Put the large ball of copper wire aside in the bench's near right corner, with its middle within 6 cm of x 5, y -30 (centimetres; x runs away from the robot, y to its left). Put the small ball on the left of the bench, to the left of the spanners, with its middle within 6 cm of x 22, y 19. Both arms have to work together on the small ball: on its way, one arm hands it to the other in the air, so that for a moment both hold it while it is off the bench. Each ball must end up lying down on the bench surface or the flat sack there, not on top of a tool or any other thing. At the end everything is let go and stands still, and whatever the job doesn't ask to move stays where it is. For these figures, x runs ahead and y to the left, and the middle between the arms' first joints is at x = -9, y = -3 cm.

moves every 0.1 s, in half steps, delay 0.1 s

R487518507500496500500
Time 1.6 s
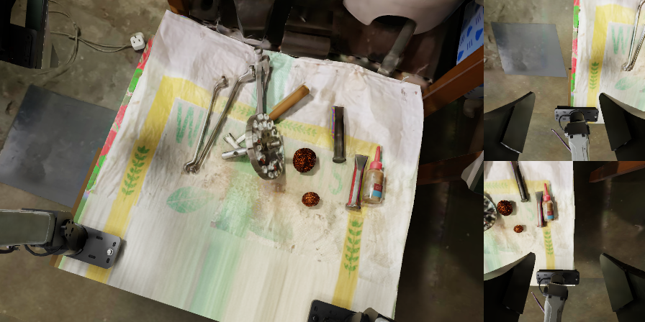C575 R590617276514587548595501470087 L419620327513589544596500472087

R474536514500492500500
R454562524504470501500
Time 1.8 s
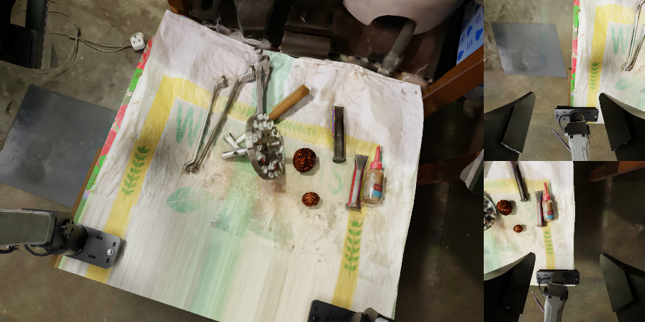C575 R590619276513588546596501471087 L419620327513589544596500472087

R442566533512452499500
R435566541520436498500
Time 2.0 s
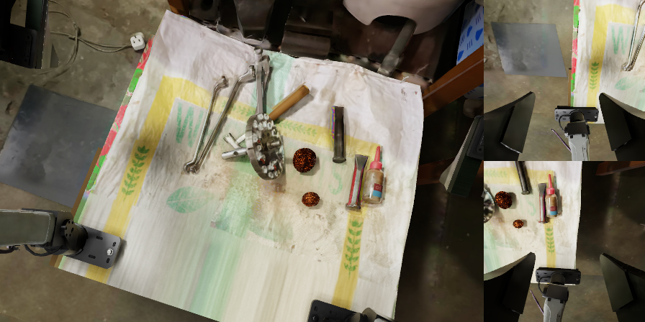C575 R586627276508590543597502477087 L419620327513589544596500472087

R430564552527424500500
R425566559527416502500
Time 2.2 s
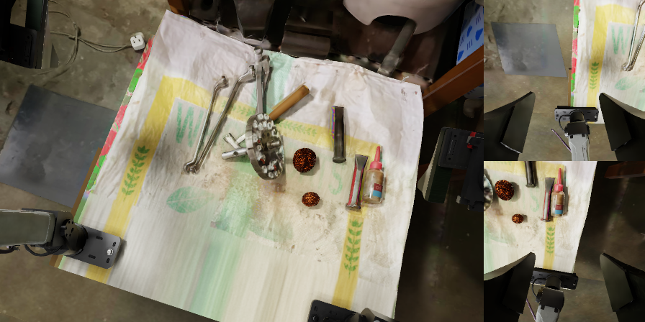C575 R581634278502590544600502491087 L419620327513589544596500472087

R423568562528414504500
R420568563530412506495
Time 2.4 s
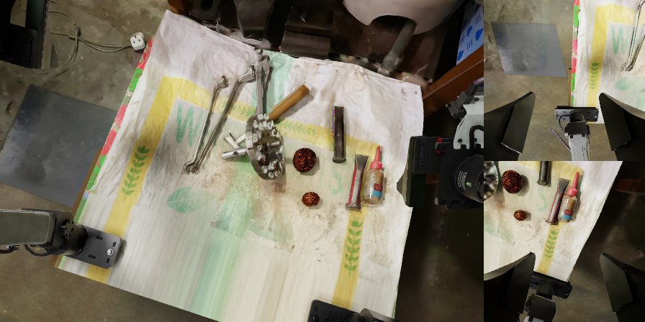C575 R576642280492589545599504511087 L419620327513589544596500472087

R419570561528412506495
R417572561526410507495
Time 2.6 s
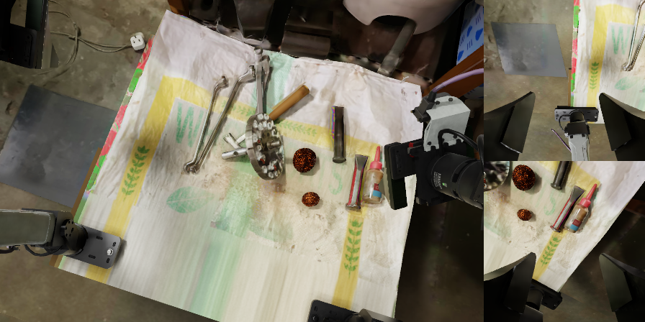C575 R569651284479587545593504536083 L419620327513589544596500472087

R415578562524410509500
R414584558521410510500
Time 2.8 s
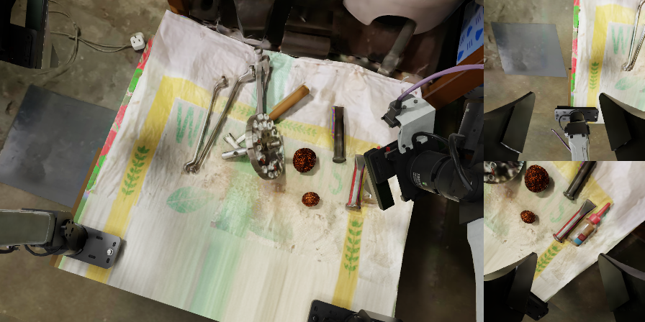C575 R565656287471586543586504550081 L419620327513589544596500472087

R413586552521410510500
R413584552521422510500
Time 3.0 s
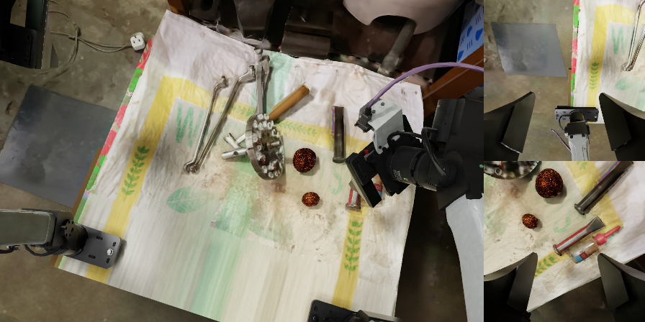C575 R559664290461585537574504567081 L419620327513589544596500472087

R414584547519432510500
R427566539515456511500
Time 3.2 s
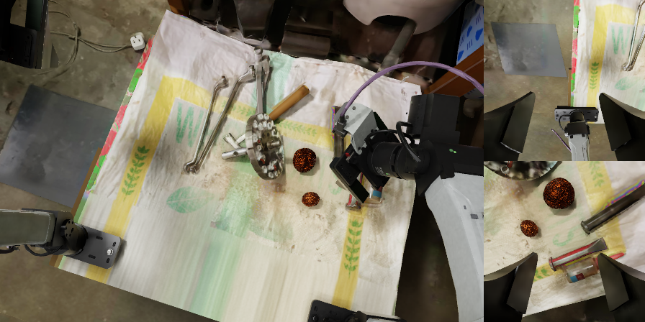C575 R554672294454584530560503580081 L419620327513589544596500472087

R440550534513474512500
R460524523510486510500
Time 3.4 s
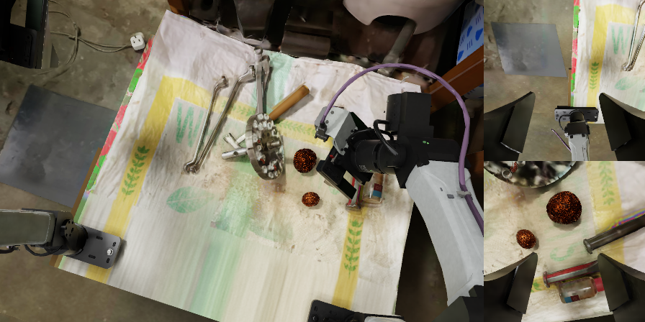C575 R549678296451583527551502586081 L419620327513589544596500472087

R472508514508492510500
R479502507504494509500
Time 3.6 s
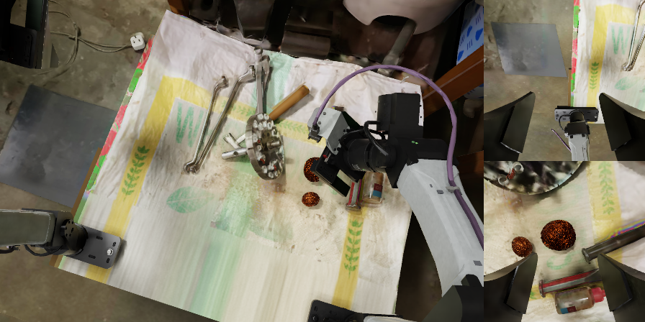C575 R547680298450582528549500587081 L419620327513589544596500472087

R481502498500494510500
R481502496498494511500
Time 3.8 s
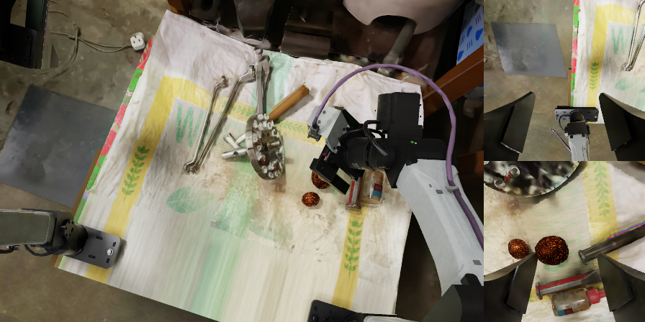C575 R547680299450581529548498587081 L419620327513589544596500472087

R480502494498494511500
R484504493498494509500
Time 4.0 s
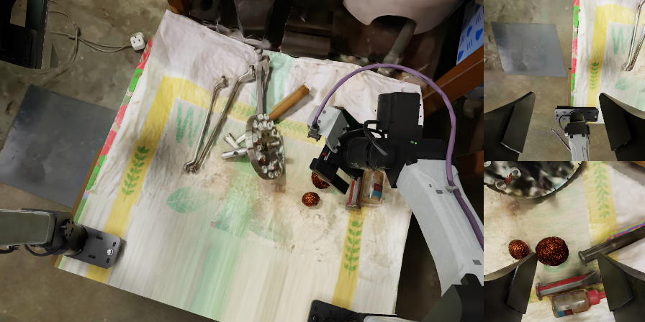C575 R547679299449581529548499588081 L419620327513589544596500472087

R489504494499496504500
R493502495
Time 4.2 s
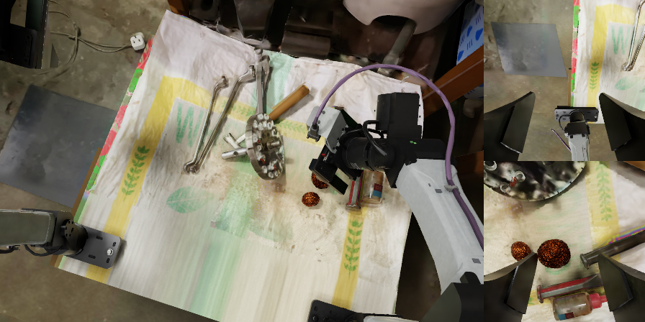C575 R545680299447580528547500588081 L419620327513589544596500472087

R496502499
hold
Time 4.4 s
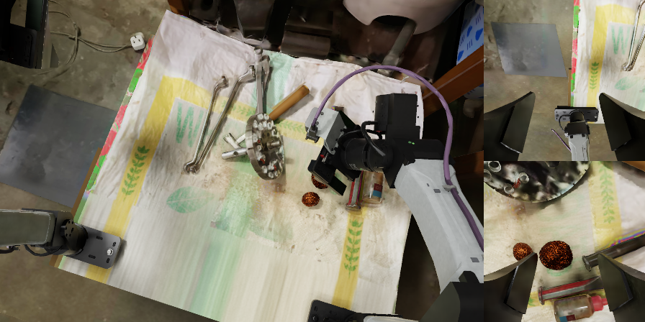C575 R545680298446579528546500589081 L419620327513589544596500472087

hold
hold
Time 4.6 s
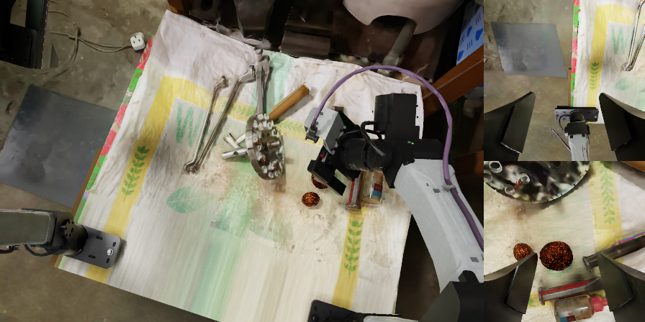C575 R545680298446579528546501589081 L419620327513589544596500472087

hold
R503500495498510498500
R504500491498522498500
R505500485493542495500
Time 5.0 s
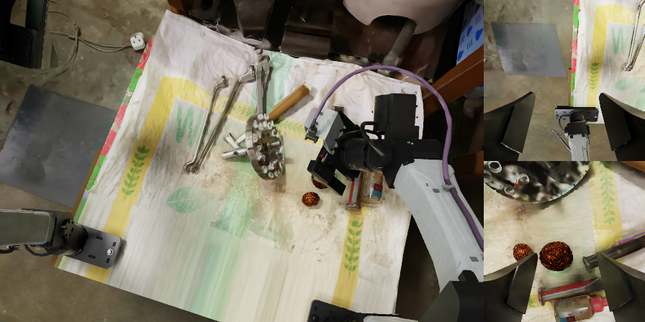C575 R544681298446579528547501588081 L419620327513589544596500472087

R509492486494560493500
R516478497497576488495
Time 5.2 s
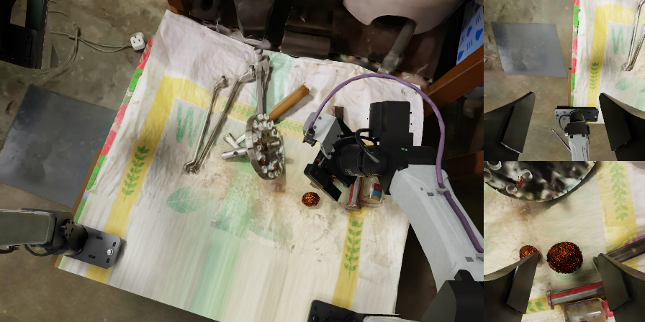C575 R543684295447581527553506585081 L419620327513589544596500472087

R523474503499586486495
R528480504497594486500
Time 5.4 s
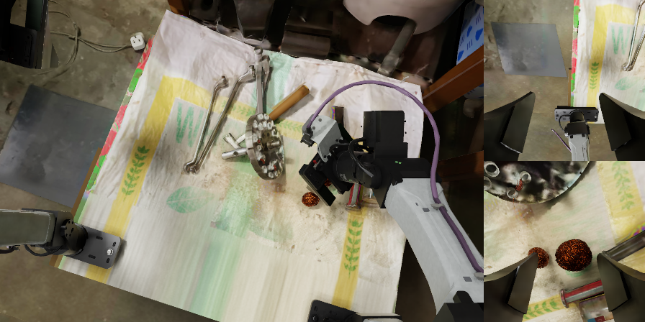C575 R543683293454582532565507576078 L419620327513589544596500472087

R529486502497596486500
R531490501497598486500
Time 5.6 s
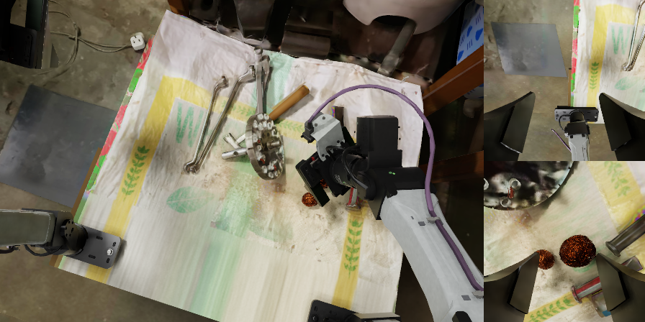C575 R543683291463585538578507562076 L419620327513589544596500472087

R532490505497600486500
R535492509499602486500
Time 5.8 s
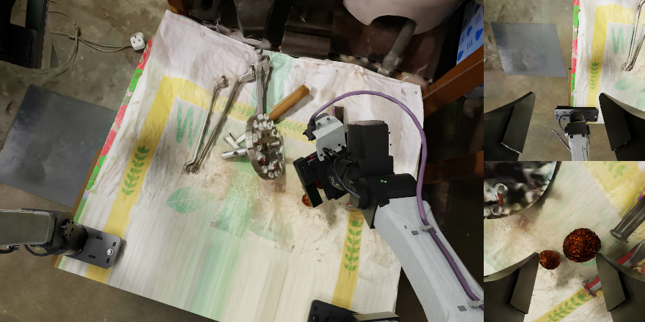C575 R543684290473587540589507546076 L419620327513589544596500472087

R535496509500602484500
R536522523503580485500
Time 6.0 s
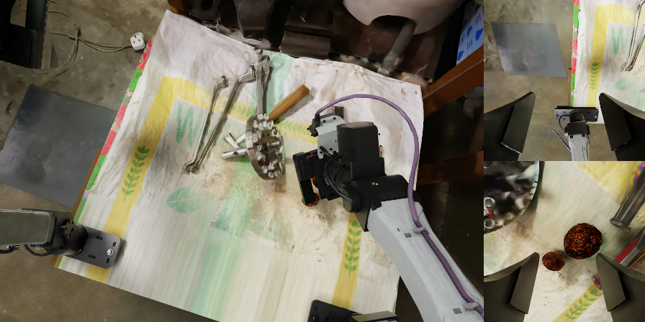C575 R543685289483589542596506527076 L419620327513589544596500472087

R534550534506560489500
R533558538506540490500
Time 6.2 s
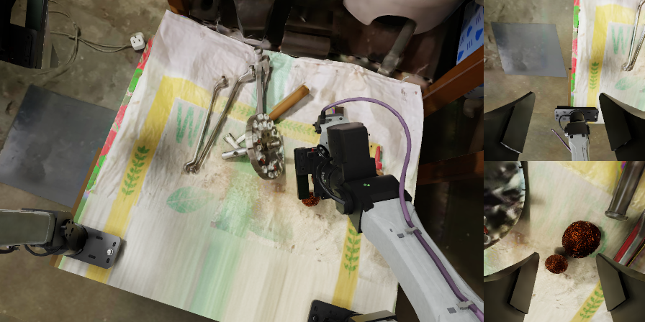C575 R543687290492590543599504511076 L419620327513589544596500472087

R529546537508528490500
R525512538512520491500
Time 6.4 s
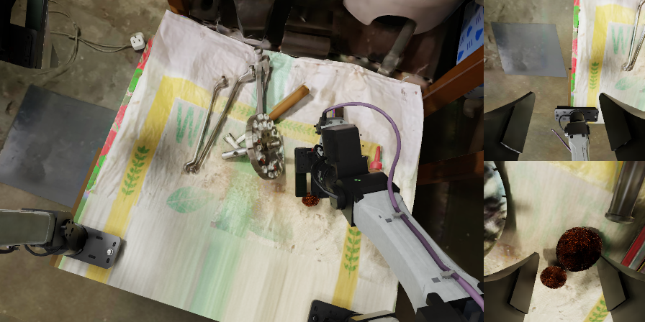C575 R544694290496591540600503505076 L419620327513589544596500472087

R522494536515516493500
R522494524510514492500
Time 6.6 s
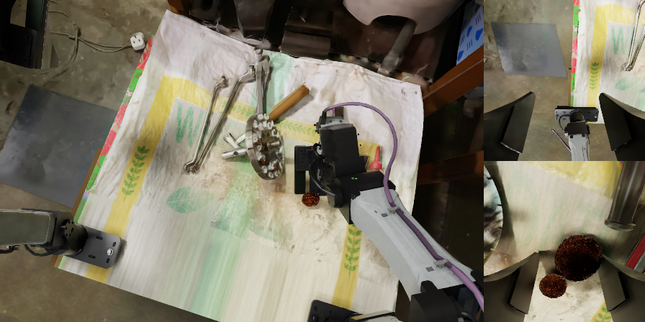C575 R544695292496591542600503503076 L419620327513589544596500472087

R520494518508514492500
R522494516507514492500
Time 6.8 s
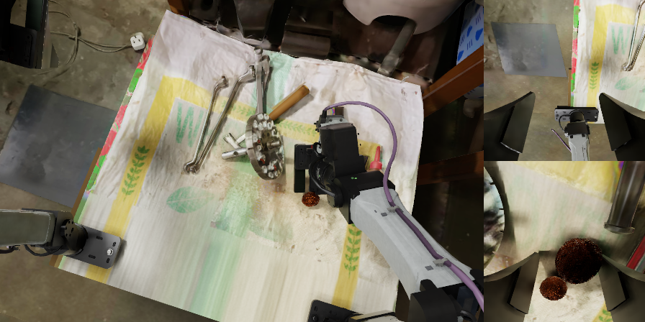C575 R544695293496590543600503503076 L419620327513589544596500472087

R524494515507514492500
R521496512507512492500
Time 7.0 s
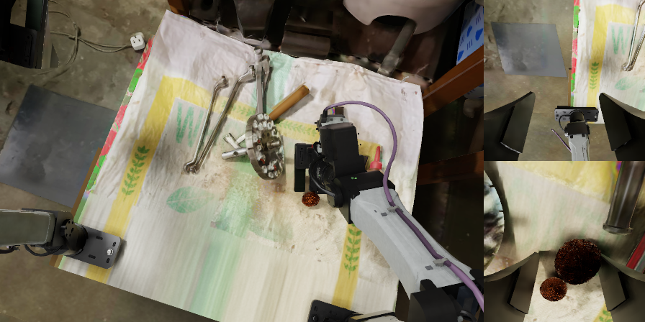C575 R545695293497590544600502501076 L419620327513589544596500472087

R517496511505508493500
R512496508503506495463
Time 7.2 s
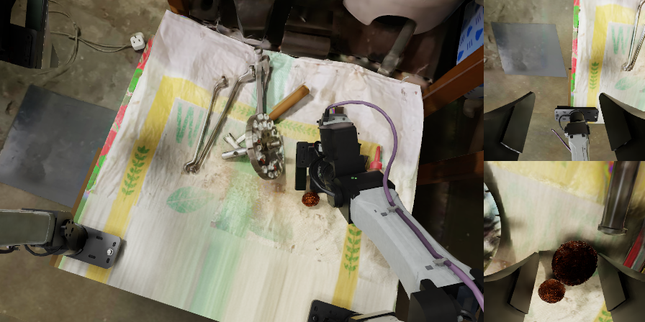C575 R546694294500589545600501499076 L419620327513589544596500472087

R507498503502502498463
R502498502500502500478
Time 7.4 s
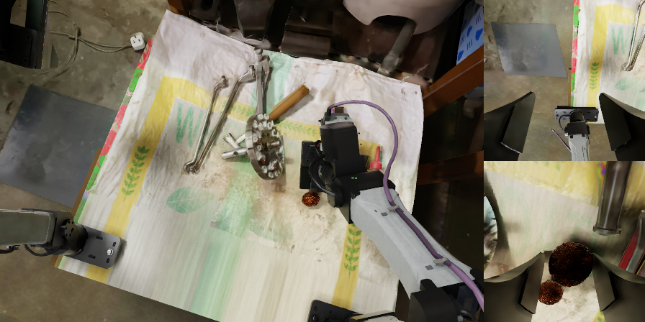C575 R547694294502589546600499497054 L419620327513589544596500472087

R500498502500500500494
R498498502500500500495
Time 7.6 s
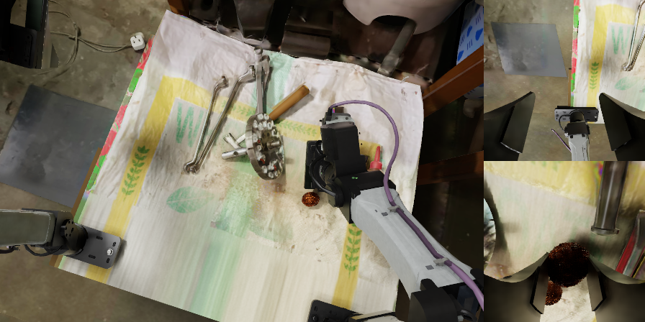C575 R547694294503589546600499497045 L419620327513589544596500472087

R498498502500498500495
R498498502500498500495
R498498502500498500505
hold
hold
hold
hold
R498496502
hold
R498496502
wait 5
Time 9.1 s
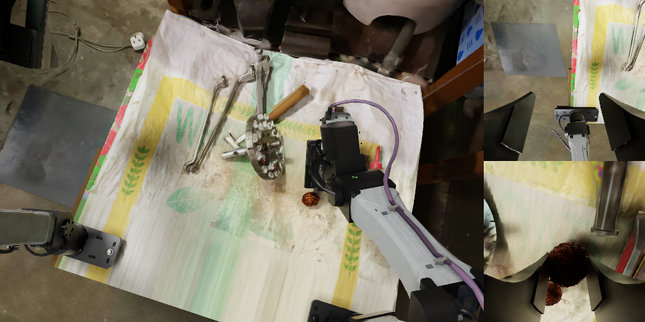C575 R547694295503589546600499497044 L419620327513589544596500472087

hold
R501478494
R500454492
R508416472
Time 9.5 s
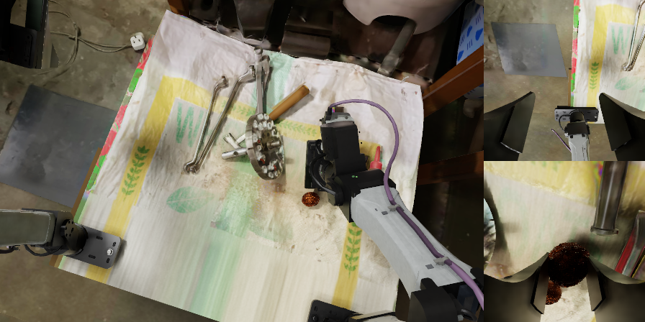C575 R547694294503590544600498497044 L419620327513589544596500472087

R516382451
R529392410
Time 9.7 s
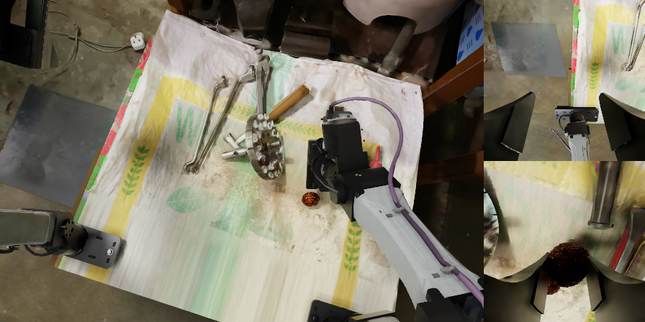C575 R548689293503590544600498497044 L419620327513589544596500472087

R540424373
R545474339494498501500
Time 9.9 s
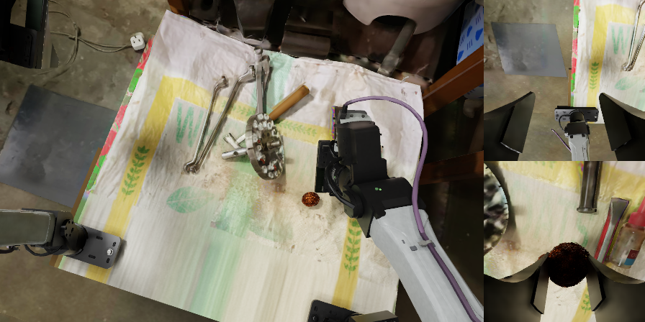C575 R550677289503587550600499496044 L419620327513589544596500472087

R550516315486498501500
R542554325484496501500
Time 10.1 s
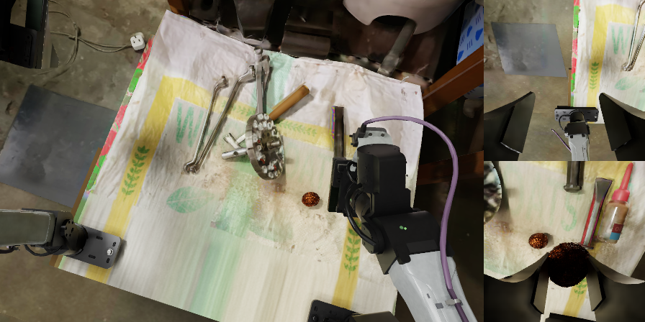C575 R555673278504586551600498494044 L419620327513589544596500472087

R535576341486494503500
R519600381488492503500
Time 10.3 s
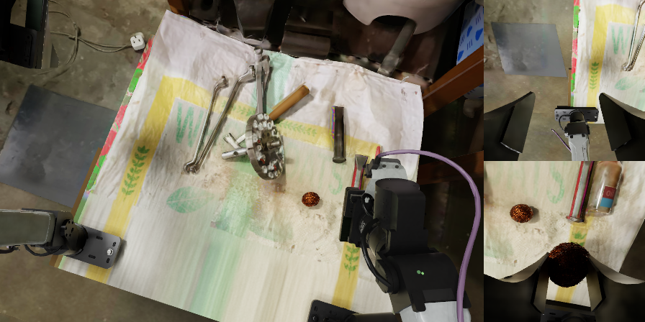C575 R560676265506586550600498493044 L419620327513589544596500472087

R507612419491492504500
R495592456495490505500
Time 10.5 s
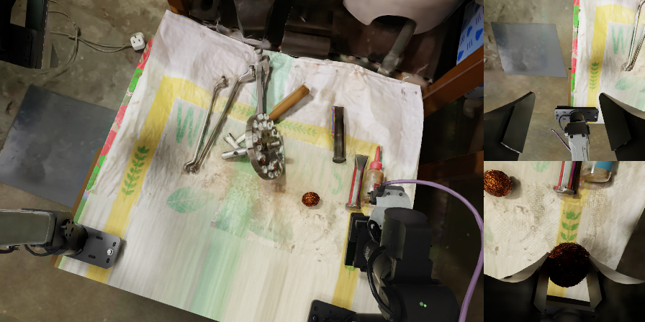C575 R563683255506588547600497492044 L419620327513589544596500472087

R493566485501492506500
R490528512511494504500
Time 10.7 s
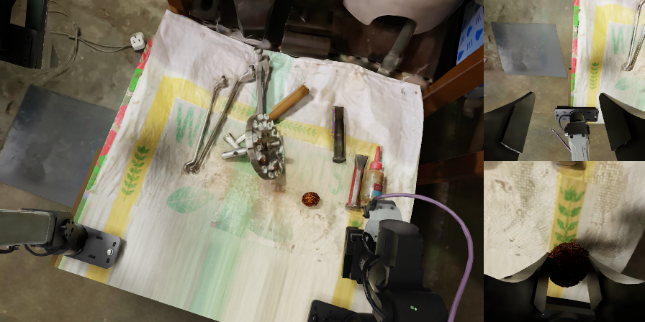C575 R563691249506591541600497494044 L419620327513589544596500472087

R490512521513494503500
R489508517511496504500
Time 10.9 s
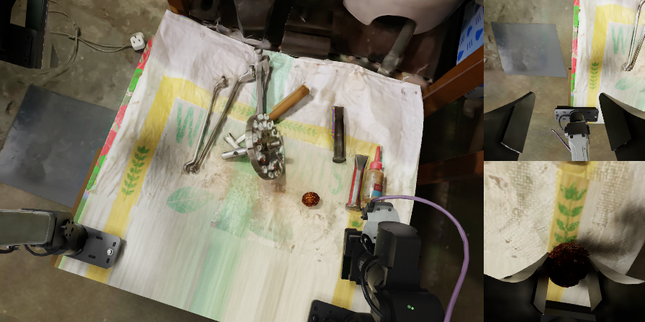C575 R563693249505590543600497494044 L419620327513589544596500472087

R492510510509496504500
R492510508507496505500
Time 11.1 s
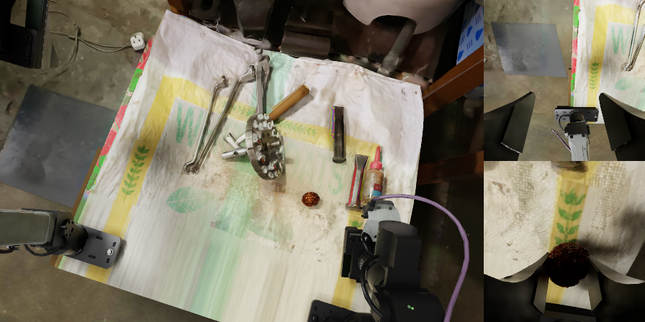C575 R563692250505590544600497494044 L419620327513589544596500472087

R491510506507496505500
R491510504505496505500
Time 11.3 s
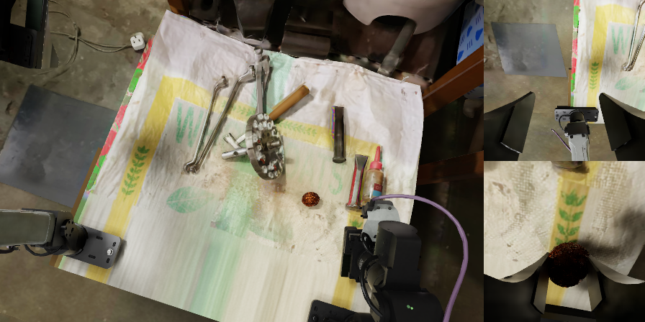C575 R563693250505590544600497495044 L419620327513589544596500472087

R493504504
R495500505
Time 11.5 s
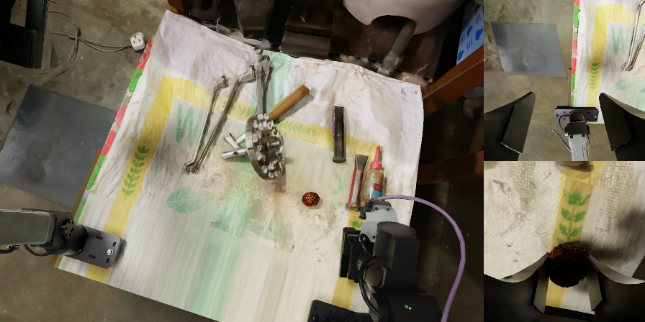C575 R562694250503589545600498496044 L419620327513589544596500472087

hold
R500500500500500500531
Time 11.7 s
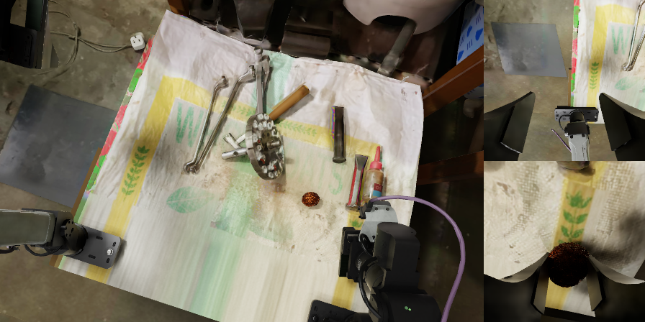C575 R562694251503589546600499496044 L419620327513589544596500472087

R502500498498500500531
R502502498498500500521
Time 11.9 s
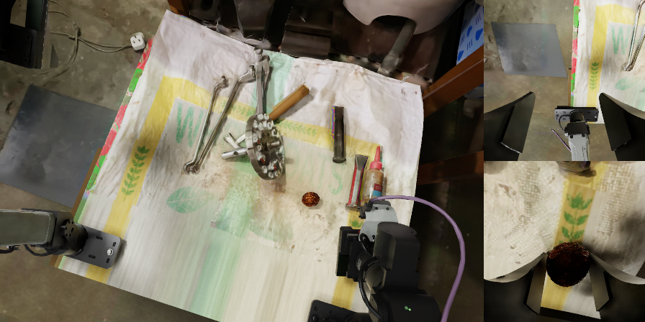C575 R562694251502588547600499497064 L419620327513589544596500472087

R501502496
R501502496
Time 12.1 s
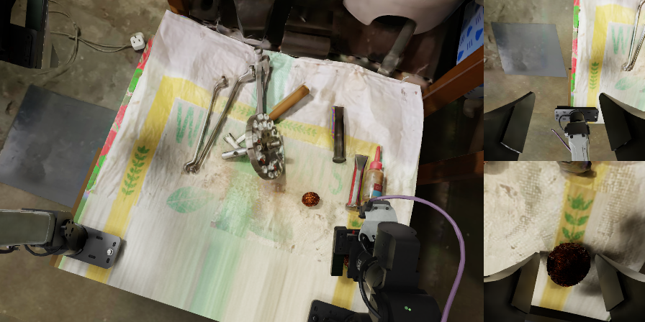C575 R562694251502588547600499497074 L419620327513589544596500472087

R501500496
R501502496
R501502496
R501502496
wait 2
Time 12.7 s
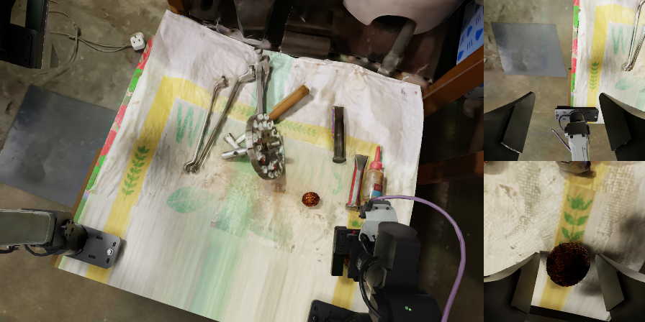C575 R562694251502588547600499497074 L419620327513589544596500472087

hold
hold
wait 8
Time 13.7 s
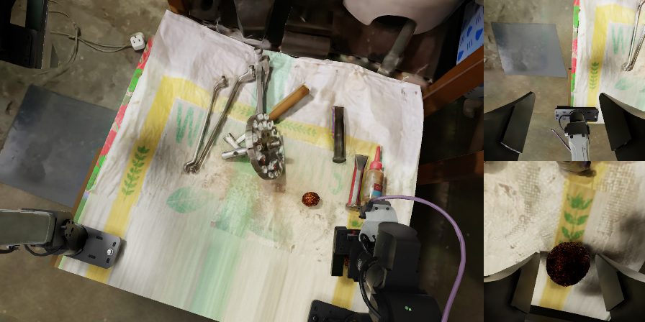C575 R562694251502588547600499497074 L419620327513589544596500472087

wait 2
R500476498
R499454494
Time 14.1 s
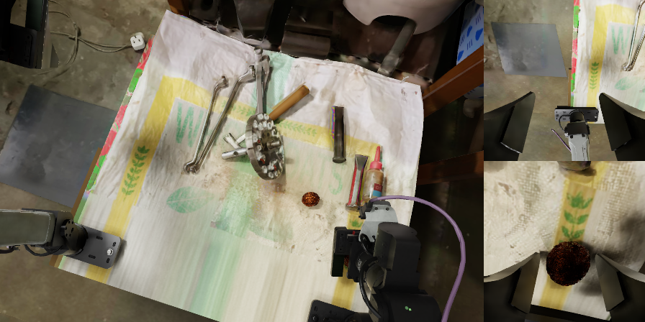C575 R562694251502589546600500497074 L419620327513589544596500472087

R486412509502490500500
R475376528504480499500
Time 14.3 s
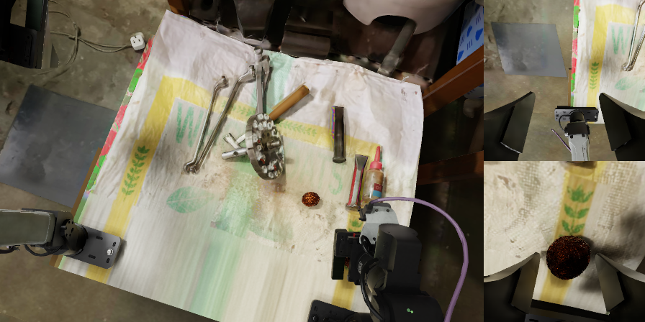C575 R562691250502589545600500497074 L419620327513589544596500472087

R449394564502468500494
R429436585496460499494
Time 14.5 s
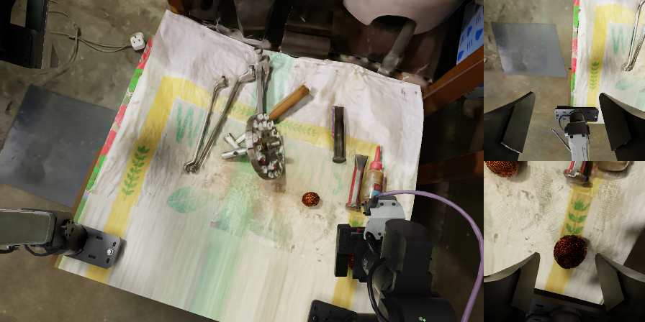C575 R560680254499587550600499502074 L419620327513589544596500472087

R420486595491458498491
R424500611502462500495
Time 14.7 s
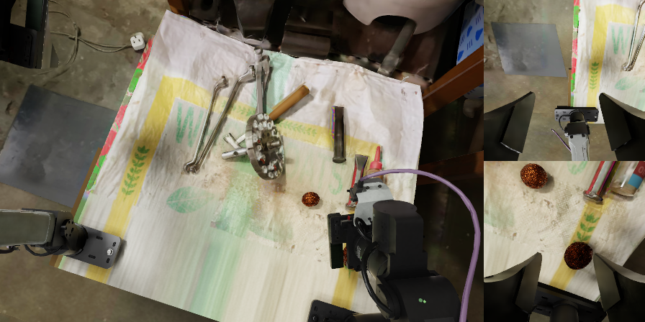C575 R554677259494590543599499515068 L419620327513589544596500472087

R438496610515474503495
R446490602522482505500
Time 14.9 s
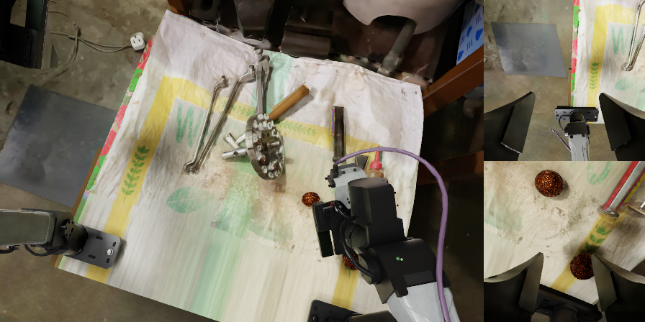C575 R549680264492593536597500524064 L419620327513589544596500472087

R461484576522488505500
R471482555517492504500
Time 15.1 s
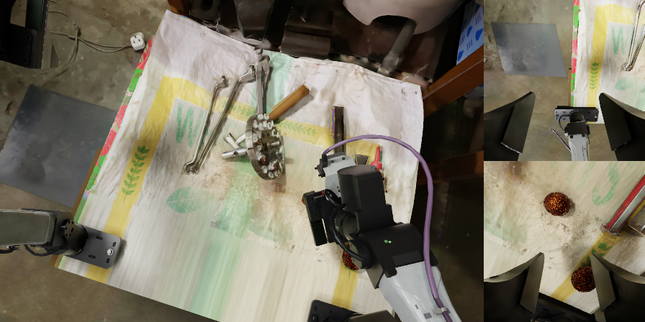C575 R546681269490592538596499528063 L419620327513589544596500472087

R478480542515494505500
R481480537513496503500
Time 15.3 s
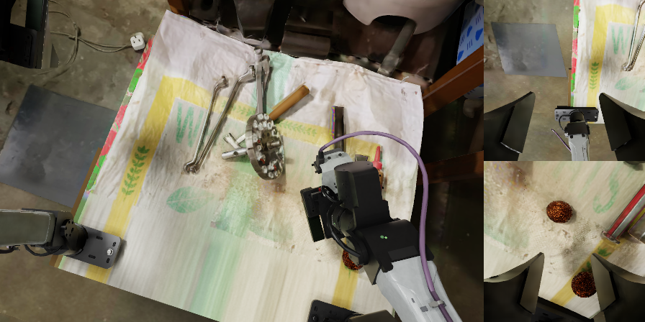C575 R546681270489591539596499529063 L419620327513589544596500472087

R483482534513496503500
R484482532511496504500
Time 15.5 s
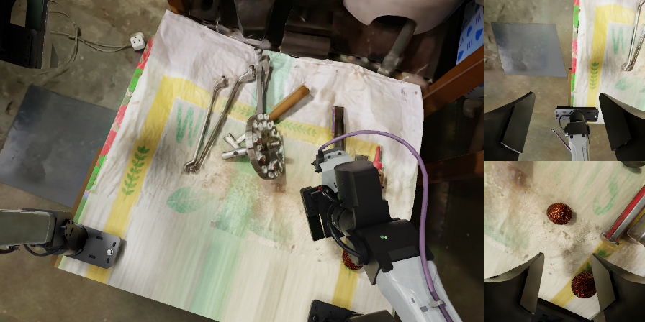C575 R545681271489591540596499529063 L419620327513589544596500472087

R488486527509498502500
R492492518507498503500
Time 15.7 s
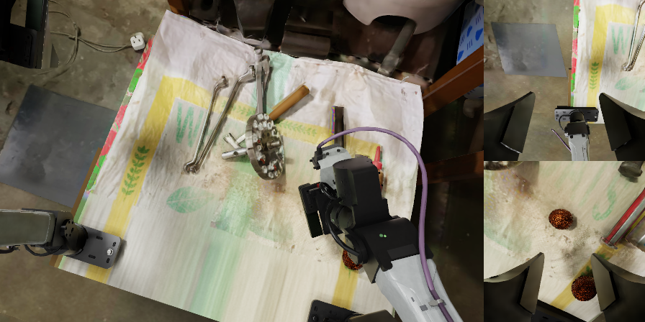C575 R544679273488590542596499530063 L419620327513589544596500472087

R495498507
hold
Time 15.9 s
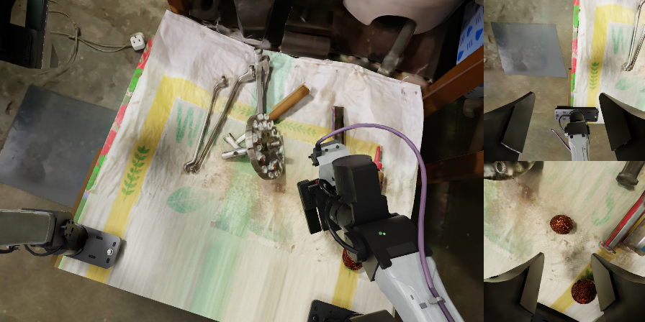C575 R544679275487589544595499530063 L419620327513589544596500472087

hold
R501502496
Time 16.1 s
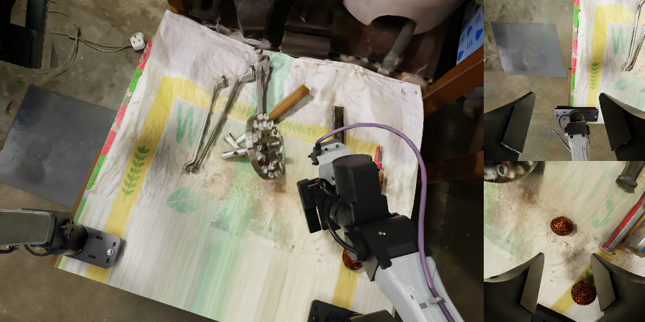C575 R543679275487589544595499530063 L419620327513589544596500472087

R501502496
R501502496
R501502496
R501502496
R501502496
R501502496
R501502496
R501502496
hold
R502502498
R501502496
R501502496
R501502496
hold
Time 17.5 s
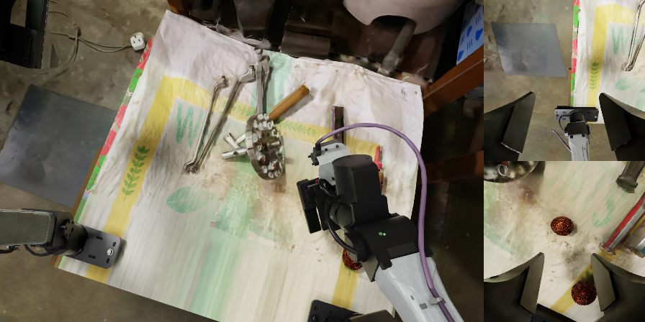C575 R543679275486589545595499530063 L419620327513589544596500472087

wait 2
R495522507
R489544515
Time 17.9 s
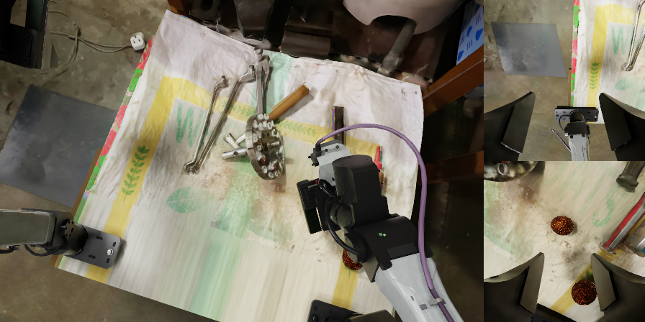C575 R543679275487589544595499530063 L419620327513589544596500472087

R482572529
R476590542
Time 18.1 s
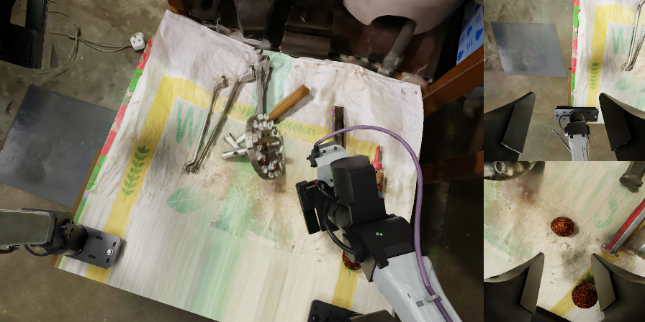C575 R543682275486589543595499531063 L419620327513589544596500472087

R481574545
R484548549508506500500
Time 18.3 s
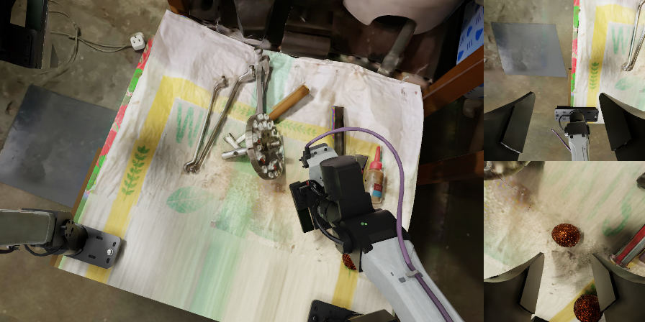C575 R541690276487591540594500533063 L419620327513589544596500472087

R489518541511506502500
R492508530509506502500
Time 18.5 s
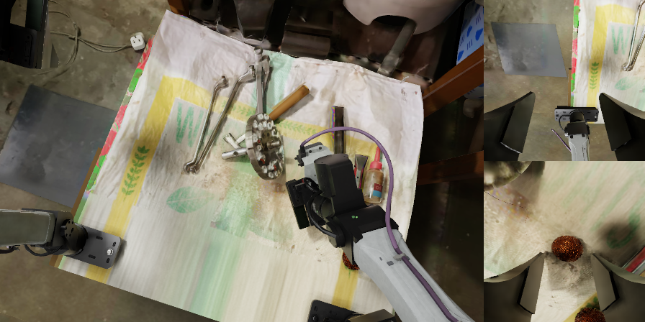C575 R540694278486590541594500533063 L419620327513589544596500472087

R498506521504506501500
R501508512502506500500
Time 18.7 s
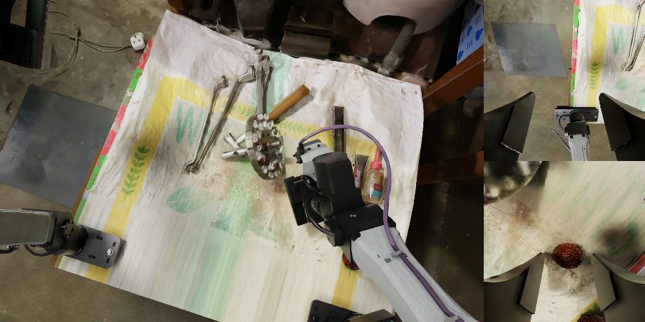C575 R540694280485589543594500533063 L419620327513589544596500472087

R502508510500506498500
R504510507500506498500
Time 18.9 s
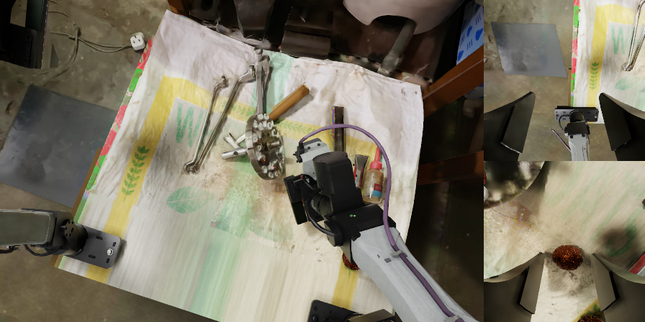C575 R539694281485589544594500533063 L419620327513589544596500472087

R503508505500506498500
R503502505
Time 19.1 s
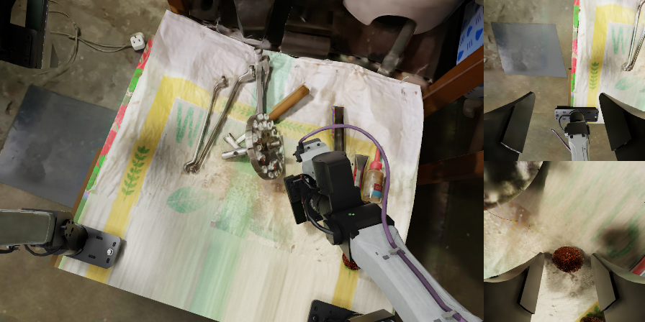C575 R539694281485589543595500532063 L419620327513589544596500472087

R503500503502504500460
R503500503500502498460
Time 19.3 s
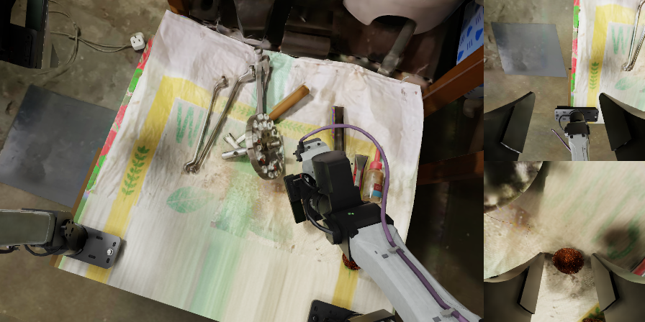C575 R539695281485589544595500532055 L419620327513589544596500472087

R504500501500502498472
R504500501500500498489
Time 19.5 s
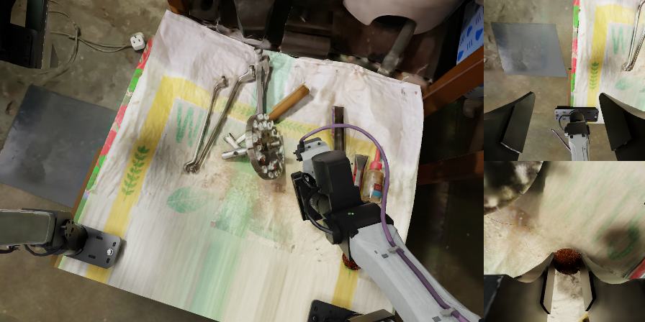C575 R539695281485589544595501531031 L419620327513589544596500472087

R502498502500500498489
R502498502500500498489
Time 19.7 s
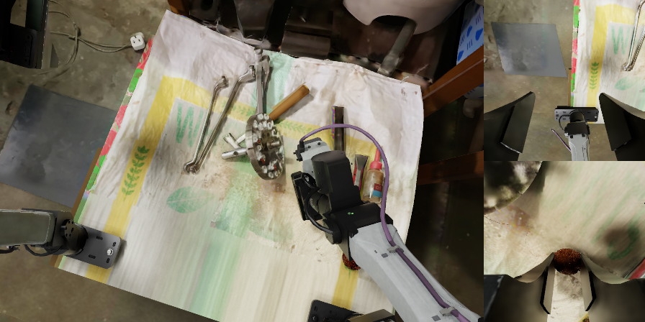C575 R539695281485589544595500531031 L419620327513589544596500472087

hold
hold
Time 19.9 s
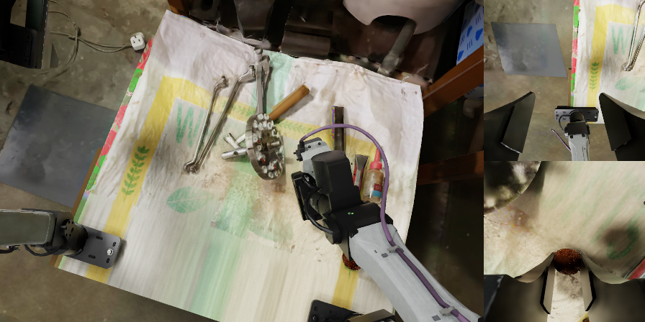C575 R539695281486589544595500531031 L419620327513589544596500472087

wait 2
R500480498500500500505 L519508484497500497500
R500462498 L535516466496500491500
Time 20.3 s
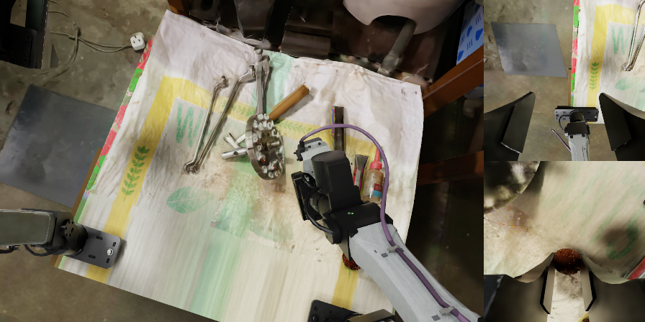C575 R540695281486589544595500531031 L419620327513589544596500472087

R497428495508494507500 L564530439485502470495
R490396494519488512500 L584528418481500449495
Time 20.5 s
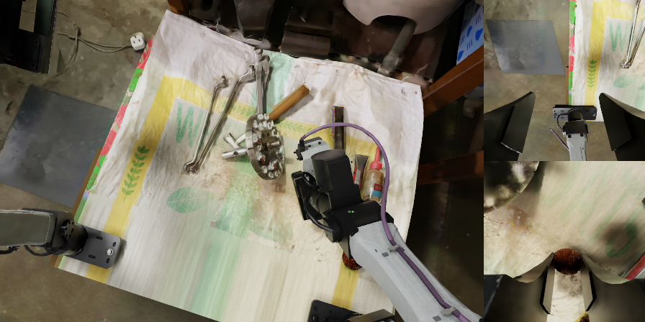C575 R540693281487589543595500530031 L422624324515590540596498471086

R478380493532476524500 L601524408476500429493
R463382490539466530500 L614524405472502420500
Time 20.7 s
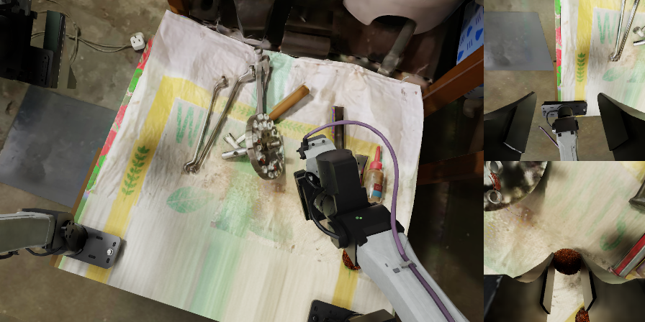C575 R539685281484586548595499532031 L427627318524591535595486471082

R446398487540460534500 L621522406469504413495
R431412482541454536500 L623520408468504411500
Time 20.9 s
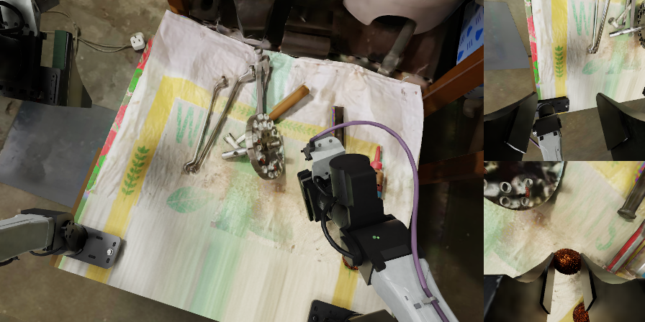C575 R538675282476578557593501537031 L434631310539588527591468473079

R414430480541452538500 L624514410468504409495
R401434487545450539500 L624508411467504407500
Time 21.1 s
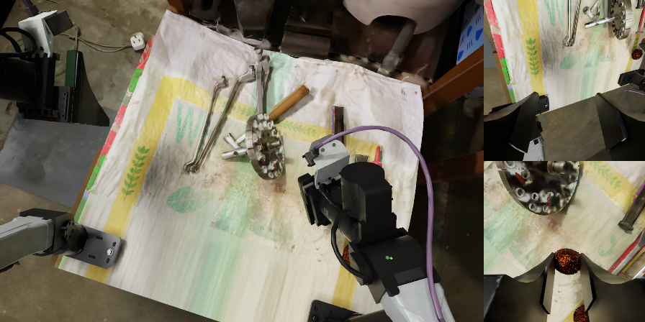C575 R534669281466571562589504545031 L442636303555581519583448478076

R389430496552450542500 L627502415469506406495
R382422501556450543500 L628500421467504405500
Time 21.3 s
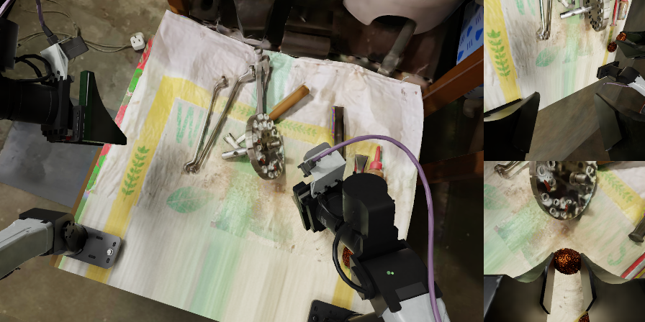C575 R528667279455563563584507553031 L450640296570570512571431483073

R380416506559452546500 L629496433467504405495
R380408506562454548500 L629490445467504405500
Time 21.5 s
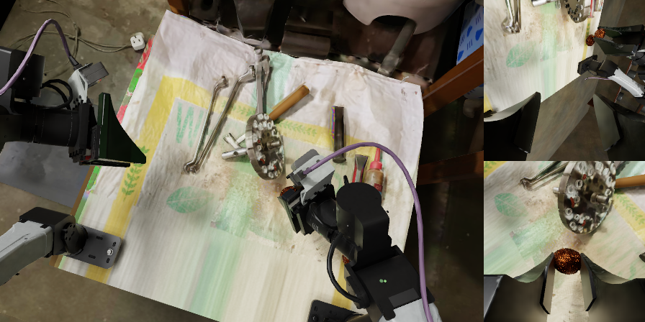C575 R521664279444553564578507563031 L459646288583556505556418491070

R389406506559458546500 L632480465472504410495
R395408505555462543500 L636476476475502413500
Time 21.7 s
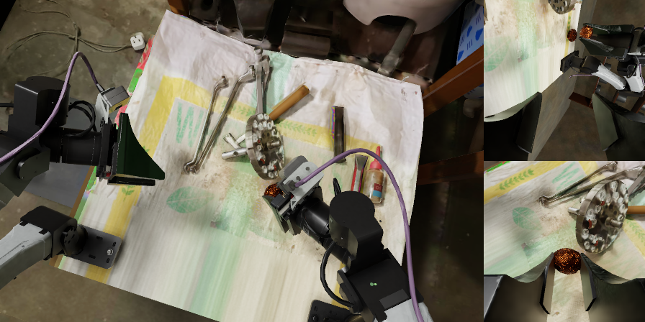C575 R511660280431537563569505572031 L469651283592538501538408501067

R415418502543472536500 L627476480484502428495
R430424497535478527500 L618480478489502441500
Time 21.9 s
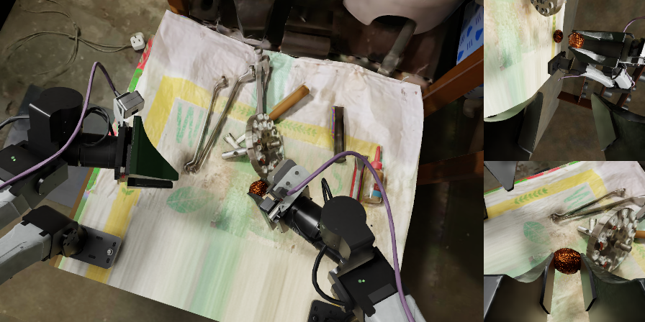C575 R506658281427529561565504576031 L474651283595530499530405503065

R456436493525486521500 L593476484494498452500
R474450495520490516500 L564462492499494459500
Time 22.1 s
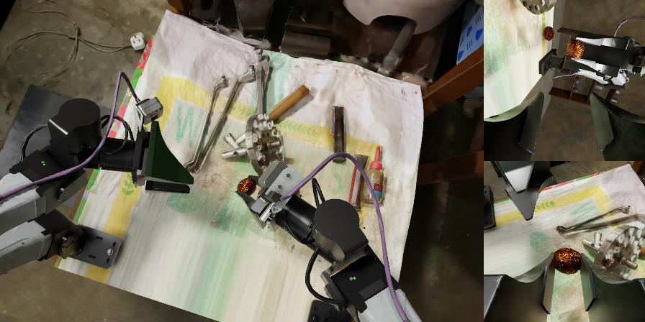C575 R501655281423523559561502579031 L481654280597523494524403508062

R485458499515494513500 L534444507509490465500
R489464498513494512500 L514436519514488470500
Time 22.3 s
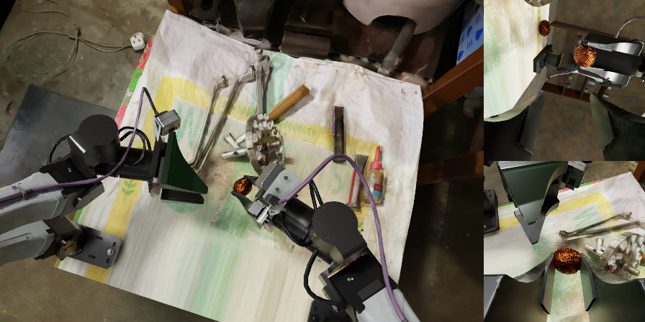C575 R500653281422520559560502580031 L486656278598518492519403512062

R489468496510494510500 L507454515510492481500
R489470496510494510500 L504472509506494489500
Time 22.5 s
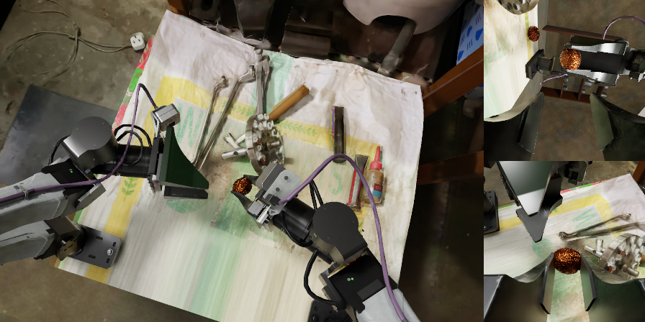C575 R500653281422520559560502580031 L487652279599512495512401509062

R491472496510494510500 L501482506505494493500
R491478496508494507500 L501486506505496493500
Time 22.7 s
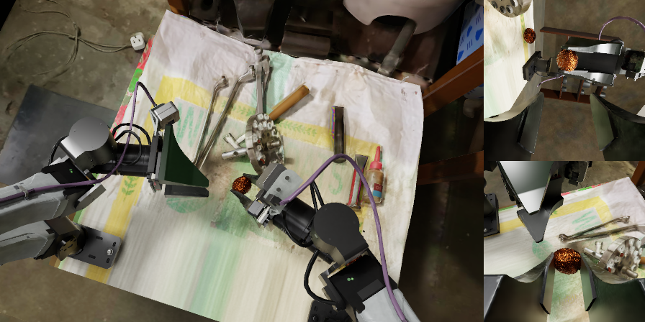C575 R500651281421517559560501580031 L487650280599510496510401509062

R494486493505496505500 L498492502
R497494495 L498496500
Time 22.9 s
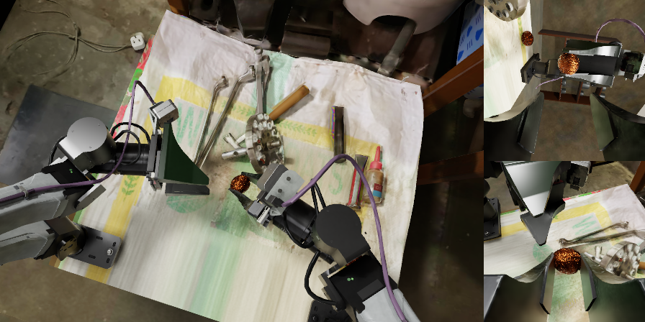C575 R499649281420514559560501580031 L487649280600508497508401508062

R499498494
R501502496
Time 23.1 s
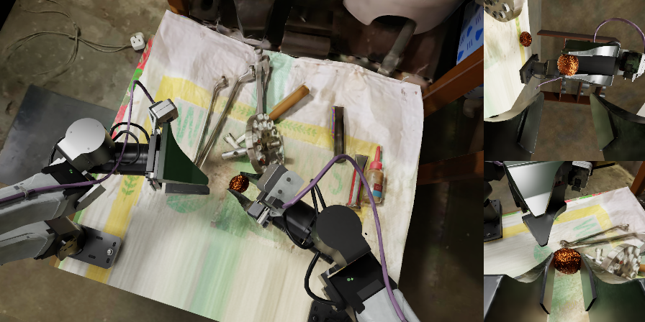C575 R498648281420513558559501581031 L487649280600507497507401507062

R501504496
R503504497
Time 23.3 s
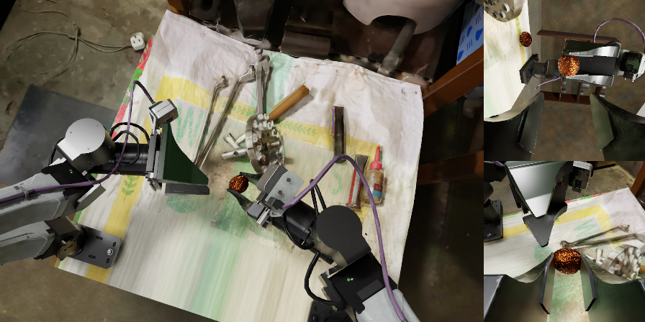C575 R498649281420513558559501581031 L487649280600507497507401507062

hold
hold
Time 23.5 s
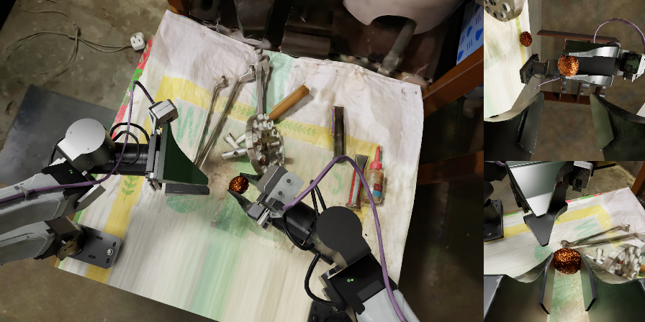C575 R498649281420513558559501581031 L487649280600507497507401507062

hold
hold
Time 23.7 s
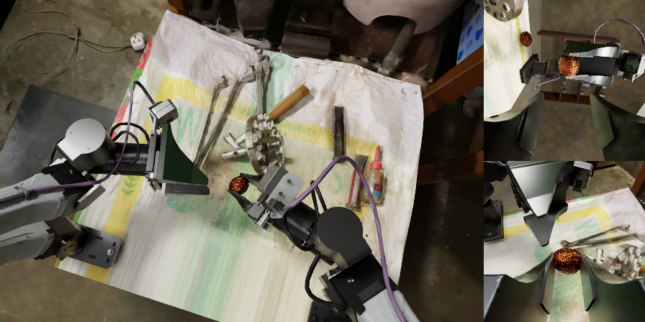C575 R498649280420513558559500581031 L487649280600507497507401507062

hold
L522500497
L542500497
L571498499
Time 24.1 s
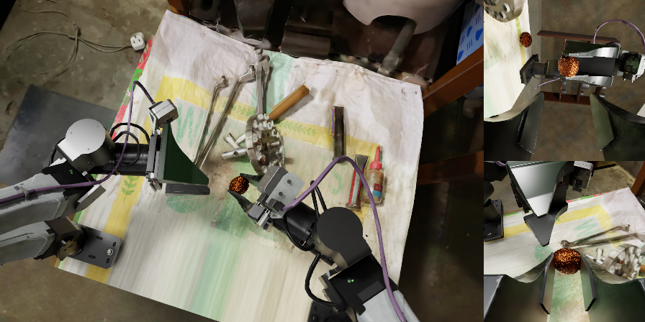C575 R498649280420513558559501581031 L488649279600507497507401507062

L590490509
L584476519503494495500
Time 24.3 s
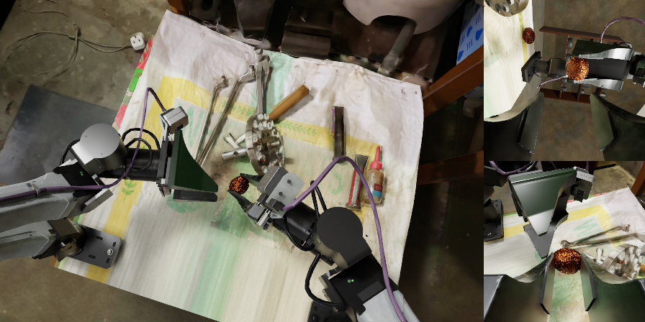C575 R498649280420513558559501581031 L492652277599510494511401509062

L568470522505492493500
L541476520505492493500
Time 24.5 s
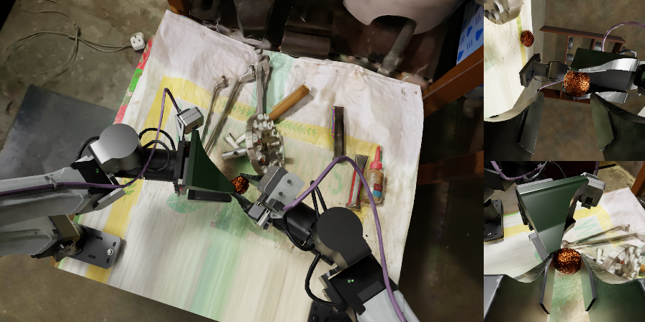C575 R498649280420513558559501581031 L498651277599510494511401509062

L526480517503494495500
L519484514503496495500
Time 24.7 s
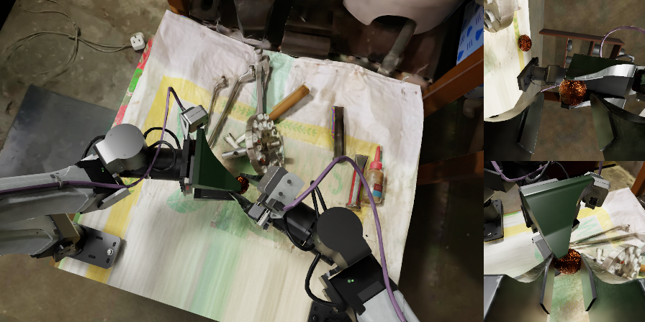C575 R498649280420513558559501581031 L500651278599510496510401508062

L517484513
L517484511
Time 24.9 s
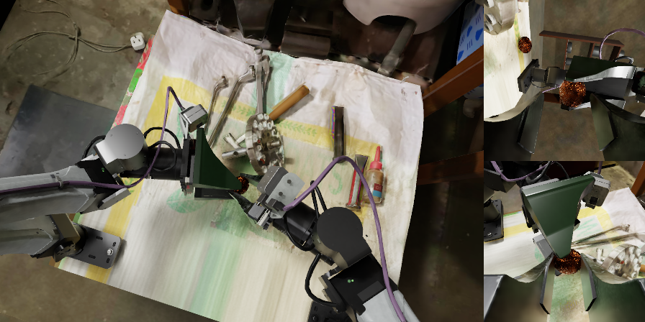C575 R498649280420513558559501581031 L501651278599510497510401508062

L516484509
L514486507
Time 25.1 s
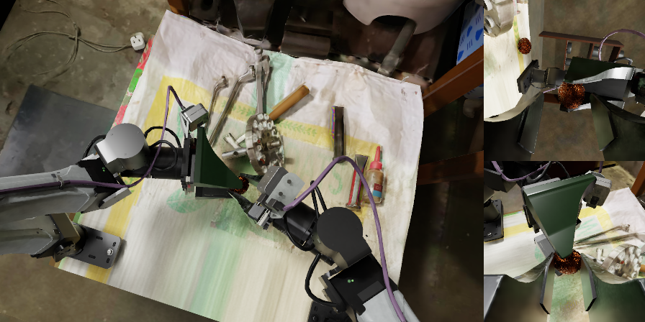C575 R498649280420513558559501581031 L501650279600509498510401508062

L509490502
L504496501500500500460
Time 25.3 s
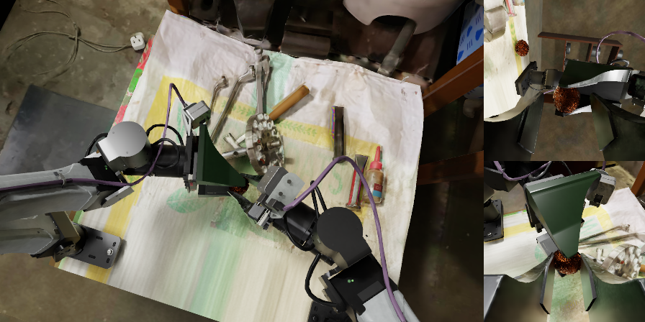C575 R498649280420513558559501581031 L502649280600508498508401507062

L502500500500500500460
L500502500500500500472
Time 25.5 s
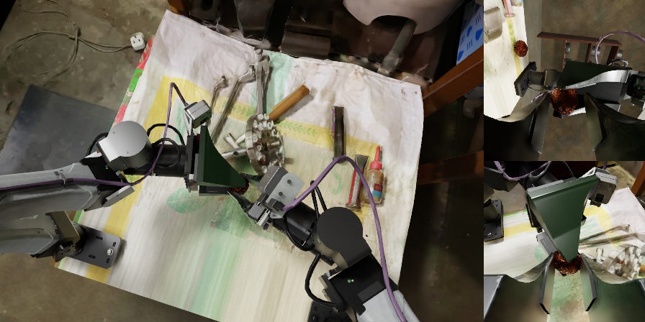C575 R498648280420513558559500581031 L503649280600508498508401507037

R500506500 L500498500500500500492
R500506500 L500498500500500500493
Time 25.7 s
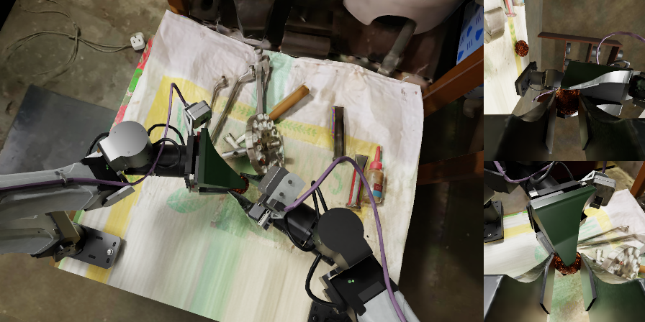C575 R498648281420512558559500581031 L503649280600508498509401507027

R500506500 L500498500500500500493
R500506500
R500506500
R500506500
R500506500
R500506500
R500506500
R500506500
R500506500
R500506500
R500506500
R500506500
R500506500
R500506500
R500506500
R500506500
R500504500
R500504500
hold
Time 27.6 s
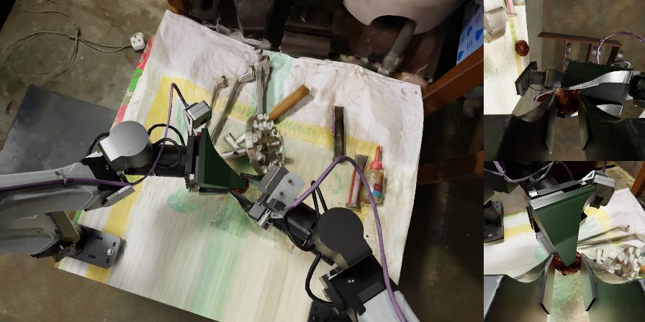C575 R498648281420512558559501581031 L503649280600509498509401508027

hold
L500496500
L500496500
L500496500
L500496500
L500496500
L500496500
R502502498500498498531 L500496500502500498504
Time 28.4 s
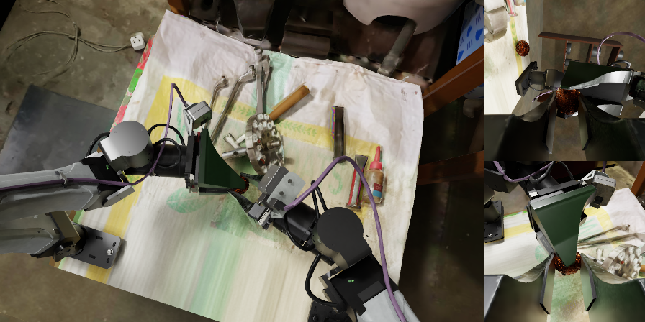C575 R498648281420513558559501581031 L503649280600509498509401508027

R502502498500498498531 L500496500
R523498485500498500521 L474492504
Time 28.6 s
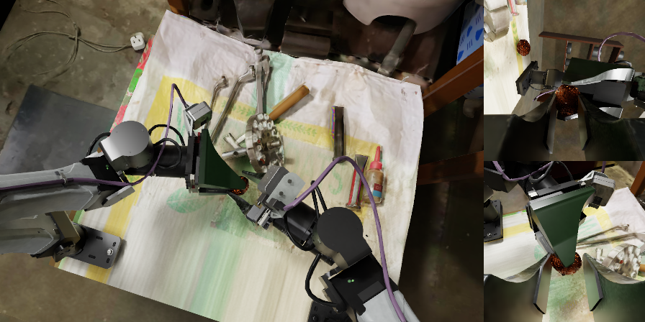C575 R499650280420514558559501581051 L503650280599510497510401508025

R541480473505498503500 L446492506
R568460473510498508500 L407510516510500516500
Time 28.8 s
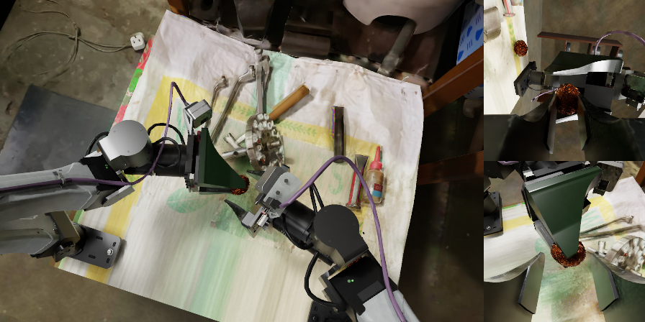C575 R500653279420519557559502581061 L502646280600507499507400506025

R584448484512498510500 L378542521515500542500
R577456497510496508500 L376580525521502569500
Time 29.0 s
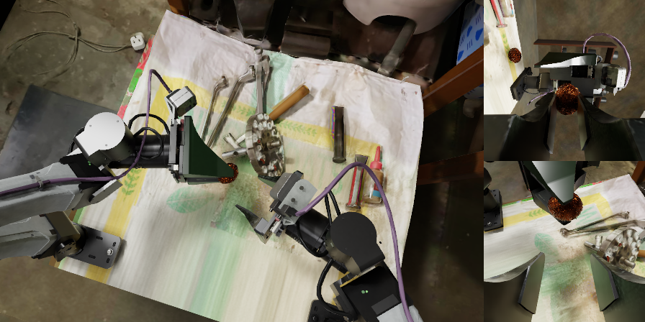C575 R506650278421517559560501580061 L495641285600504504504400500025

R558472502505490505500 L389606526521506586500
R525478494505486505500 L406626537519508596500
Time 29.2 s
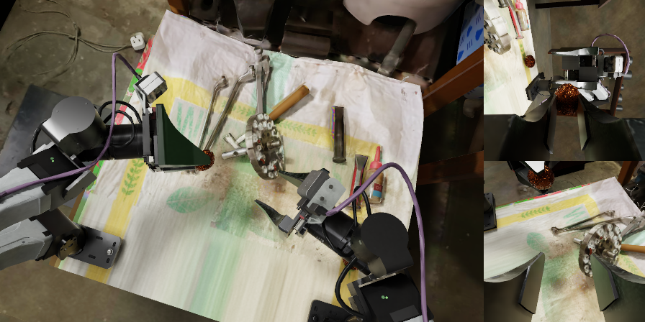C575 R514649279423516562563502578061 L487639290598514511515402490025

R505470493509486504500 L405640545520506602500
R492462493511488506500 L408642549520506602500
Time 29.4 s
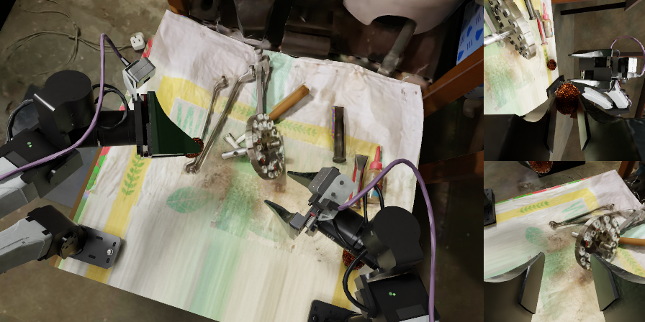C575 R517650279422518560562504579061 L482642296594530516533407482025

R494460499513492505500 L413644552522504602500
R497456503516494507500 L412638556524500599500
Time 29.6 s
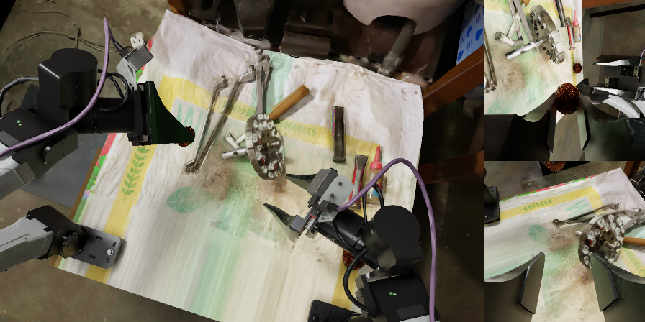C575 R516651278421519558560505580061 L478648303585548521552419475025

R497456505516496507500 L412626564529498596500
R497456507515498505500 L414624566531498596500
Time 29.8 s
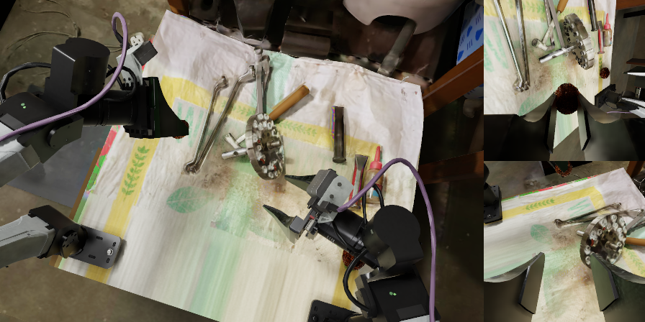C575 R516651277420519557559505581061 L473655309573563527569434470025

R500458508515500505500 L416624567533496595500
R502464508513500505500 L423638560533496593500
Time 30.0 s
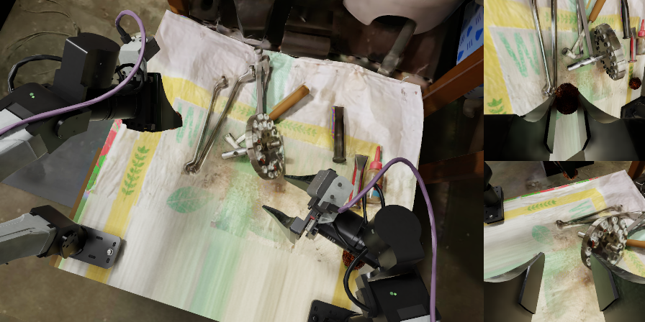C575 R516649277419517556558504582061 L469661315558573536581452466025

R501476506509502504500 L423644560535494593500
R501488504 L432654554528496570500
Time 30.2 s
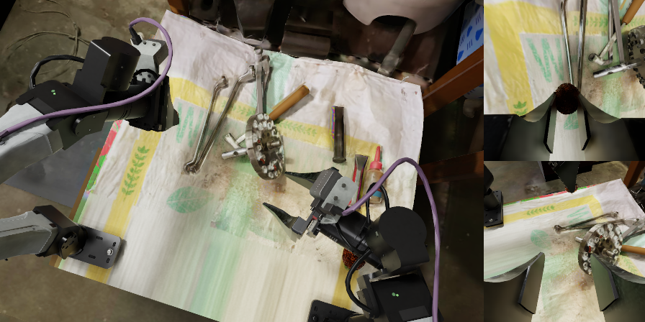C575 R516646278419514557558501582061 L466669320543579543589472463025

R500496500 L433668539515498550500
L443644521505500534500
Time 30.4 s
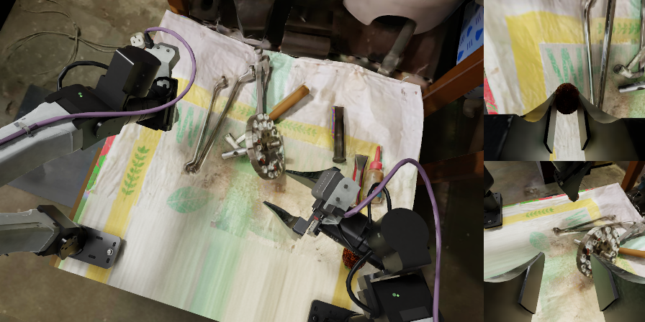C575 R516645278419513557558500582061 L463678324530581550592489463025

L457608511500502520500
L471566506501502514500
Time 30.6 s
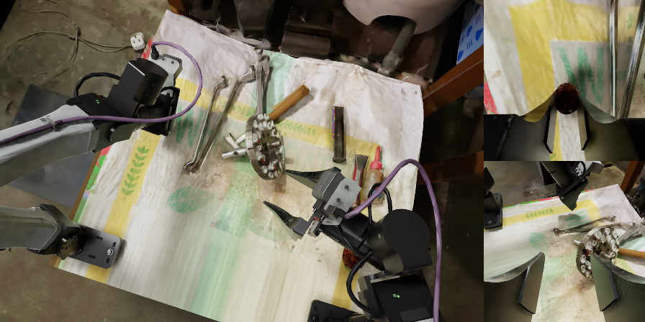C575 R516645278419512557558500582061 L461688326525582551593495463025

R500504500 L473550498499502513500
R500504502 L468550484493502514500
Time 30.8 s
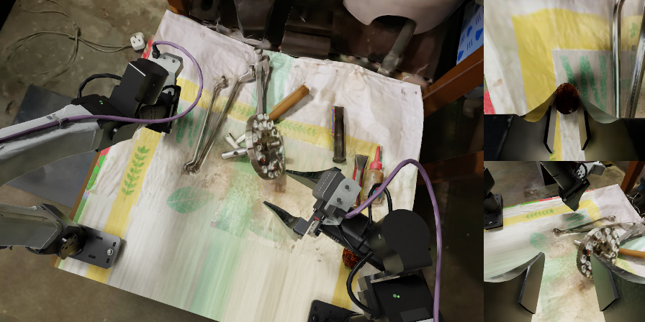C575 R516645278419512557558501582061 L461688329526580554593495463025

R500504502 L464554475489502517500
R502504502 L463558471487502517500
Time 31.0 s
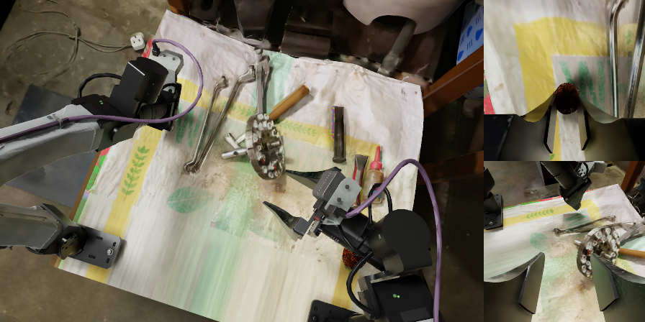C575 R516645278419512557558501582061 L462688330526579556593495463025

R502504502 L461558470485502518500
R503504503 L465552473487502515500
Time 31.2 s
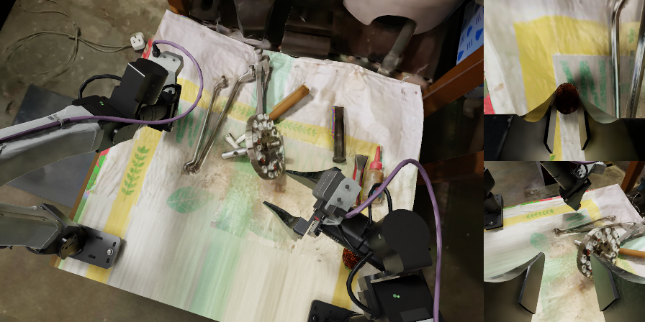C575 R516645278419512557558501582061 L461690329525580555593496463025

R500504502 L478530482492502510500
R500504502 L490512490497502505500
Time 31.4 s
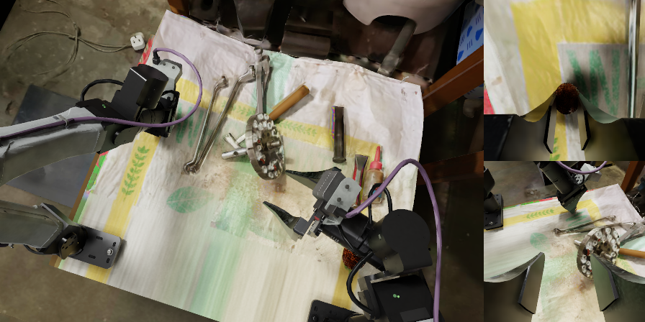C575 R516645278419512557558501582061 L458694327522582552593499463025

L497502497
R500504502 L497502497
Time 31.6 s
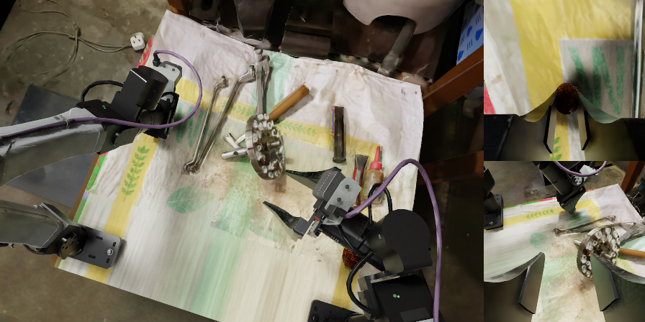C575 R516645278419512557558501582061 L457694326521583552593500462025

L497502497
L497502497
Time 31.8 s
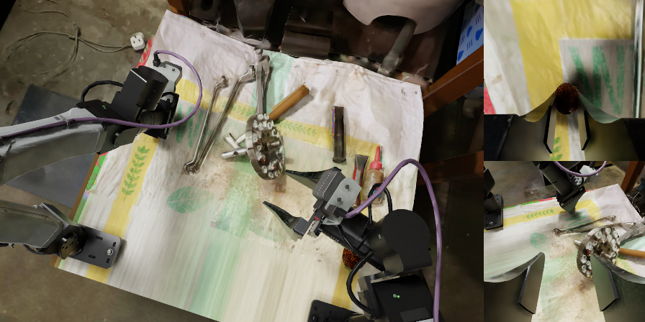C575 R516645278419512557558501582061 L457695326521583552592500462025

hold
hold
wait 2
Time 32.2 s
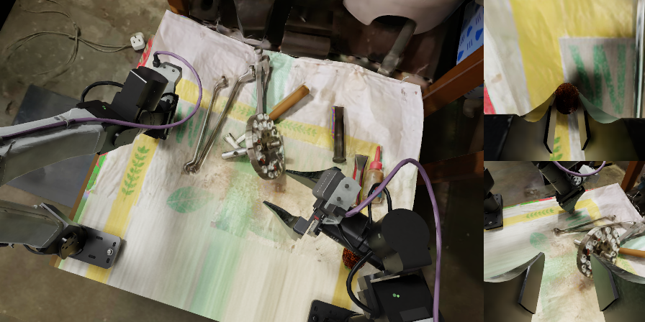C575 R516645278419513557558501581061 L457695326521583551592500462025

hold
hold
L500498500498500500537
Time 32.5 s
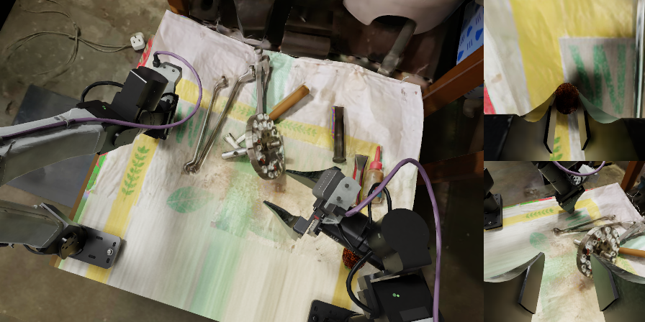C575 R516645278419513558558501581061 L457695326521583551592500462025

L500496500498500500537
L498476492498500500524
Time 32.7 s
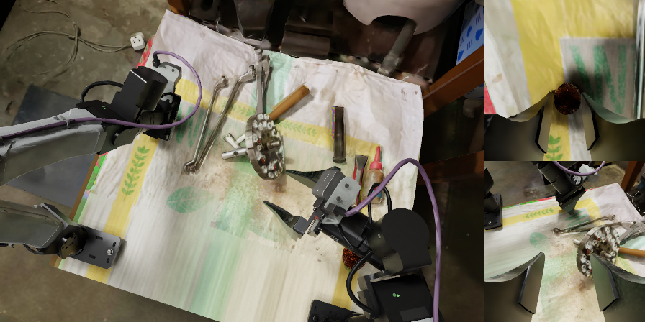C575 R516645278419513558558501581061 L457695326521583552593500462049

L497458486
L495422477
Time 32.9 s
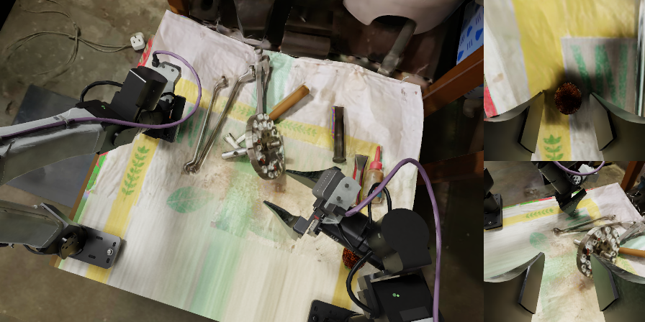C575 R516645278419513558558501581061 L456695326520584551593500462061

L496390474
L502388481
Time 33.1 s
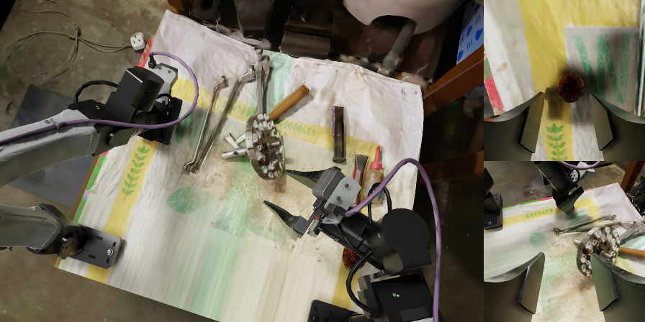C575 R516645278419513558558501581061 L455691323520585550593501462061

L503404485
L502444483
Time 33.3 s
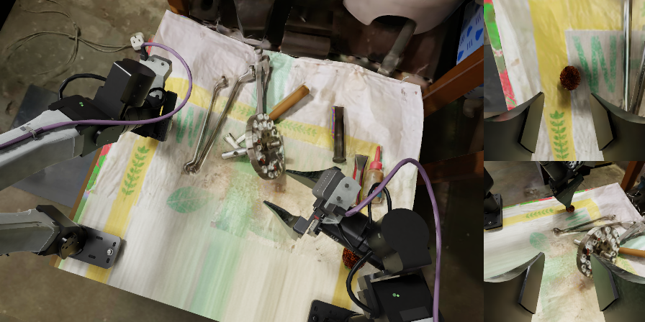C575 R516645278419513558558501581061 L454682323521583552593500462061

L503470485
L507478492
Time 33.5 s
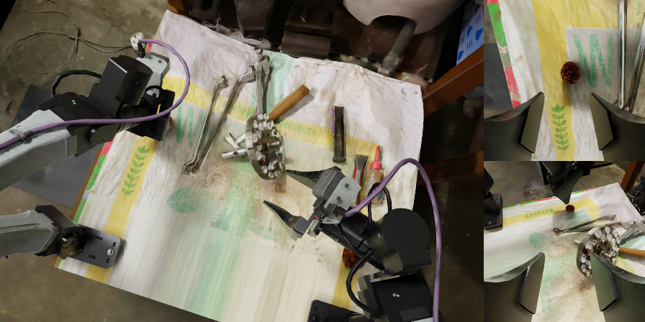C575 R516645278419513558558501581061 L454680322520584551593501462061

L512472499
L515470505505498495500
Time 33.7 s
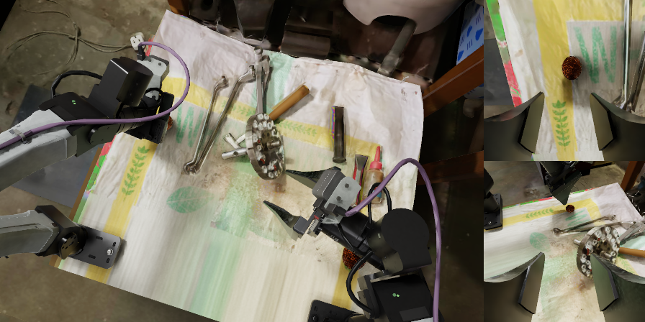C575 R516645278419513558558501581061 L453680321519585549593501462061

L514472507505498495500
L510480506505498495500
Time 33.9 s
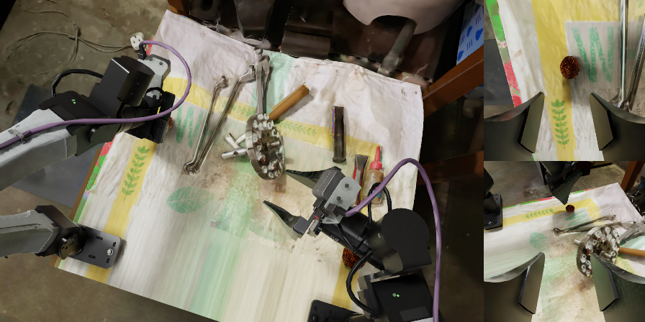C575 R516645278419513558558501581061 L454678321519585550592501462061

L505490503
hold
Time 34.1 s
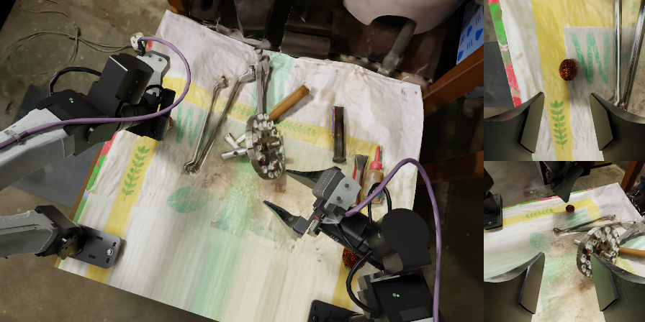C575 R516645278419513558558501581061 L455677321520584551593500462061

hold
hold
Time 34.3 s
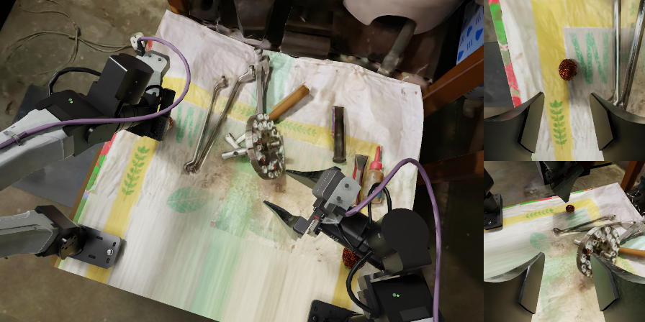C575 R516645278419513558558501581061 L455676321520584551593500463061

hold
hold
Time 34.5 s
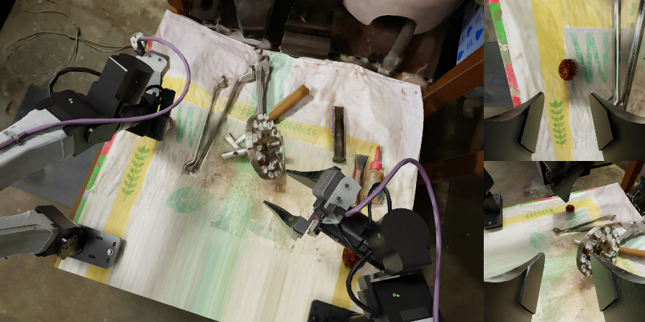C575 R516645278419513558558501581061 L455676321520584551593500463061

hold
hold
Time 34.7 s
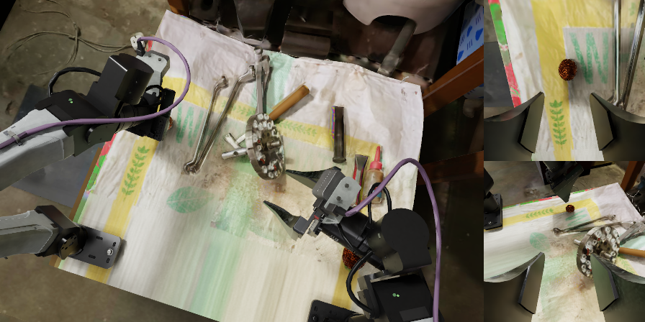C575 R516645278419513558558501581061 L455676321520584551593500463061

hold
hold
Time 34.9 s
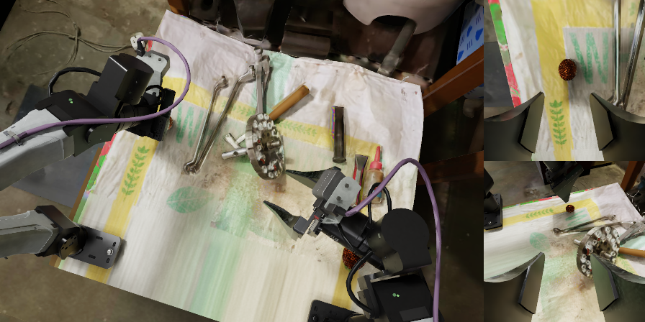C575 R516645278419513558558501581061 L455676321520584551593500463061

hold
hold
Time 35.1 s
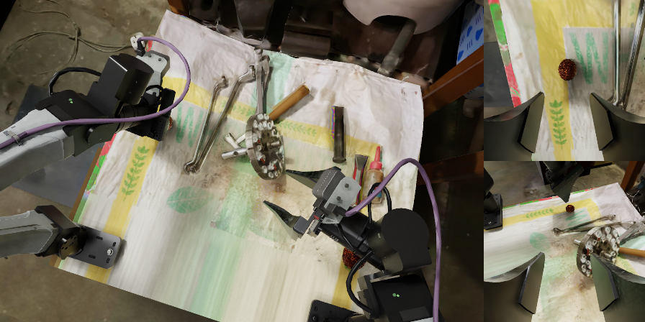C575 R516645278419513558558501581061 L455676321520584551593500463061

hold
hold
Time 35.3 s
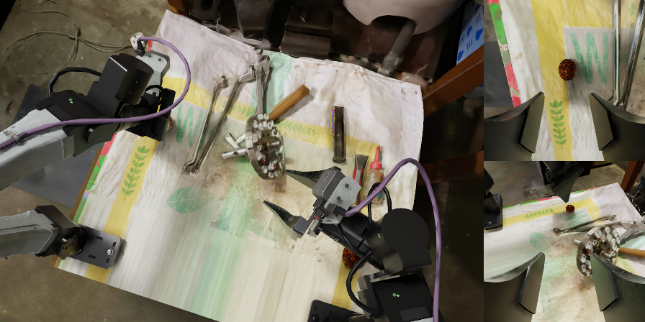C575 R516645278419513558558501581061 L455676321520584551593500463061

hold
hold
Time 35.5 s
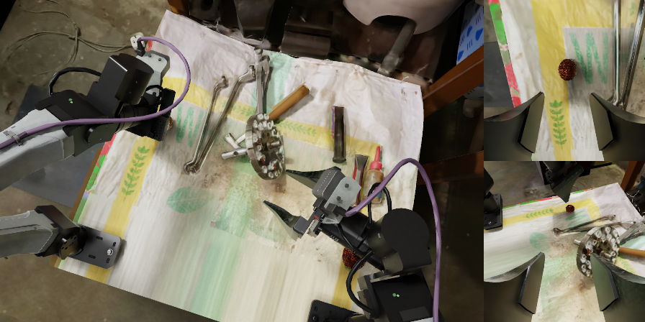C575 R516645278419513558558501581061 L455676321520584551593500463061

done
